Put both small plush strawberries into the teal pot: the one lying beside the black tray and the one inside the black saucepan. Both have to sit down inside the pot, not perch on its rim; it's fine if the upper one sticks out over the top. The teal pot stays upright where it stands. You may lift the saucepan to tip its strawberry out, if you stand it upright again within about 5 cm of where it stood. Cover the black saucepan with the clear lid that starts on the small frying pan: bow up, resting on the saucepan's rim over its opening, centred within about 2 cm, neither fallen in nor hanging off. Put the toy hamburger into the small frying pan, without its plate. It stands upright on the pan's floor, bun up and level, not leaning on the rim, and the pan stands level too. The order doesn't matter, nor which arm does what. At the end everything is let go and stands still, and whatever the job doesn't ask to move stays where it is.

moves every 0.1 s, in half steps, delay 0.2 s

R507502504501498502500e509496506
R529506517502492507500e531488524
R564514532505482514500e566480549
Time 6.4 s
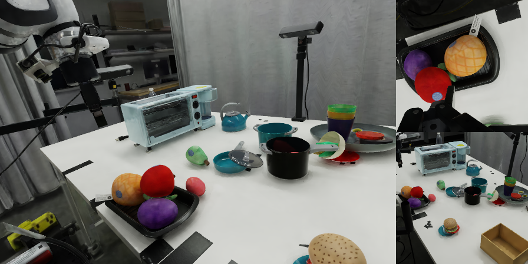C518 R437530377514599492453514587088e371421289

R607528542507474520500e607474579
R653550541509470523500e642474604
R691574527507468522500e667484620
R710594507504470517500e676498622
R707602488501472513500e670514615
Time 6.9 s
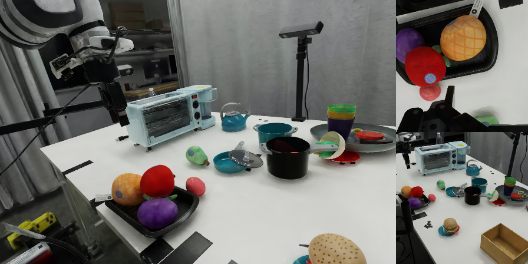C518 R453534381505600499441504580088e383419296

R680598477499476506500e646522594
R630574480498480501500e605524568
R578542492498486500500e562516542
R536514503499490498500
R517498506499492498500
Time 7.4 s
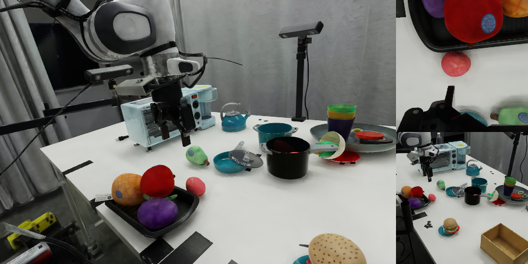C518 R483551376499600500432499573088e405420311

R509492504501494496500
R506492501
R504494499
R504496499
R502496499
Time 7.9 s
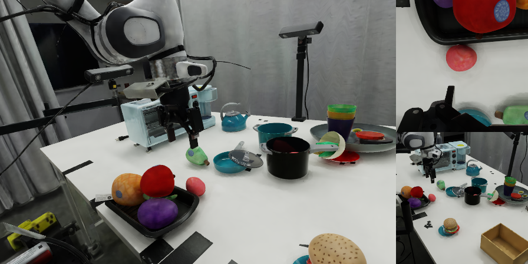C518 R485551377499600500430500571088e408421313

R500496498
hold
hold
hold
hold
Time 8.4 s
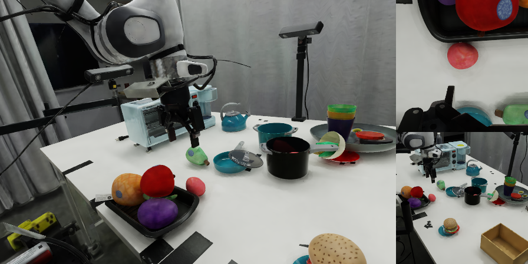C518 R485551378500600500429500570088e408421313

R499500498
R497502497
R497502497
R506520483495500503492
R517536471492500506492
R525562465489500510494
R532582462489500512500
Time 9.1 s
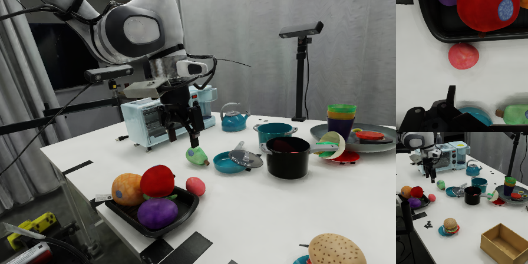C518 R486551376500600499429501570079e410421314

R535592467489500512500
R535598484492500508500
R530594497495500505500
R523586506
R518574510
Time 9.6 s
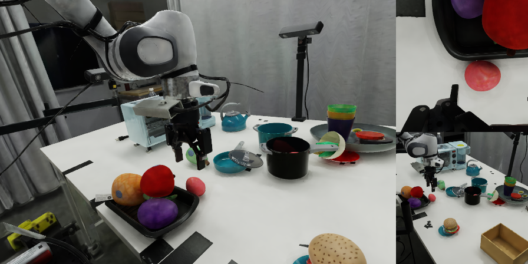C518 R488565369495600494429501570079e417424319

R516552510
R516542510
R514536510
R514536510
R512536509
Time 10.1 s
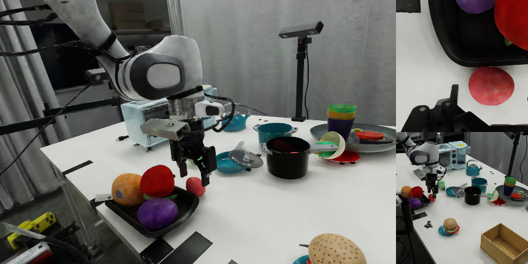C518 R489575369495600493429501570079e423428324

R512532511
R506526508
R503520505
R500514502
R500512502
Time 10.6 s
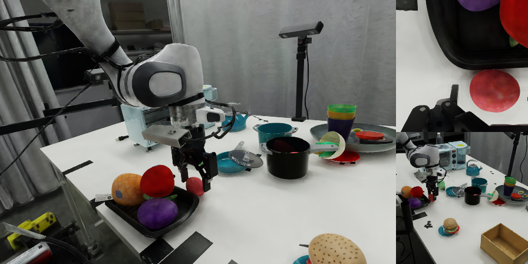C518 R489578369495600493429501570079e424430325

R500512502
R500512502502502500460
R501512502502502500460
R500510502501502502460
R501508504501502502460
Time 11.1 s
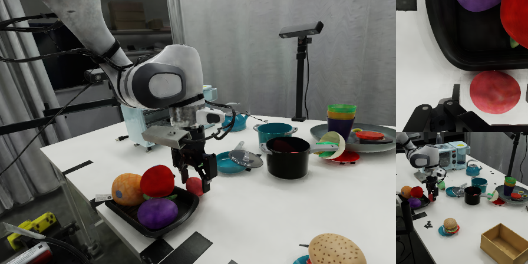C518 R489579368495600493429501570060e425430325

R501506504501502502460
R501502504502500500460
R502500507502500500460
R502500507502500500460
R501500504
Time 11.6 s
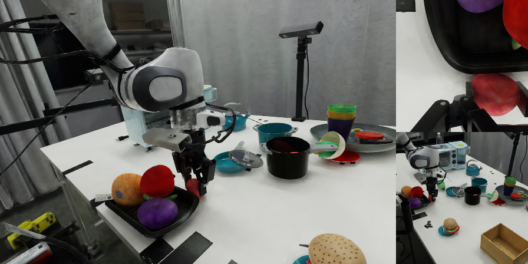C518 R489579368494600494429500570050e425430325

hold
hold
hold
R503476503
R507450504
R518410512
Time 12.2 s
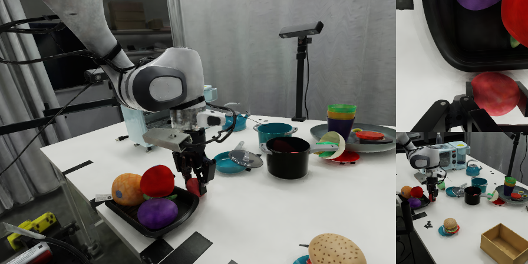C518 R489579369494600494429500570050e425430325

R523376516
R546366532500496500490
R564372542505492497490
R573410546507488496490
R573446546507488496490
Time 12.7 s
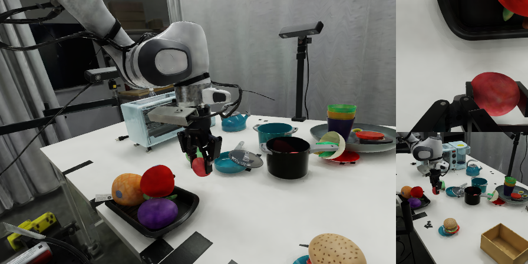C518 R499560377498600498427500569047e422428323

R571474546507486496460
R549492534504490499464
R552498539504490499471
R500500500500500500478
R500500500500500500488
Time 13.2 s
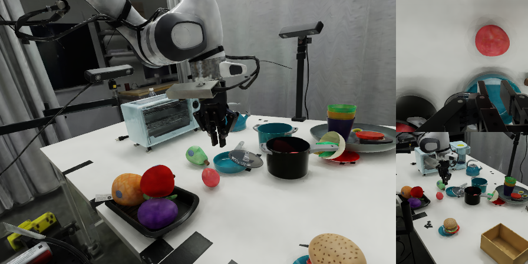C518 R511555384502600503423499564007e424429323

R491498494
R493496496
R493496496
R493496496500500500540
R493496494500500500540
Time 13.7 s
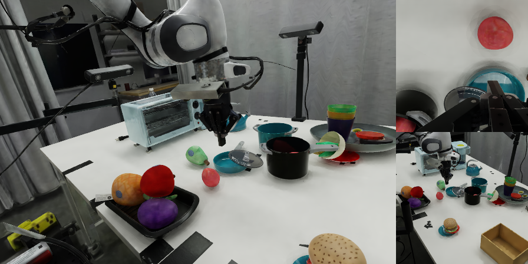C518 R511555385502600503423499563000e425430324

R493496494500500500540
R493496494500500500540
R493496494500500500540
R495496497500500500540
R482506488498500500536
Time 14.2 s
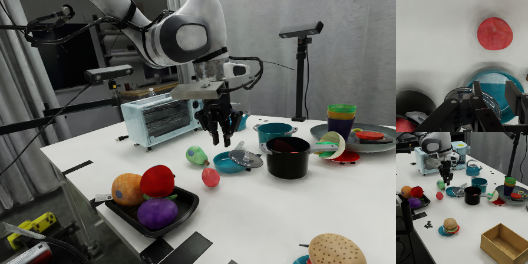C518 R510555384502600503423499563043e425429324

R470516480498500501526
R452530470496500501517
R439538463494500501507
R441536463494500501500
R450528469494502501500
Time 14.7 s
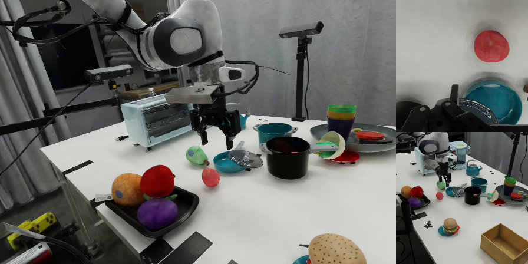C518 R505559381500600502423499563079e423428323

R470514480
R488504491
hold
hold
R507518504
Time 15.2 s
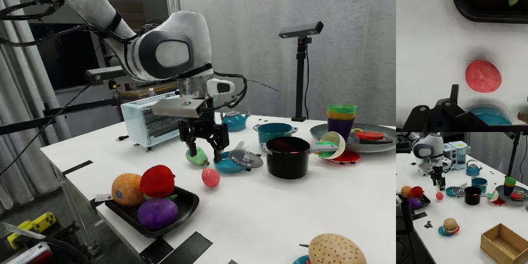C518 R498563377498600501422498563079e421427322

R513538507
R513560507
R515572508
R515574508
R515566508
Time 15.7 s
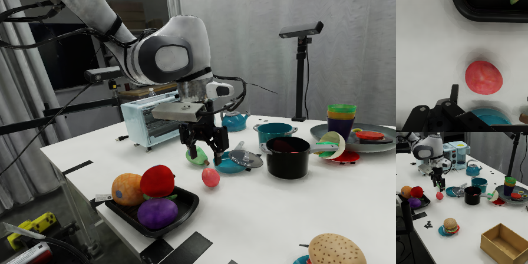C518 R498567377499600501423499564079e423428323

R514554510
R516544510
R516536510
R516532512
R516526512
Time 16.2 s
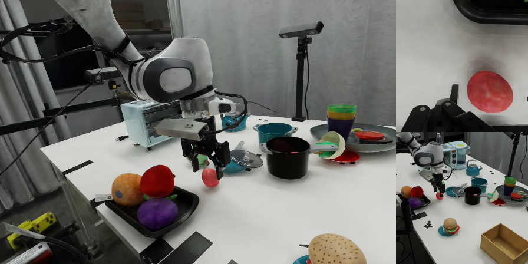C518 R498576376499600500423499564079e427431326

R510520509
R507516506
R503514503
R503512503
R503512503
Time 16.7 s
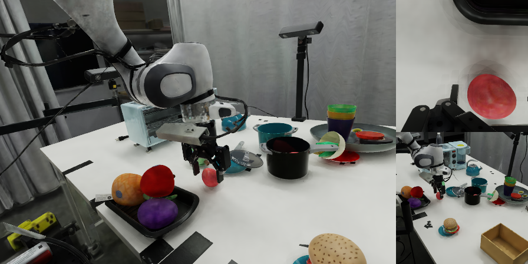C518 R498577376499600500423499564079e428432327

R505512503499500498460
R505512503499500498460
R505512503499500498460
R505510503498500500460
R503508503498500500460
R506506501498500500460
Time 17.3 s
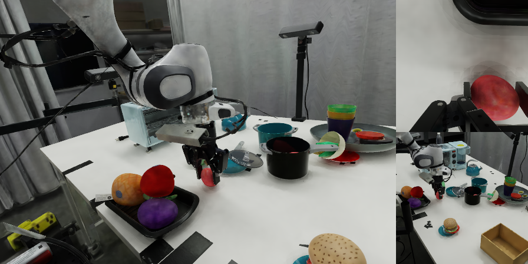C518 R498578376500600500423500564048e428433327

R506504501498500500460
R506502501500500500460
R506502501
R504502501
hold
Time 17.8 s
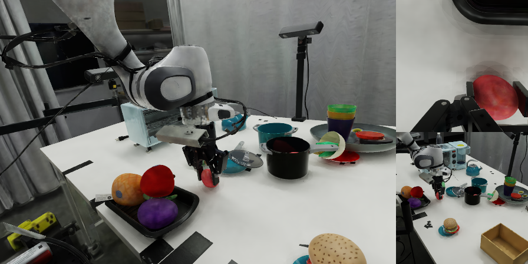C518 R498579377500600500423500564049e429433328

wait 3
R502478500
R506454501
R516414510
R523376516
R545362533502496500490
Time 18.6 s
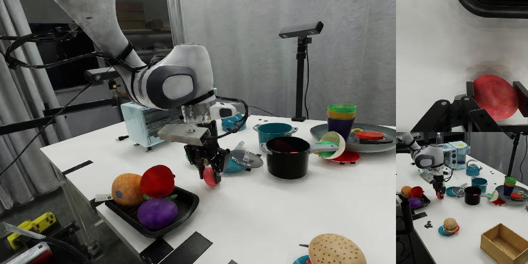C518 R500577378501600500423501564049e428433327

R563364546507492498490
R572400550509488496490
R572436550509486496490
R570464550511484496490
R548484540508488500490
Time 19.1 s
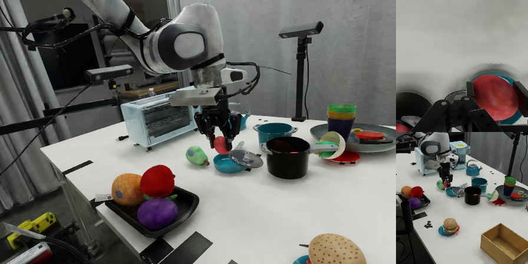C518 R514556387506600505421502561049e427431326

R549490545510488502490
R555490552510488500490
R566484559512486501490
R550484547510488500490
R554484550510488500490
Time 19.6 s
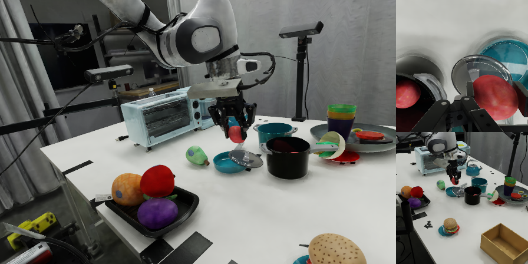C518 R525555394509599509418502557049e432435328

R557484553510486500490
R566480561512486501490
R550482549510488502490
R553484552512488503490
R559482555512486501490
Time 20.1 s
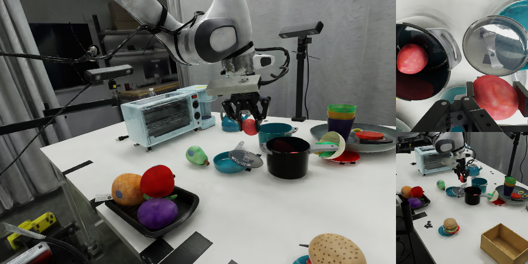C518 R537553402512598514415502553049e438442332

R567480563515486499490
R552482549510488500490
R550484549510488500490
R544482548510488502490
R542480547510488502490
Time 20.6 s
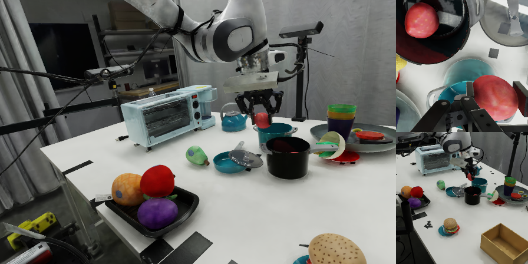C518 R549553410514597520413503548049e446451335

R539480542510488502490
R534482537510490502490
R522484530508490502490
R516484527507492504490
R511482523507492504490
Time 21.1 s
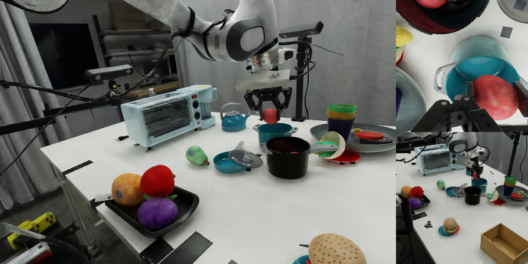C518 R556552415515596523411503546049e450458337

R509480523507492504490
R509480521507492504490
R507480520507492504490
R507482520507492504490
R502482517505492503490
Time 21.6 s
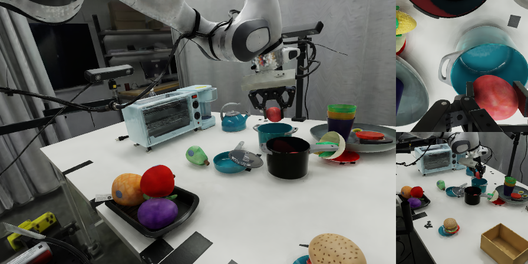C518 R559552418516596525411503545049e452462337

R499484514505492505490
R493484511505492505490
R492482508505494505490
R490482508505494505490
R490482506505494505490
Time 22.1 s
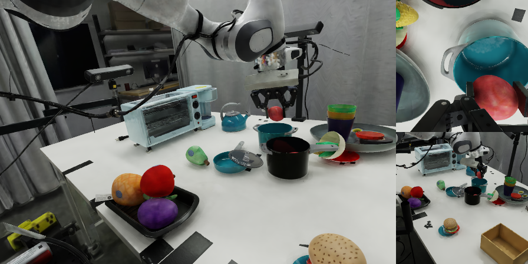C518 R561552419516595526410503544049e453464338

R491484504503494503490
R493488502
R494492501
R494496499
R495496497
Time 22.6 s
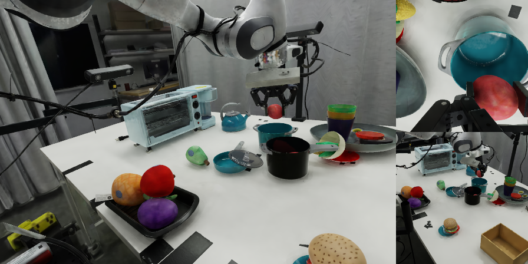C518 R560550420513595528409500541049e453464337

R497496497
R497498495
R497498495
R497500495
R497502495
R497502495
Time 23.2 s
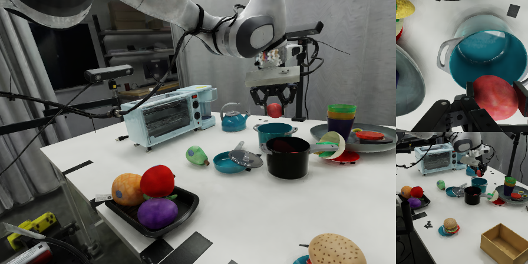C518 R560549420513595528409500541049e453464337

R497502497
hold
hold
hold
hold
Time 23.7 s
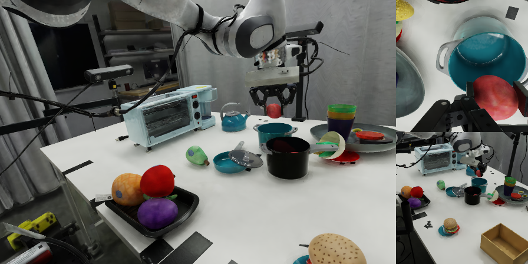C518 R559549420513595528409500541049e453463337

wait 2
R507524512
R510546525
R515572532
R520584538
R528582539
R530570536
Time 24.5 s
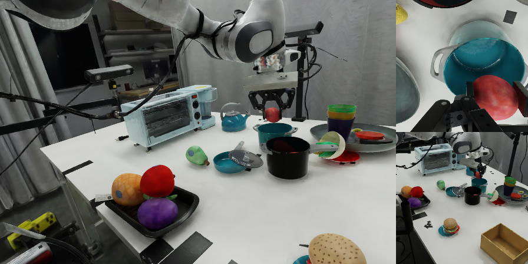C518 R558558421511596527409499540049e454467339

R531552532501504494490
R530540528501504494490
R529532525501504494490
R527530523501504494490
R526530521501504494490
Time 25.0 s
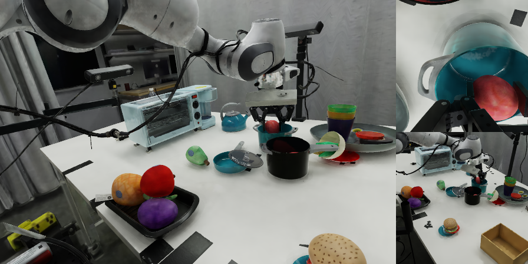C518 R559566424510596527408498540049e456475341

R524530520501504496490
R522528520501504496490
R517522514501504496490
R512516511
R512510509
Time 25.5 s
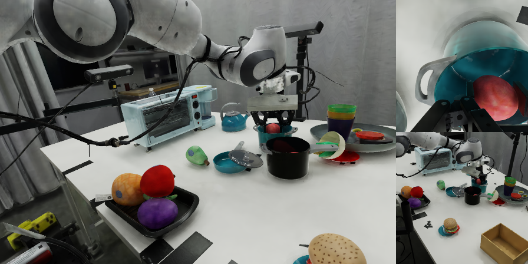C518 R560569425510596528408498540049e457478341

R512508511501504494490
R512508511501504494514
R510508509501504496509
R508510508501504496509
R508510508
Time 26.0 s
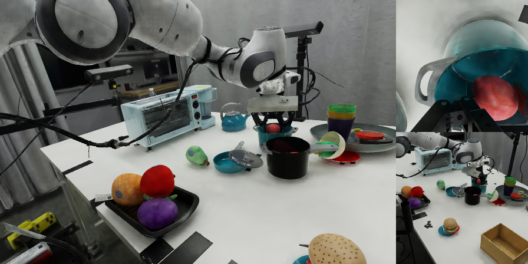C518 R560569425511595528408499540056e457479342

R508510508
R507510506
R506506501
R506502499
R506498499
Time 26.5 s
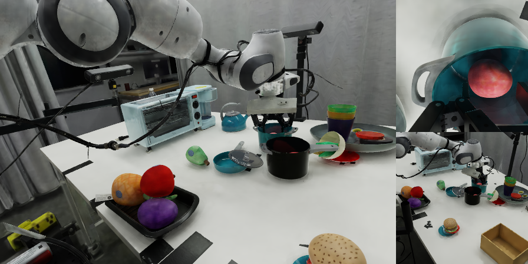C518 R561571426512595529409499542057e457480342

R506496499
R504498501
hold
hold
R496478493
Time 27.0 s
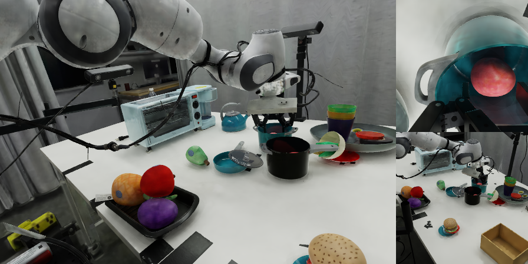C518 R562570426514595528409500542057e457480342

R493452486
R487412470
R476380453
R466392436497486505478
R456418424496472507478
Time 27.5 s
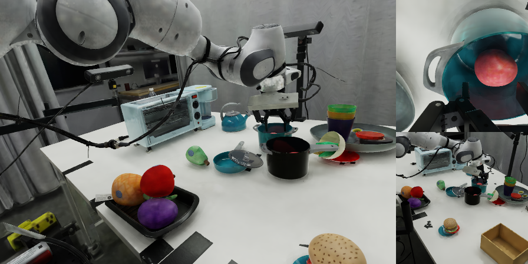C518 R564563426516594529409502542057e456476341

R452454417496456509482
R450480418498446510492
R449492420500442508500
R450494424502440507500
R450490426504438507500
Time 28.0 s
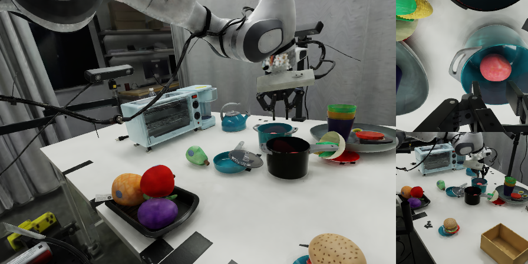C518 R563553413510595529403503523035e456465333

R447486428504438507500
R449482430504438507500
R448480432504438507500
R450480435506438508500
R452480433507438506500
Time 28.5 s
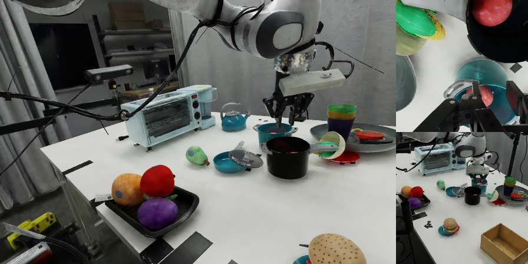C518 R560554399498596529401501489035e458462325

R454482434507438506500
R457482432505438505500
R457480432505438505500
R460480433505436503500
R464478436505438503500
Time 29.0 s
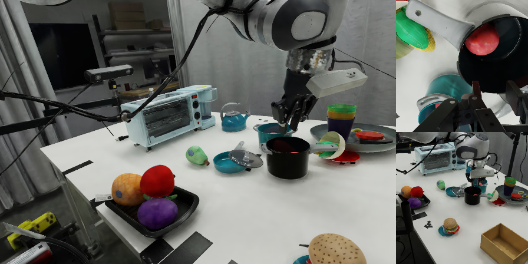C518 R556553385485595527412499452035e460461318

R469478441505442503500
R471478456505454503500
R475478465505460503500
R475480474507464504500
R476482478507466504500
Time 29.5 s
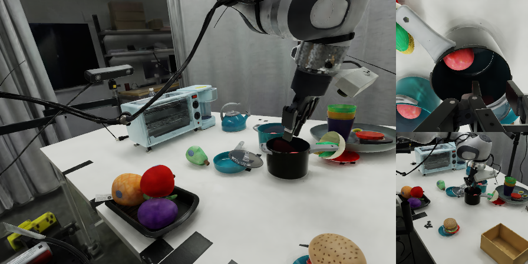C518 R554553374478595522427498432035e461461315

R480484481507470504500
R481484483507474504500
R483486486507476504500
R483486486507476504500
R483488486507476504500
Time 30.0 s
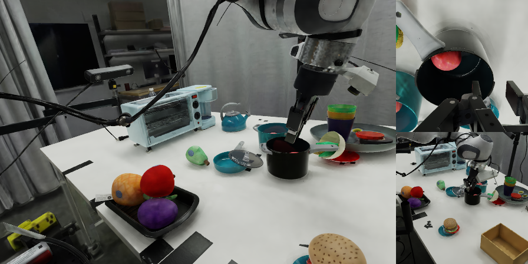C518 R553552370475595519437498422035e461461313

R483488492507480504500
R484488498507486504500
R485488503505488503500
R486488505505490503500
R486488505505490503500
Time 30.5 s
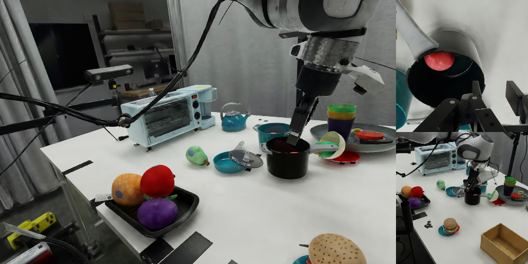C518 R552552367473595517442498419035e461461313

R486488505507492504500
R489490504506494501500
R491492502504496501500
R494496501
R494498501
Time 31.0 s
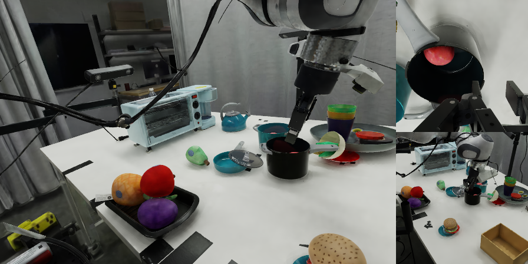C518 R551550368472594518445500416035e461460312

R494498501
R496498501
R496498499
R496500499
R496500499
R496498499
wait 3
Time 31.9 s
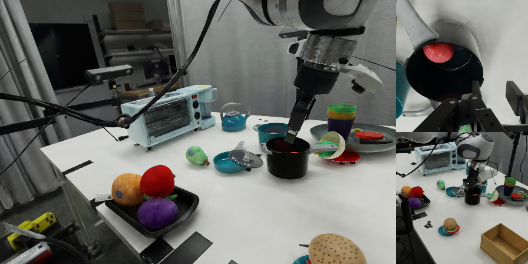C518 R551550368471594518446500416035e461460312

hold
hold
hold
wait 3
R504520507500494500500
R507538512500486500500
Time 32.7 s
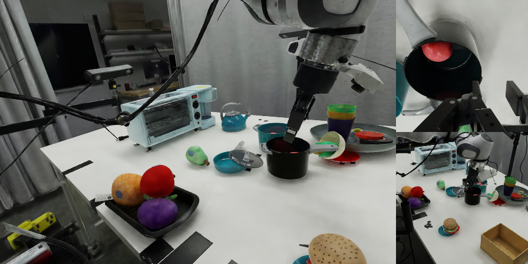C518 R550550368471594518445500416035e461460312

R505560515500484500500
R504572517500486498500
R506572516499488498500
R509562513499490496500
R508552508497492495500
R509542504497494495500
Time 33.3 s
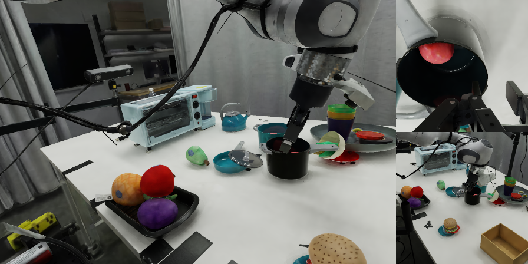C518 R548560371468593518451500413035e463463313

R508536502497494495500
R506534501497494495500
R508528500497496495500
R503524497497496495500
R499518494497496495500
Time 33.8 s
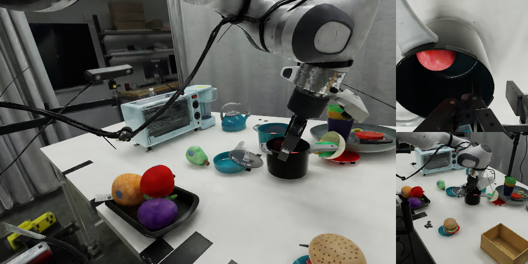C518 R547564371469593518451500413035e463465314

R496514493497496495500
R498510491497496497500
R500504492497496497500
R504502493497496497465
R504502493497496495465
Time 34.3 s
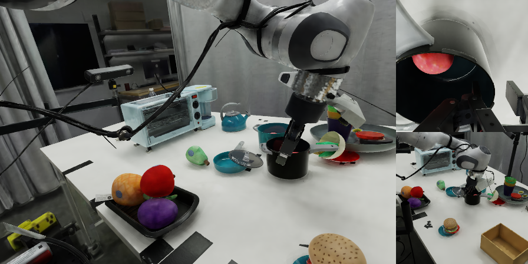C518 R546566371469593518451500413033e463464313

R504502493497496495469
R504502493497496497479
R502502492497496497490
R501504494499496498493
R501506496498498500493
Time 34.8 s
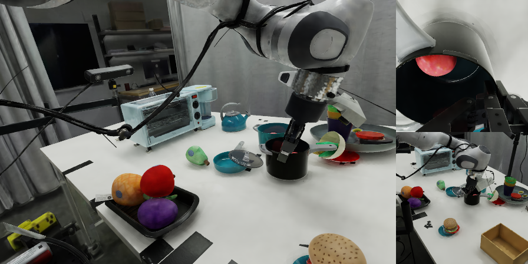C518 R547566371470594517452500412007e463464313

R499506498498498500493
R498506500
R498506500
R498506500
R498506500
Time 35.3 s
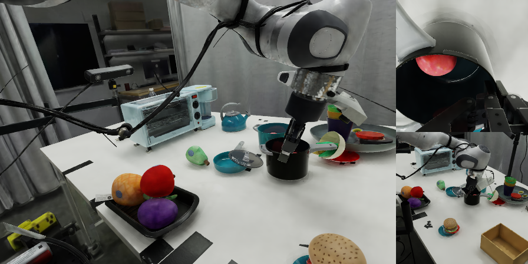C518 R547566371470594516453500412007e462462313

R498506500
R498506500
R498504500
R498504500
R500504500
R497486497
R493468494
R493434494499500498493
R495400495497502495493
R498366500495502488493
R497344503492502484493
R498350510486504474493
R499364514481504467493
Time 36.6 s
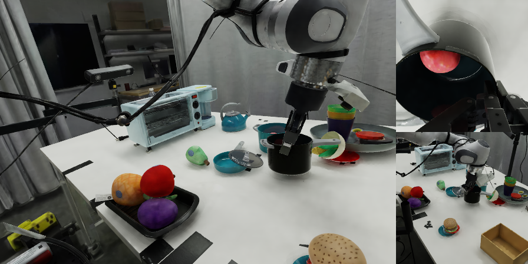C518 R548555369475596514453501412007e459457313

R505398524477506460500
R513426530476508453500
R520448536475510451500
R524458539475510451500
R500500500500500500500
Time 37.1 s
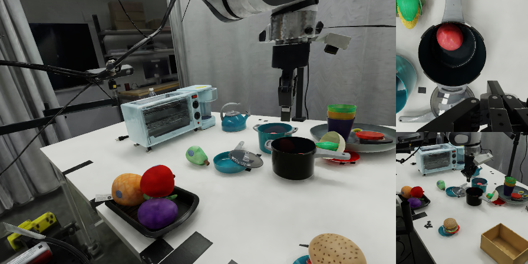C518 R551539374502600497452498412000e450445316

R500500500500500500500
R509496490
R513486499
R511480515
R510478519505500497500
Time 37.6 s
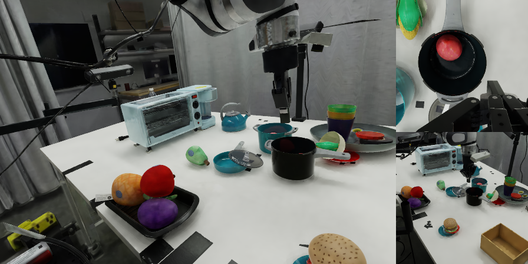C518 R550541372504600493452495413000e447444318

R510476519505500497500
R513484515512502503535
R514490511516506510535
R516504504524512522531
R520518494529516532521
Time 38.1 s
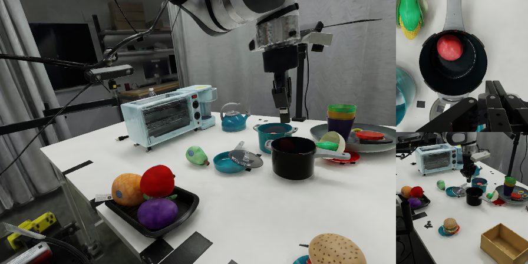C518 R550541373502600496450498413019e449445317

R520528493532518538511
R524528495534518539500
R519522505529514532500
R518514512526510527500
R513508515525508524500
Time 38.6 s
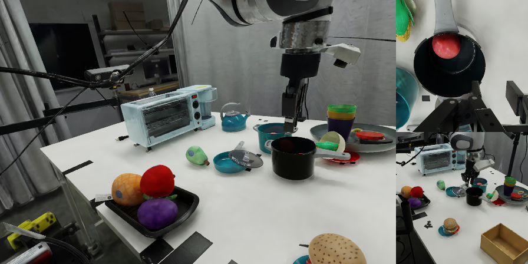C518 R552546369486598511442500419035e455451315

R510504517523508524500
R511502515524508522500
R512502511522508522500
R510502509522508522500
R508498510519504517500
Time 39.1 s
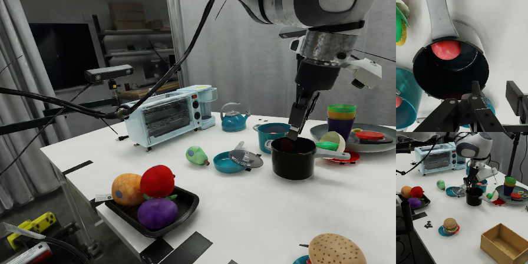C518 R554550369475594521437501423035e461459312

R507494512514502511500
R505490514511500507500
R501486515509500506500
R499484514509500506500
R497484512509500506500
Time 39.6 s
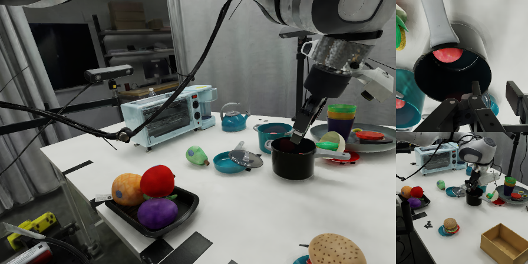C518 R555551369471592527435501424035e464465311

R501488506507500504500
R501494502
hold
hold
hold
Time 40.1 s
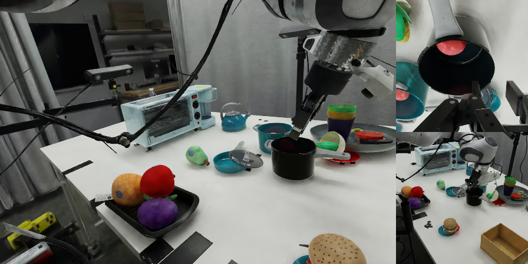C518 R555549370469590530435503424035e464466311

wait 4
R496522499496496501500
R492544498495494503500
R487566503493492502500
R486576507494494501500
R488572507492496498500
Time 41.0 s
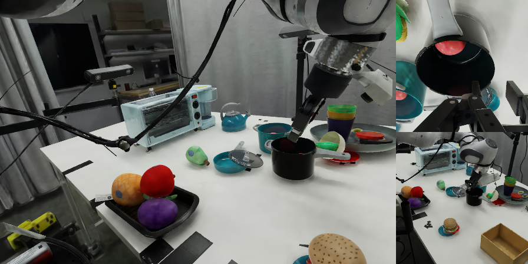C518 R553554371466589530436501423035e465468311

R495562505493498496500
R495552503493498494500
R498544500494498492500
R499538498492498492500
R499532498492498492500
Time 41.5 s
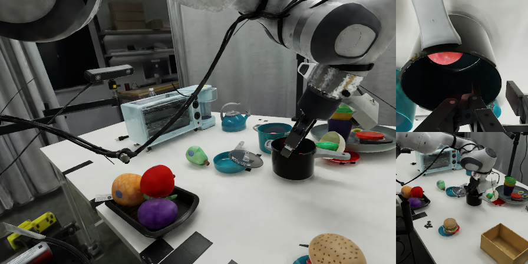C518 R550563373464589529437500422035e466471312

R499528496492498492500
R496522491494498492500
R493518486494498492500
R492512484494500492500
R492508482493500494500
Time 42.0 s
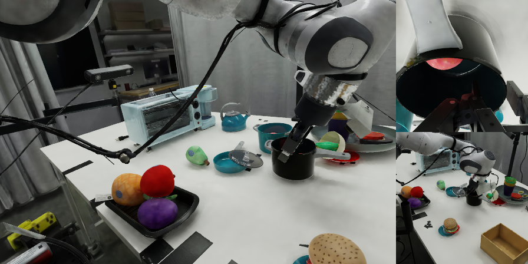C518 R549566374464589529437500422035e466471312

R494502482493500494500
R496500483493500494465
R497500485494498492465
R497502485494498492469
R497502485494500492480
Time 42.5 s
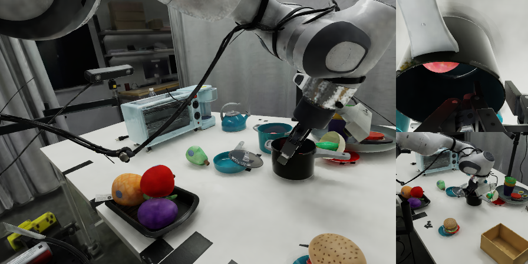C518 R549567374465589529437500422016e466470312

R495504486493500494490
R491506487494498499494
R491506494496498499494
R495506497498500501494
R497506497
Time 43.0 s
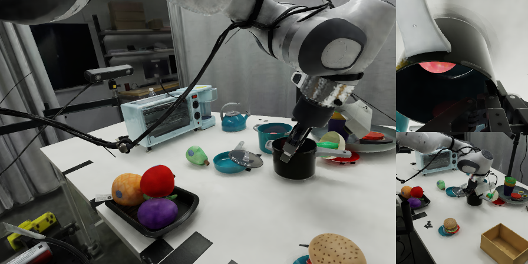C518 R549567372467591527438501422006e465467312

R498506500
R500506500
R500506500
R500506500
R500506500
R500506500
R500506500
R500506500
R500504502
R500488500
R500472500
R500438500498500500495
R502404500497500495495
R506368501491500487495
R507344504488500483495
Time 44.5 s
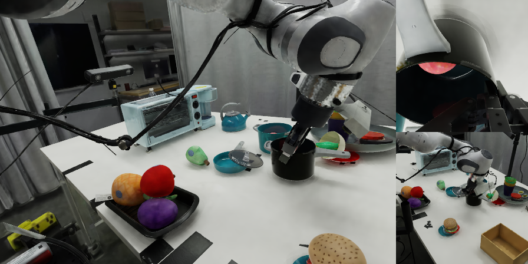C518 R548565371467591526438499422006e463465312

R506348510479500475495
R505364515474500469495
R505398522470500462495
R510426527467500457495
R519448533468500453495
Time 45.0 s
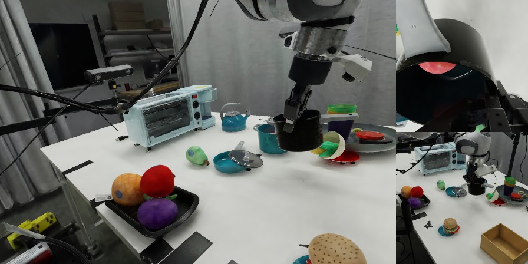C518 R552542373483598511438498422006e457455316

R524456539468498453495
R529462544468498451495
R532466549468500451495
R532470555470500452495
R533474559470498452495
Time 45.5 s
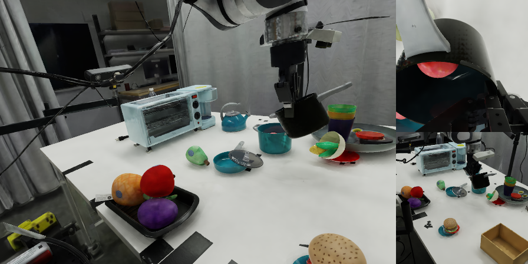C518 R556539378507599490439496421006e450450324

R535478562473498450495
R536484564473498450495
R536490566475498451495
R535494568475498451495
R533496568475498451495
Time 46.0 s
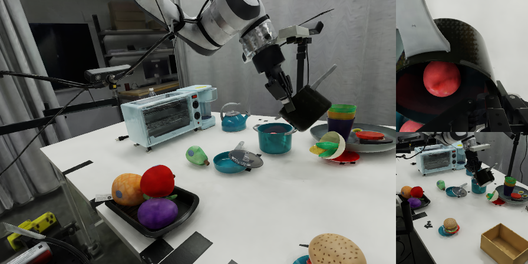C518 R561539388537586466440495420006e446453337

R533496570475498449495
R528494564475498449495
R521492558475498451495
R511480550473500450495
R502470542473500450495
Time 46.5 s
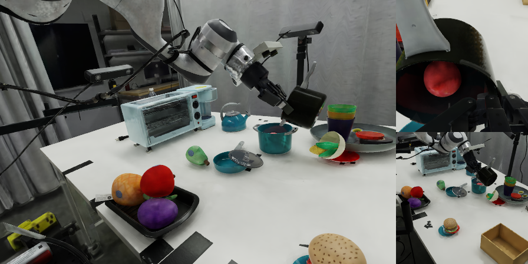C518 R563542395559566454441496419006e442459347

R497466538473502450495
R492468535474502453495
R490472533478502456495
R490478533479500458495
R495478528487500468495
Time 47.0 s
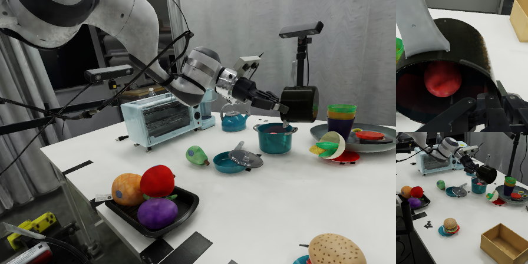C518 R562541399574535443440495420006e437468358

R496480526489500471495
R496480526490500471495
R496480526490500471495
R492484527490500473495
R492486527491500475495
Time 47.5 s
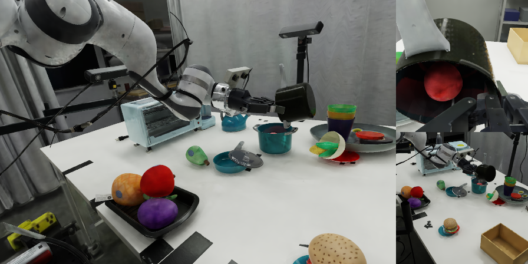C518 R561541400578518441440496420006e434474363

R492486527495500478495
R494484525498500483495
R496482524499500485495
R497480520503500488495
R498480518504502491495
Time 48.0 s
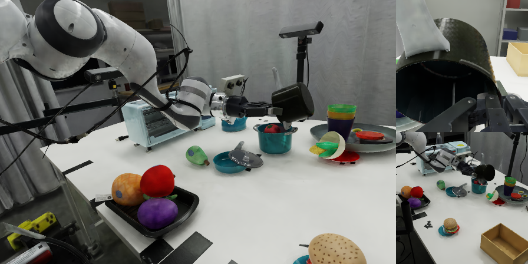C518 R560542401580508440440496420006e433480365

R496480518504502493495
R496482518504500493495
R496488516503500495495
R495494511
R497498505
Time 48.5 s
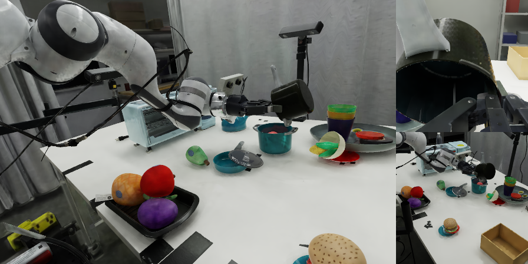C518 R560540403580505440440498420006e433481366

hold
hold
hold
hold
hold
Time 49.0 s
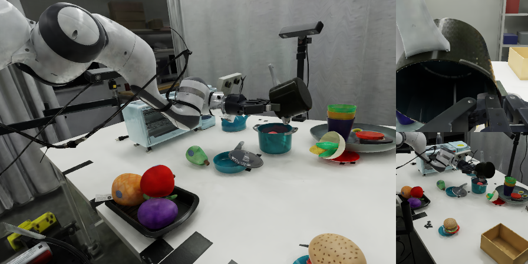C518 R559539404580505440440500420006e433481366

R503500497501500502495
R503500497503500505495
R505498495506500510495
R508496494511500515495
R510496492517500523495
R511496490522500530495
R511498488526498539495
R511498486528498546495
R508502483531496551495
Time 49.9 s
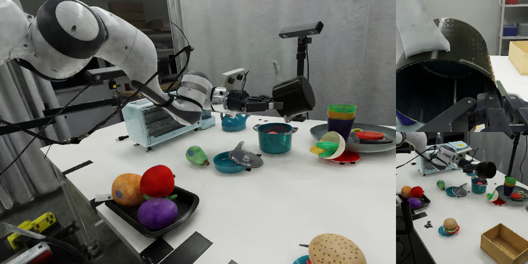C518 R562538403579514440439502421006e435478363

R506504483533496553495
R502510484535496553495
R499516485536494554495
R494514482536494554495
R491510479537492552495
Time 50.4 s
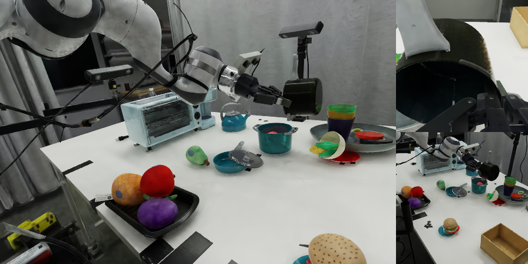C518 R566538400570545445438501422006e440469356

R484500473537492550495
R476490470537492550495
R470484464537492550495
R464482461538492548495
R459484455538492546495
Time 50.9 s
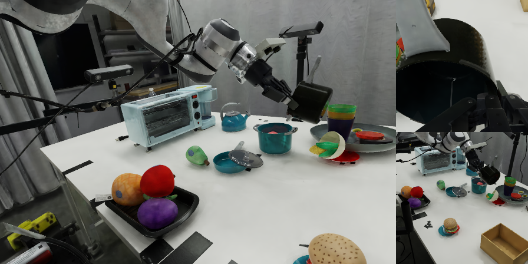C518 R567538392550576458437499423006e445459344

R456486452539494544495
R450488451539494544495
R448490451539494544495
R448490451539492542495
R446492450539494542495
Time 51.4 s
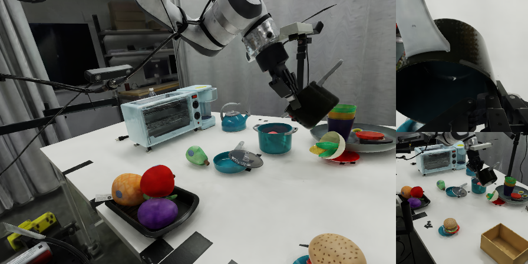C518 R562537383528592474436498423006e448452332

R444494450539494542495
R443498454539496542495
R444502458539496542495
R447506463539496542495
R453510472538494538495
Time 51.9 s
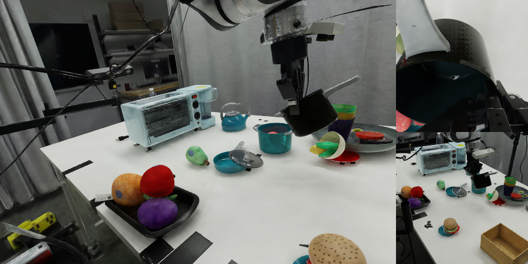C518 R556538372502600496436498423006e450448321

R461512481537496536495
R473522494535496533495
R481528502534496531495
R493536511531496524495
R501544515528496519495
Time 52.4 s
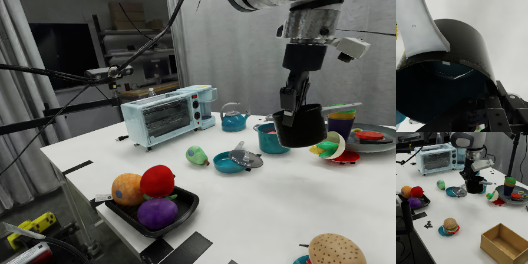C518 R548542365478597513436495423006e454450313

R504550517525496514495
R506554518522496511495
R506554518519496507495
R508554516516498504495
R510534517514498501495
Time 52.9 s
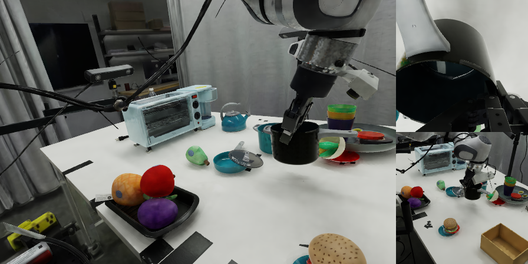C518 R546554365467592521437495423006e460457311

R514530518513498497495
R517526516514498495495
R517526516512498495495
R517518514512500495495
R517516514512500495495
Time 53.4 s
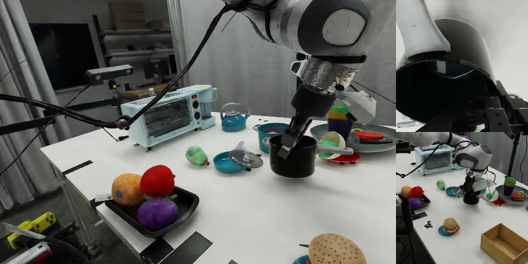C518 R545561365465591522437494422006e462461311

R517514514512500495495
R517514514512500495495
R517516514512498493495
R517512514512498493495
R517512514510498492495
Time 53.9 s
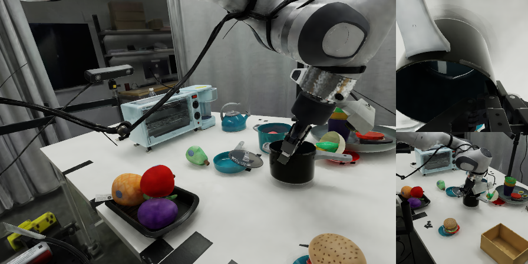C518 R545564365464591522437494422006e463463311

R515514514510500494495
R515514514510500494495
R515514514510500494495
R515514514510500494495
R515514514510500494495
R515514514510500494495
R510510509507500496495
R505506503
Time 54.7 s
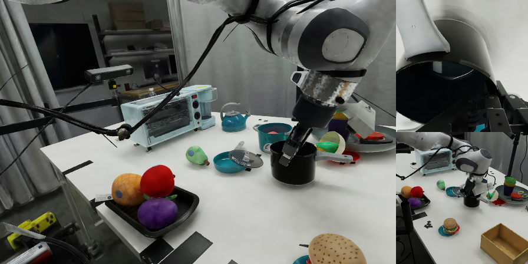C518 R547566367466591525437498422006e463464311

hold
hold
hold
hold
hold
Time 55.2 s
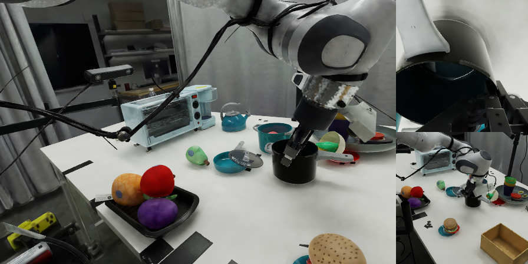C518 R548567368467591527437500422006e464464311

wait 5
R499500498500500500526
R499500498500500500526
R499500498500500500526
R498496500500500500521
R507468498500498500511
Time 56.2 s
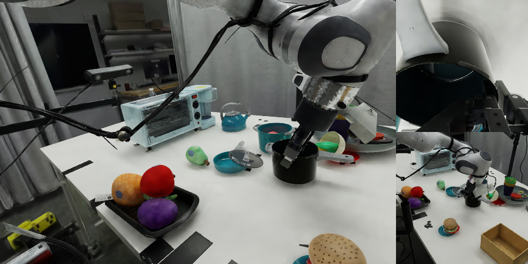C518 R547568367467591526437500422025e463464311

R516444494
R522416495498502500505
R521398497498506501505
R511416507491522504500
R498442518484536506500
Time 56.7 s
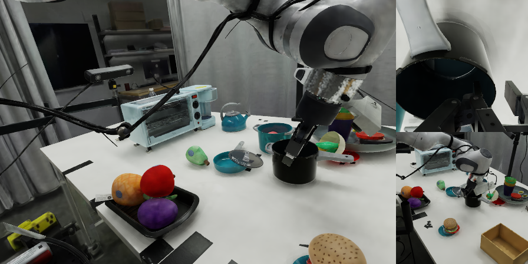C518 R551559366470592526436501423037e462462311

R483472535480546507500
R470490546478548507500
R467498554476550505500
R466498556477552503500
R467494552477554503500
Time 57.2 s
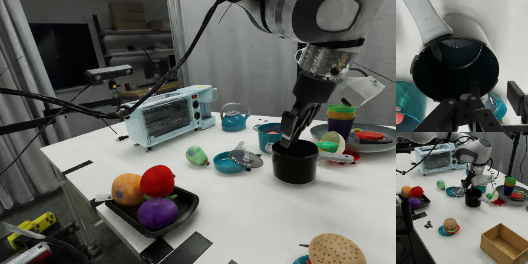C518 R549555372474594523420492440037e459458314

R468492550477554501500
R468492548477554501500
R470494548475554500500
R469494550475554500500
R471496551475552500500
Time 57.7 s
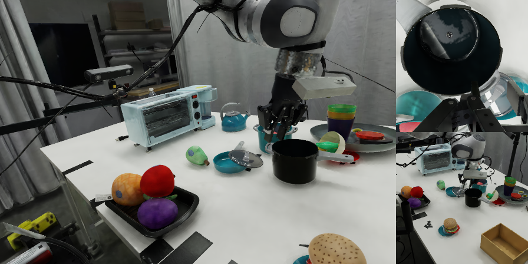C518 R544555382479596518406485470037e455454321

R474498547475550500500
R478498542476546498500
R484498531478538499500
R488496526480532497500
R493496521484528498500
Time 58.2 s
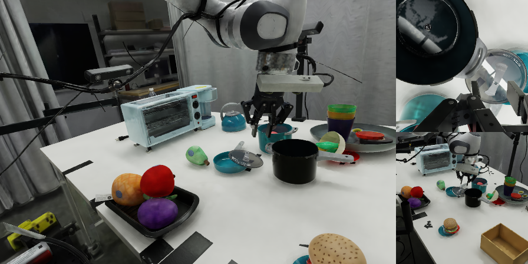C518 R538555392482598512402482501037e451452327

R496494518484524498500
R498494518486522499500
R498494516488518499500
R498494518488518499500
R498494518486518499500
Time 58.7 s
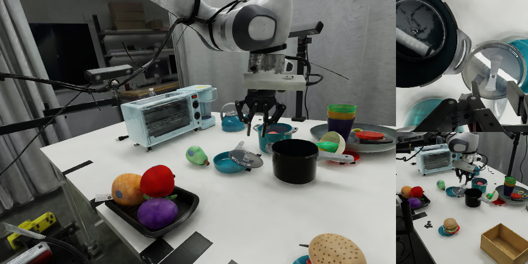C518 R536556395484598508403482517037e449452331

R500494518488514499500
R501494515490510500500
R504494509490506500500
R505496503492504500500
R505496503492502500500
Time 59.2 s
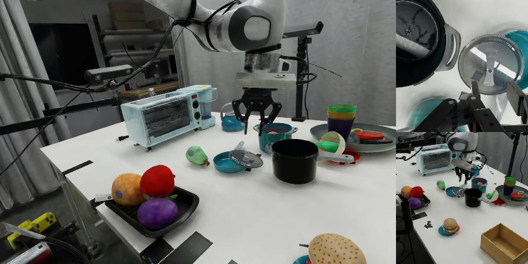C518 R535556397485599506404483523037e449452332

R503496503492502500500
R503496505492502500500
R502498507494502501500
R504500507
R505502505
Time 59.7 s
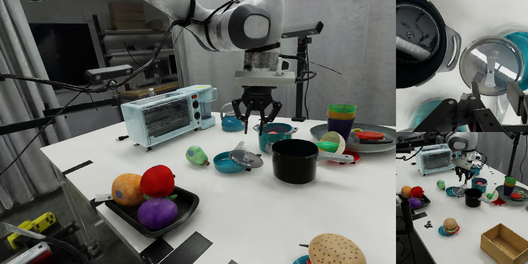C518 R535555397485599503404485525037e449453333

R503504503
hold
hold
hold
hold
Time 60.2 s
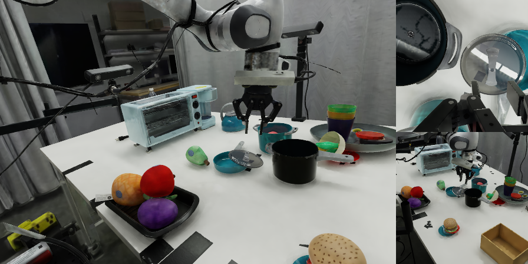C518 R536556398485599503405485525037e449454334

R498498500
R496498499
R496498499
R499498498
R499498498
R499498498
R499498498
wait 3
R490518506501496506500
R485540513500494510500
R482562514500494510500
R488576516502494509500
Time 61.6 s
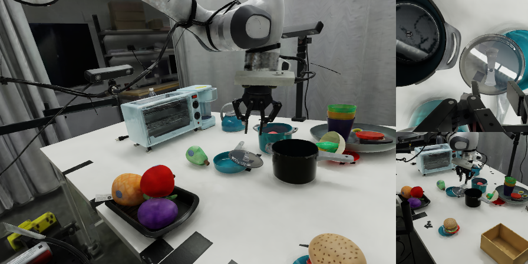C518 R534556398483598502405483525037e450455334

R494576515502494507500
R500566516503494505500
R508554518504496501500
R510544517505496497500
R512538517505496497500
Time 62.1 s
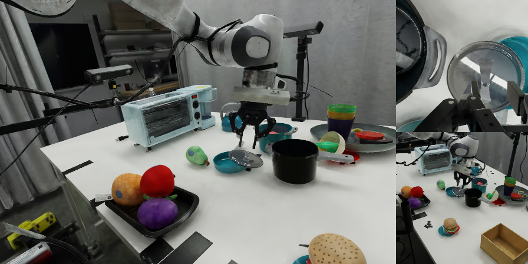C518 R530567398477597500406477524037e452459335

R513534515505496495500
R513530515505496495500
R510524511505496495500
R503520505505496495500
R500516502505496497500
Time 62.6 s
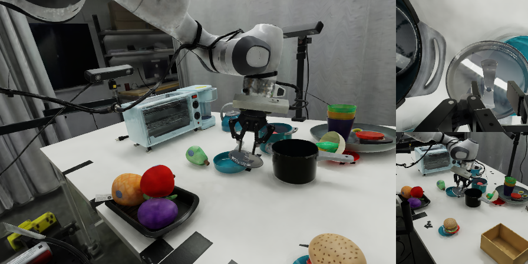C518 R530571399477597500406477524037e453462336

R500514502505498497500
R501512502505498497500
R503508505505498495463
R503508505505498495463
R503508505505498497467
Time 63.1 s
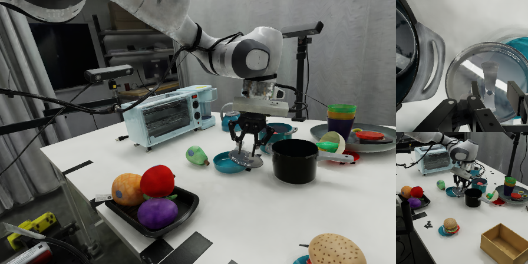C518 R529573399477597500406477524028e453462336

R503506503505498497477
R501504502505498497488
R500504502502498499488
R500504502502500500488
R498504501
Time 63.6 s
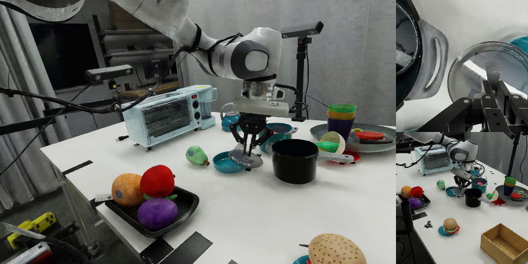C518 R530573399478598501405479522012e453461336

R498504501
R498504501
R498504501
R498504501
R498504501
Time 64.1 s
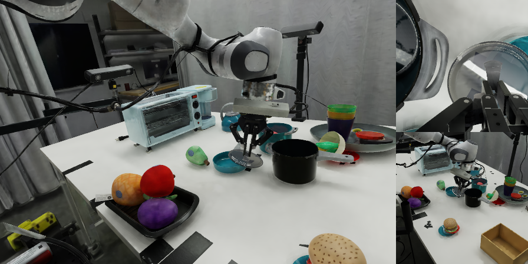C518 R530573399478598502405478522012e452460336

R498504501
R500504502
R500504502
R500504502
R500504500
hold
R500478500
R500452500
R500406500500500492490
R500362498498500483490
R523346473495502476490
R544350445493504470490
R562396422490506471490
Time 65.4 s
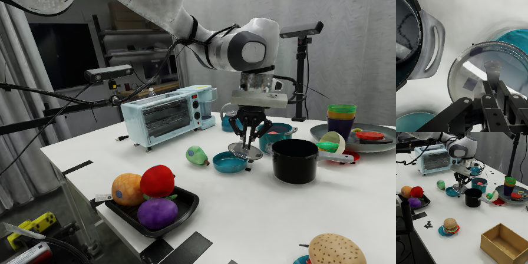C518 R531562401483598504404482521012e450456335

R572444414491506475490
R576480415493506480490
R558494436494502484490
R560494440494500484490
R560490448495498485490
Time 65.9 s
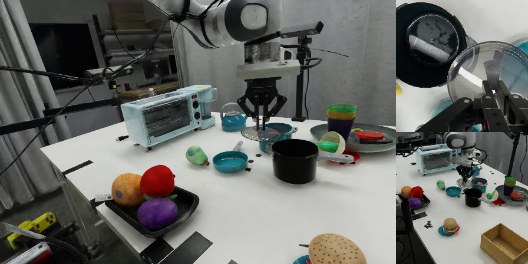C518 R542552389496600502403496525012e446448331

R561488453495498486490
R556488456495498486490
R552488463495498488490
R541486473496498491490
R538486478496498491490
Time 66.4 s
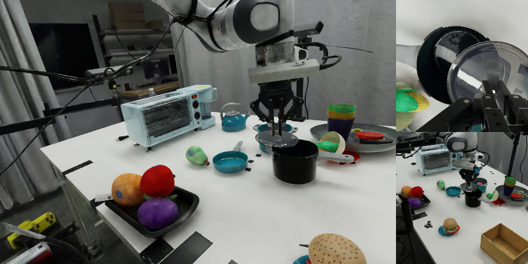C518 R549553381501600500403501526012e447448329

R538484480496498491490
R538484480496498491490
R538484480496498491490
R538486480496496491490
R540486481496496491490
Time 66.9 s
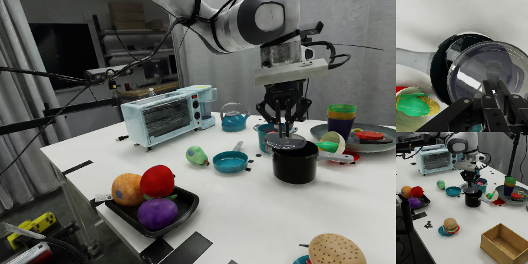C518 R552553379504600500404503526012e448449328

R535486484496496493490
R530484487498498493490
R527482490498498493490
R527482492497498495490
R524482493497498495490
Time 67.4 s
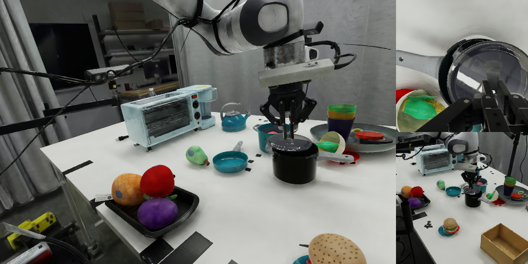C518 R554554377505600500404505526012e448449328

R524482493497498495490
R520484494
R513490499
R506496501
hold
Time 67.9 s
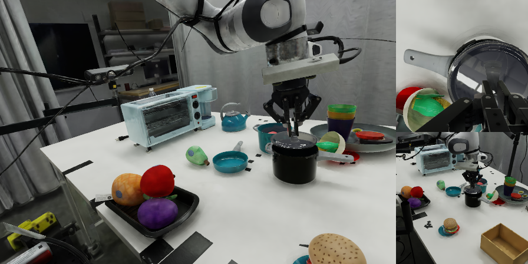C518 R557551376508600499404508525012e449449328

hold
R496500499
R494498499
R497498497
R496498499
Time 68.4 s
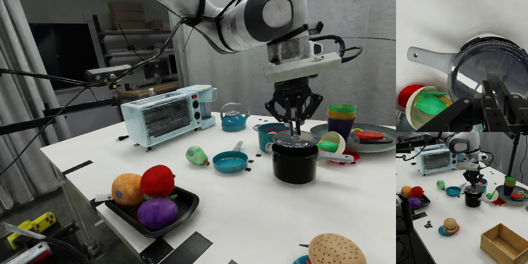C518 R558551376508600499403508525012e449450328

hold
R503508503
R509516504
R511524507
R511530507
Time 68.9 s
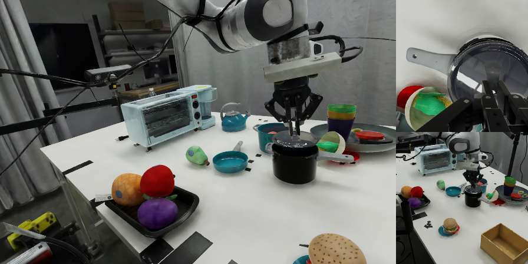C518 R558552376507600499403507525012e449451328

R502524500
R495516497
R494506499
R496502499
R496502499
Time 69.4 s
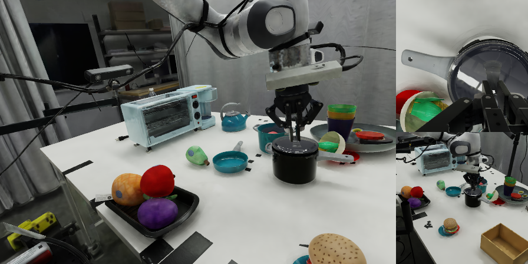C518 R558556376506600498403506525012e451452328

R496502499
R496502499501500496540
R496502499501500496540
R496502499501500496540
R494500499500500498540
R494476499500500498540
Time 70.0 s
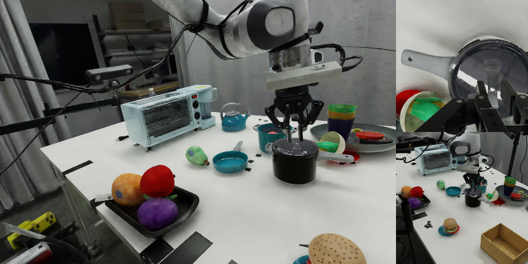C518 R558556376507600498403507525038e450452328

R496454499500500498540
R496440499500500500535
R494438499500502500525
R491456496499502504515
R489476495497500505506
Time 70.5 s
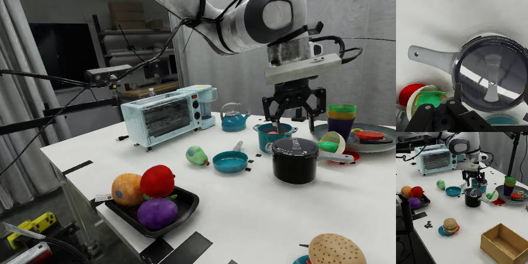C518 R558550377509600499404509525082e449450327

R489492495497500505500
R491502496
R491502496
R493502496
R495500497
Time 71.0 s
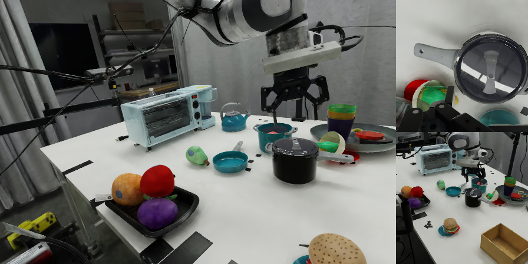C518 R558547376509600499404509525088e448448327

hold
hold
R503496503
R503496503
R503496503
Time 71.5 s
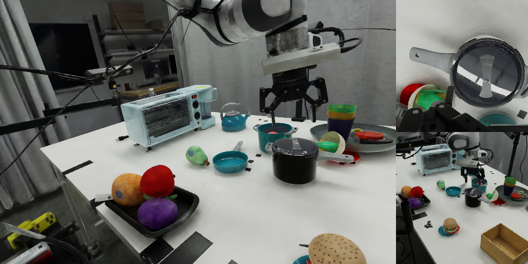C518 R557547376507600498403507525088e448448327

R503500503
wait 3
R503504478500504500500e502496492
R504510421501512502500e497482470
R501518340501526504500e490462440
R484526258504538507500e476438410
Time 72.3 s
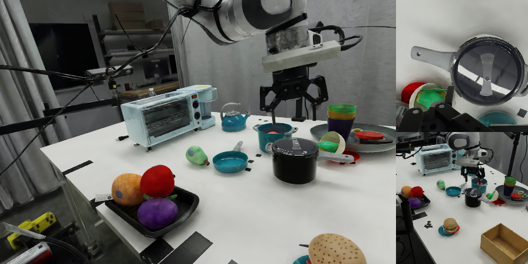C518 R557546374507600498404508526088e448447325

R477518303505532505500e473442422
R447516282509536504500e453428413
R414518282510540502500e435420412
R388522272512542501500e420416411
R379520290512542501500e417420418
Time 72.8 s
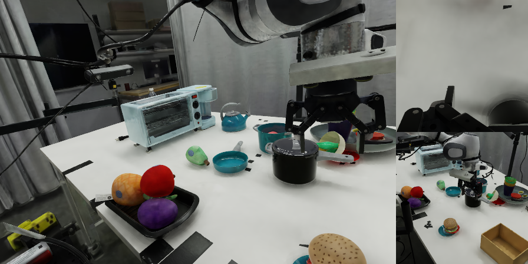C518 R556552332501600495412503548088e446441313

R394512351511532498500e426436441
R425502429509518496500e442454468
R455498489508506494500
R475496517508500494500
R487498521508500494500
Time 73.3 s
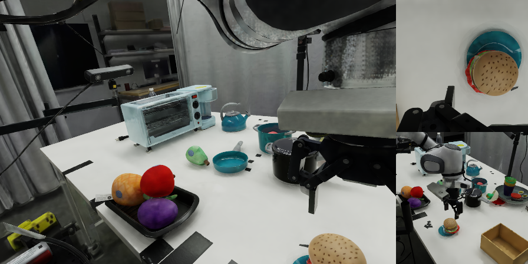C518 R542555301497600496423500564088e439433302

R492498515508500494500
R495498511508500494500
R494498507505500495500
R495496503
hold
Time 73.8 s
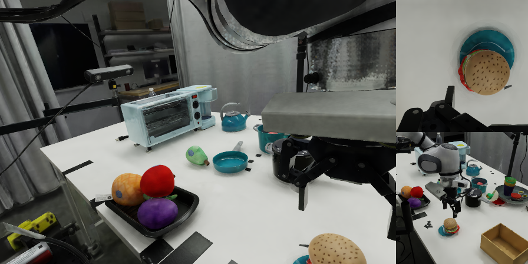C518 R540555304499600499424500564088e437432302

hold
hold
R502502499
R502502499
R504502499
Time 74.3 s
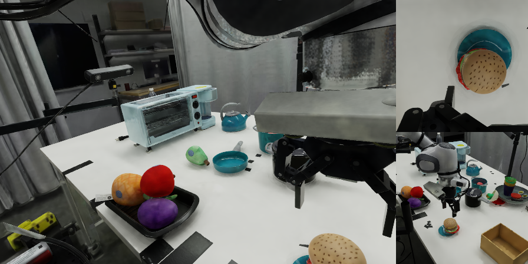C518 R540554304500600500423500564088e436431302

R504502499
R504502501
R504502501
R508526500
R515548499
R515572497
R515582497
R513578499
R513566499
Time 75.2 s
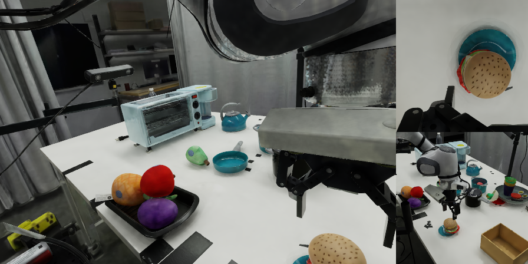C518 R540561303500600500423500564088e438433302

R512542501
R512532501
R512526501
R512526501
R512526501
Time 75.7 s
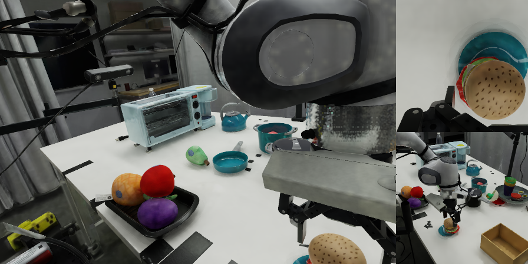C518 R540570303500600500423500564088e443437302

R512524501
R506518501
R500512500
R496506501
R496506501
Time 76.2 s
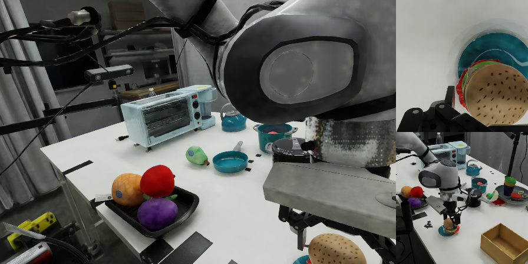C518 R540573303500600500423500564088e445438302

R496504501
R498504500500500498460
R498504500500500498460
R498504500500500500460
R496504501500500500460
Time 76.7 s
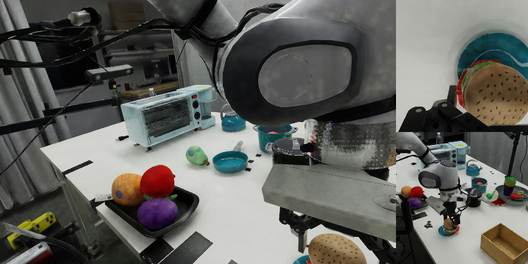C518 R540573303500600500423500564070e445438302

R496504501500500500460
R496504501500500500460
R496504501500500500460
R496504501
R496504501
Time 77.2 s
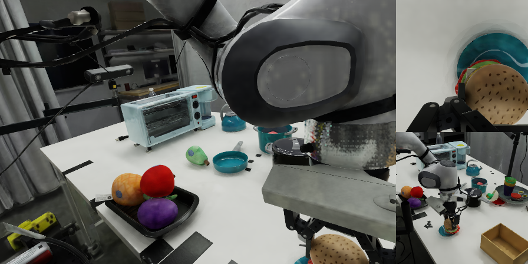C518 R540573303501600500423501564066e445438302

R496504501
R496504501
R496504501
R496504501
R496504501
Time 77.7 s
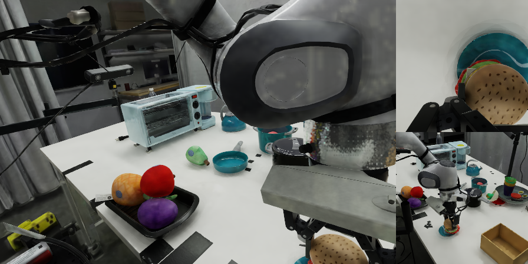C518 R540573303501600500423501564066e443437302

R496504501
R496504501
R496504501
R495482503
R494460507
R486434540
R481412570
R478416591
R474430601
R471452594498506501490
R473466588497506503490
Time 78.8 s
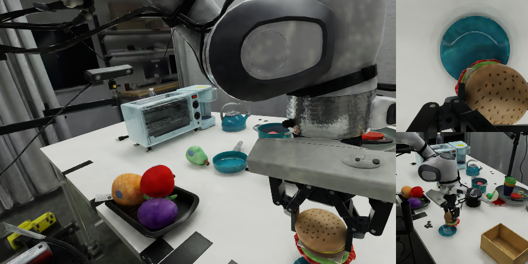C518 R538566316501600501422500562066e440434305

R476474583495506503490
R481474580496506501490
R481472580496506501490
R483470580494506501490
R483470580494506499490
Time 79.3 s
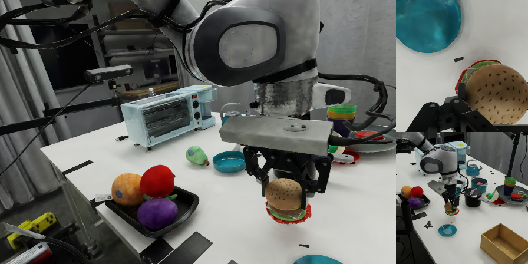C518 R532566334500600502422498563066e437433310

R485470581494506499490
R485470581494506499490
R487470579492504498490
R491470580492504498490
R495470583492504498490
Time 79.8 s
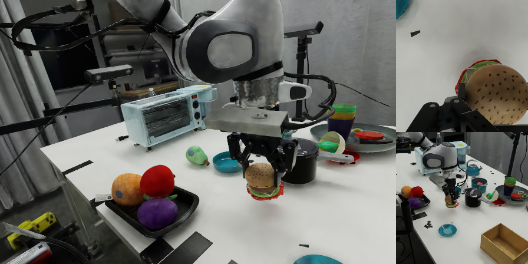C518 R526566352499600503422497563066e436433314

R497470582492506498490
R498472584492506498490
R500476584492506498490
R504480587494506499490
R506482588494506499490
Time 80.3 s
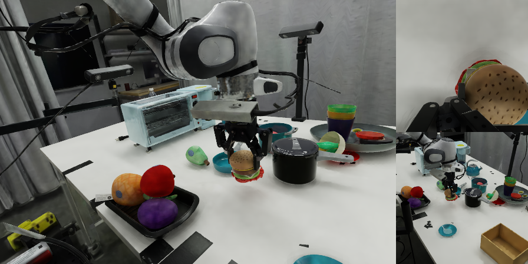C518 R520564369500600503423498563066e434433319

R505484590492506498490
R506484588492504498490
R507484584492504498490
R511484575492506498490
R514484561492506498490
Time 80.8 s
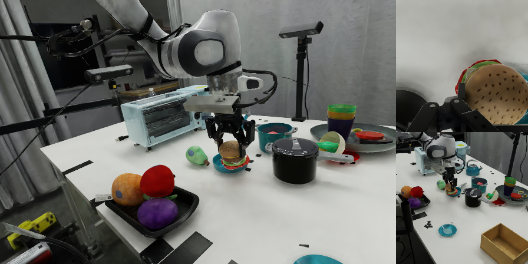C518 R515564386500600503423498563066e434435324

R519484548492506498490
R522482538492506498490
R523482526492506498490
R524482522492504498490
R523482518492504498490
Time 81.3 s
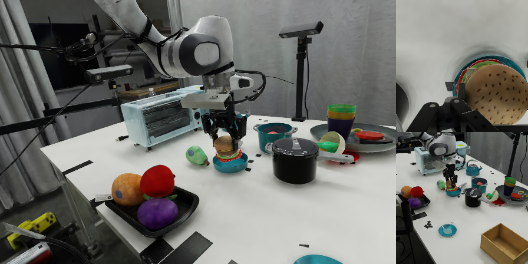C518 R514564396499600503423497564066e435438328

R520482519492504498490
R520482519492506498490
R520482521493506496490
R520482519493504496490
R521482513493504496490
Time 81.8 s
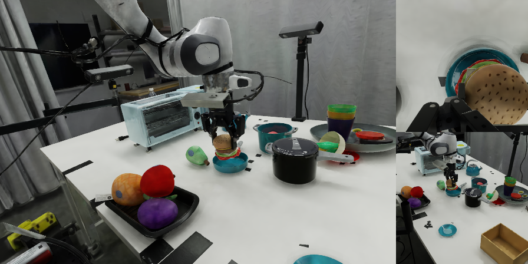C518 R513564399499600503423497564066e436439330

R523482508493504496490
R524482504493506496490
R524482502492506498490
R522482501492504498490
R522482501493504496490
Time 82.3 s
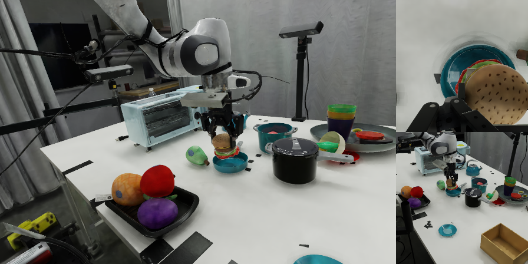C518 R513564401499600503423497564066e436439330

R522482503495504497490
R516488504
R508494502
hold
hold
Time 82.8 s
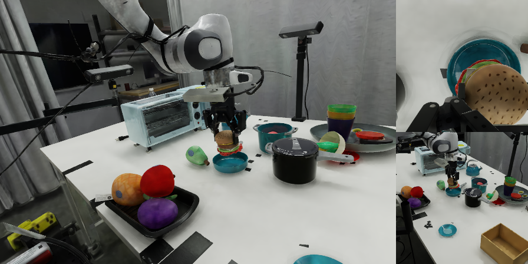C518 R516562401500600500424500565066e437440331

hold
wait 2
R501514502
R504528507
R508544510
R511554513
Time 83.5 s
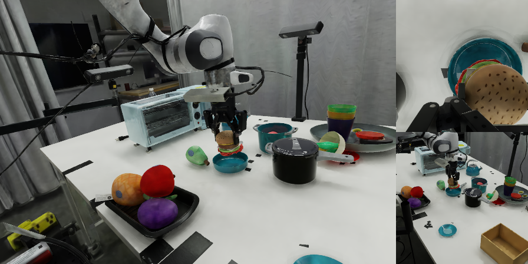C518 R516563401500600500424500565066e437441332

R511556513
R514554511
R505538505
R498520500
R498506500
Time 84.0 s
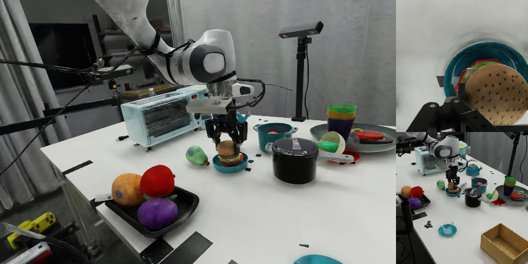C518 R515572401498600498424500565066e440445334

hold
hold
hold
R497500497503500497522
R495498495500500498522
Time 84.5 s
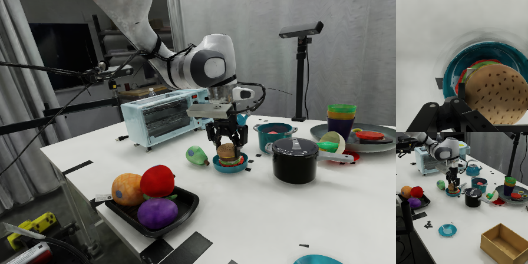C518 R516573402499600499424500565066e441445334

R495498495500500500522
R497498495500500500514
R499476498500500500505
R500456498
R500426500
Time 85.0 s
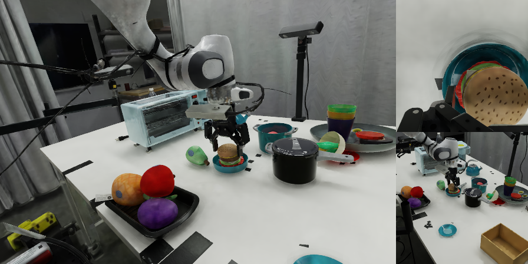C518 R515573401500600500424500565088e439444333

R497404497
R491408494
R489420495497500505500
R486452497499500506500
R486480499498500508500
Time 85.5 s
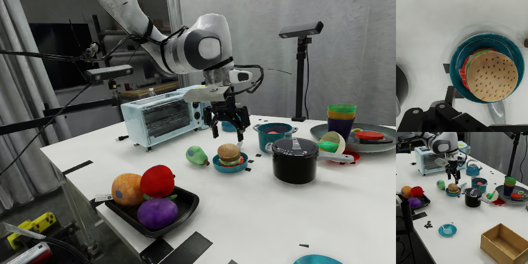C518 R517557401503600500424502565088e435439331

R485498501498500508500
R487506501498500508500
R489506504498500508500
R489504504500500508500
R492502506501500506500
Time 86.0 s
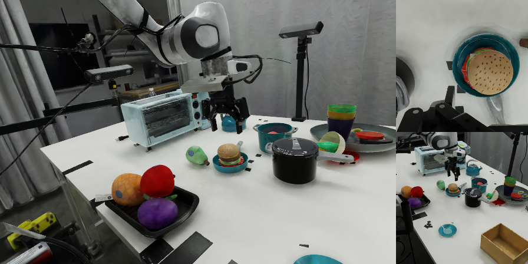C518 R516555400503600499424502565088e434437330

R496500507
R502500507
R505500505
R507500504
R505502503
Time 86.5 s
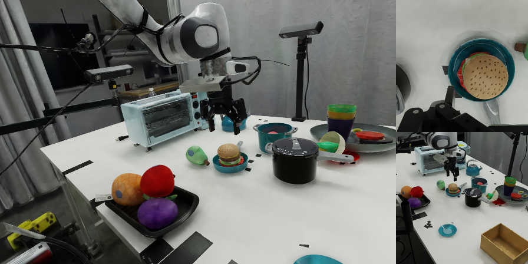C518 R515555401501600500425501566088e434437330

R503504503
R501504502
hold
hold
hold
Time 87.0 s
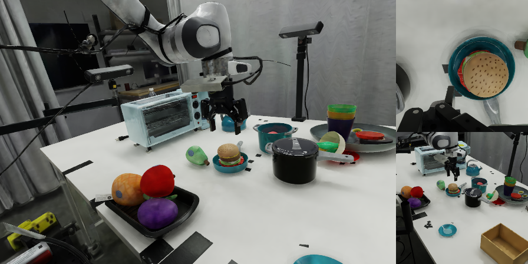C518 R515556401500600500424500565088e434438330

hold
hold
hold
hold
hold
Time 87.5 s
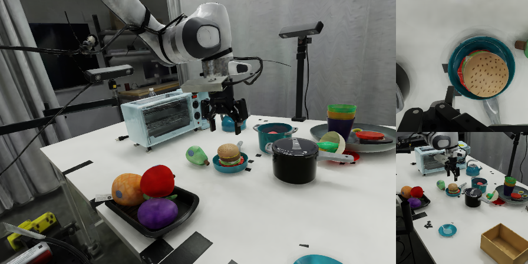C518 R515556401500600500424500565088e434438330

hold
hold
hold
hold
hold
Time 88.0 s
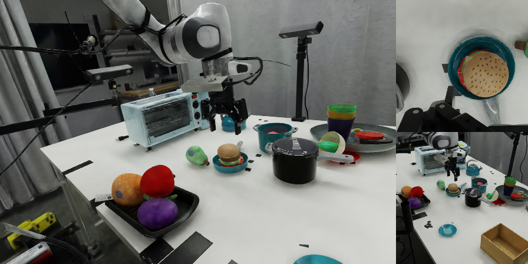C518 R515556401500600500424500565088e434438330

hold
hold
hold
hold
hold
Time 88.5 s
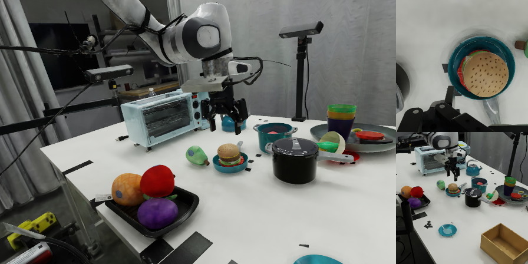C518 R515556401500600500424500565088e434438330

done
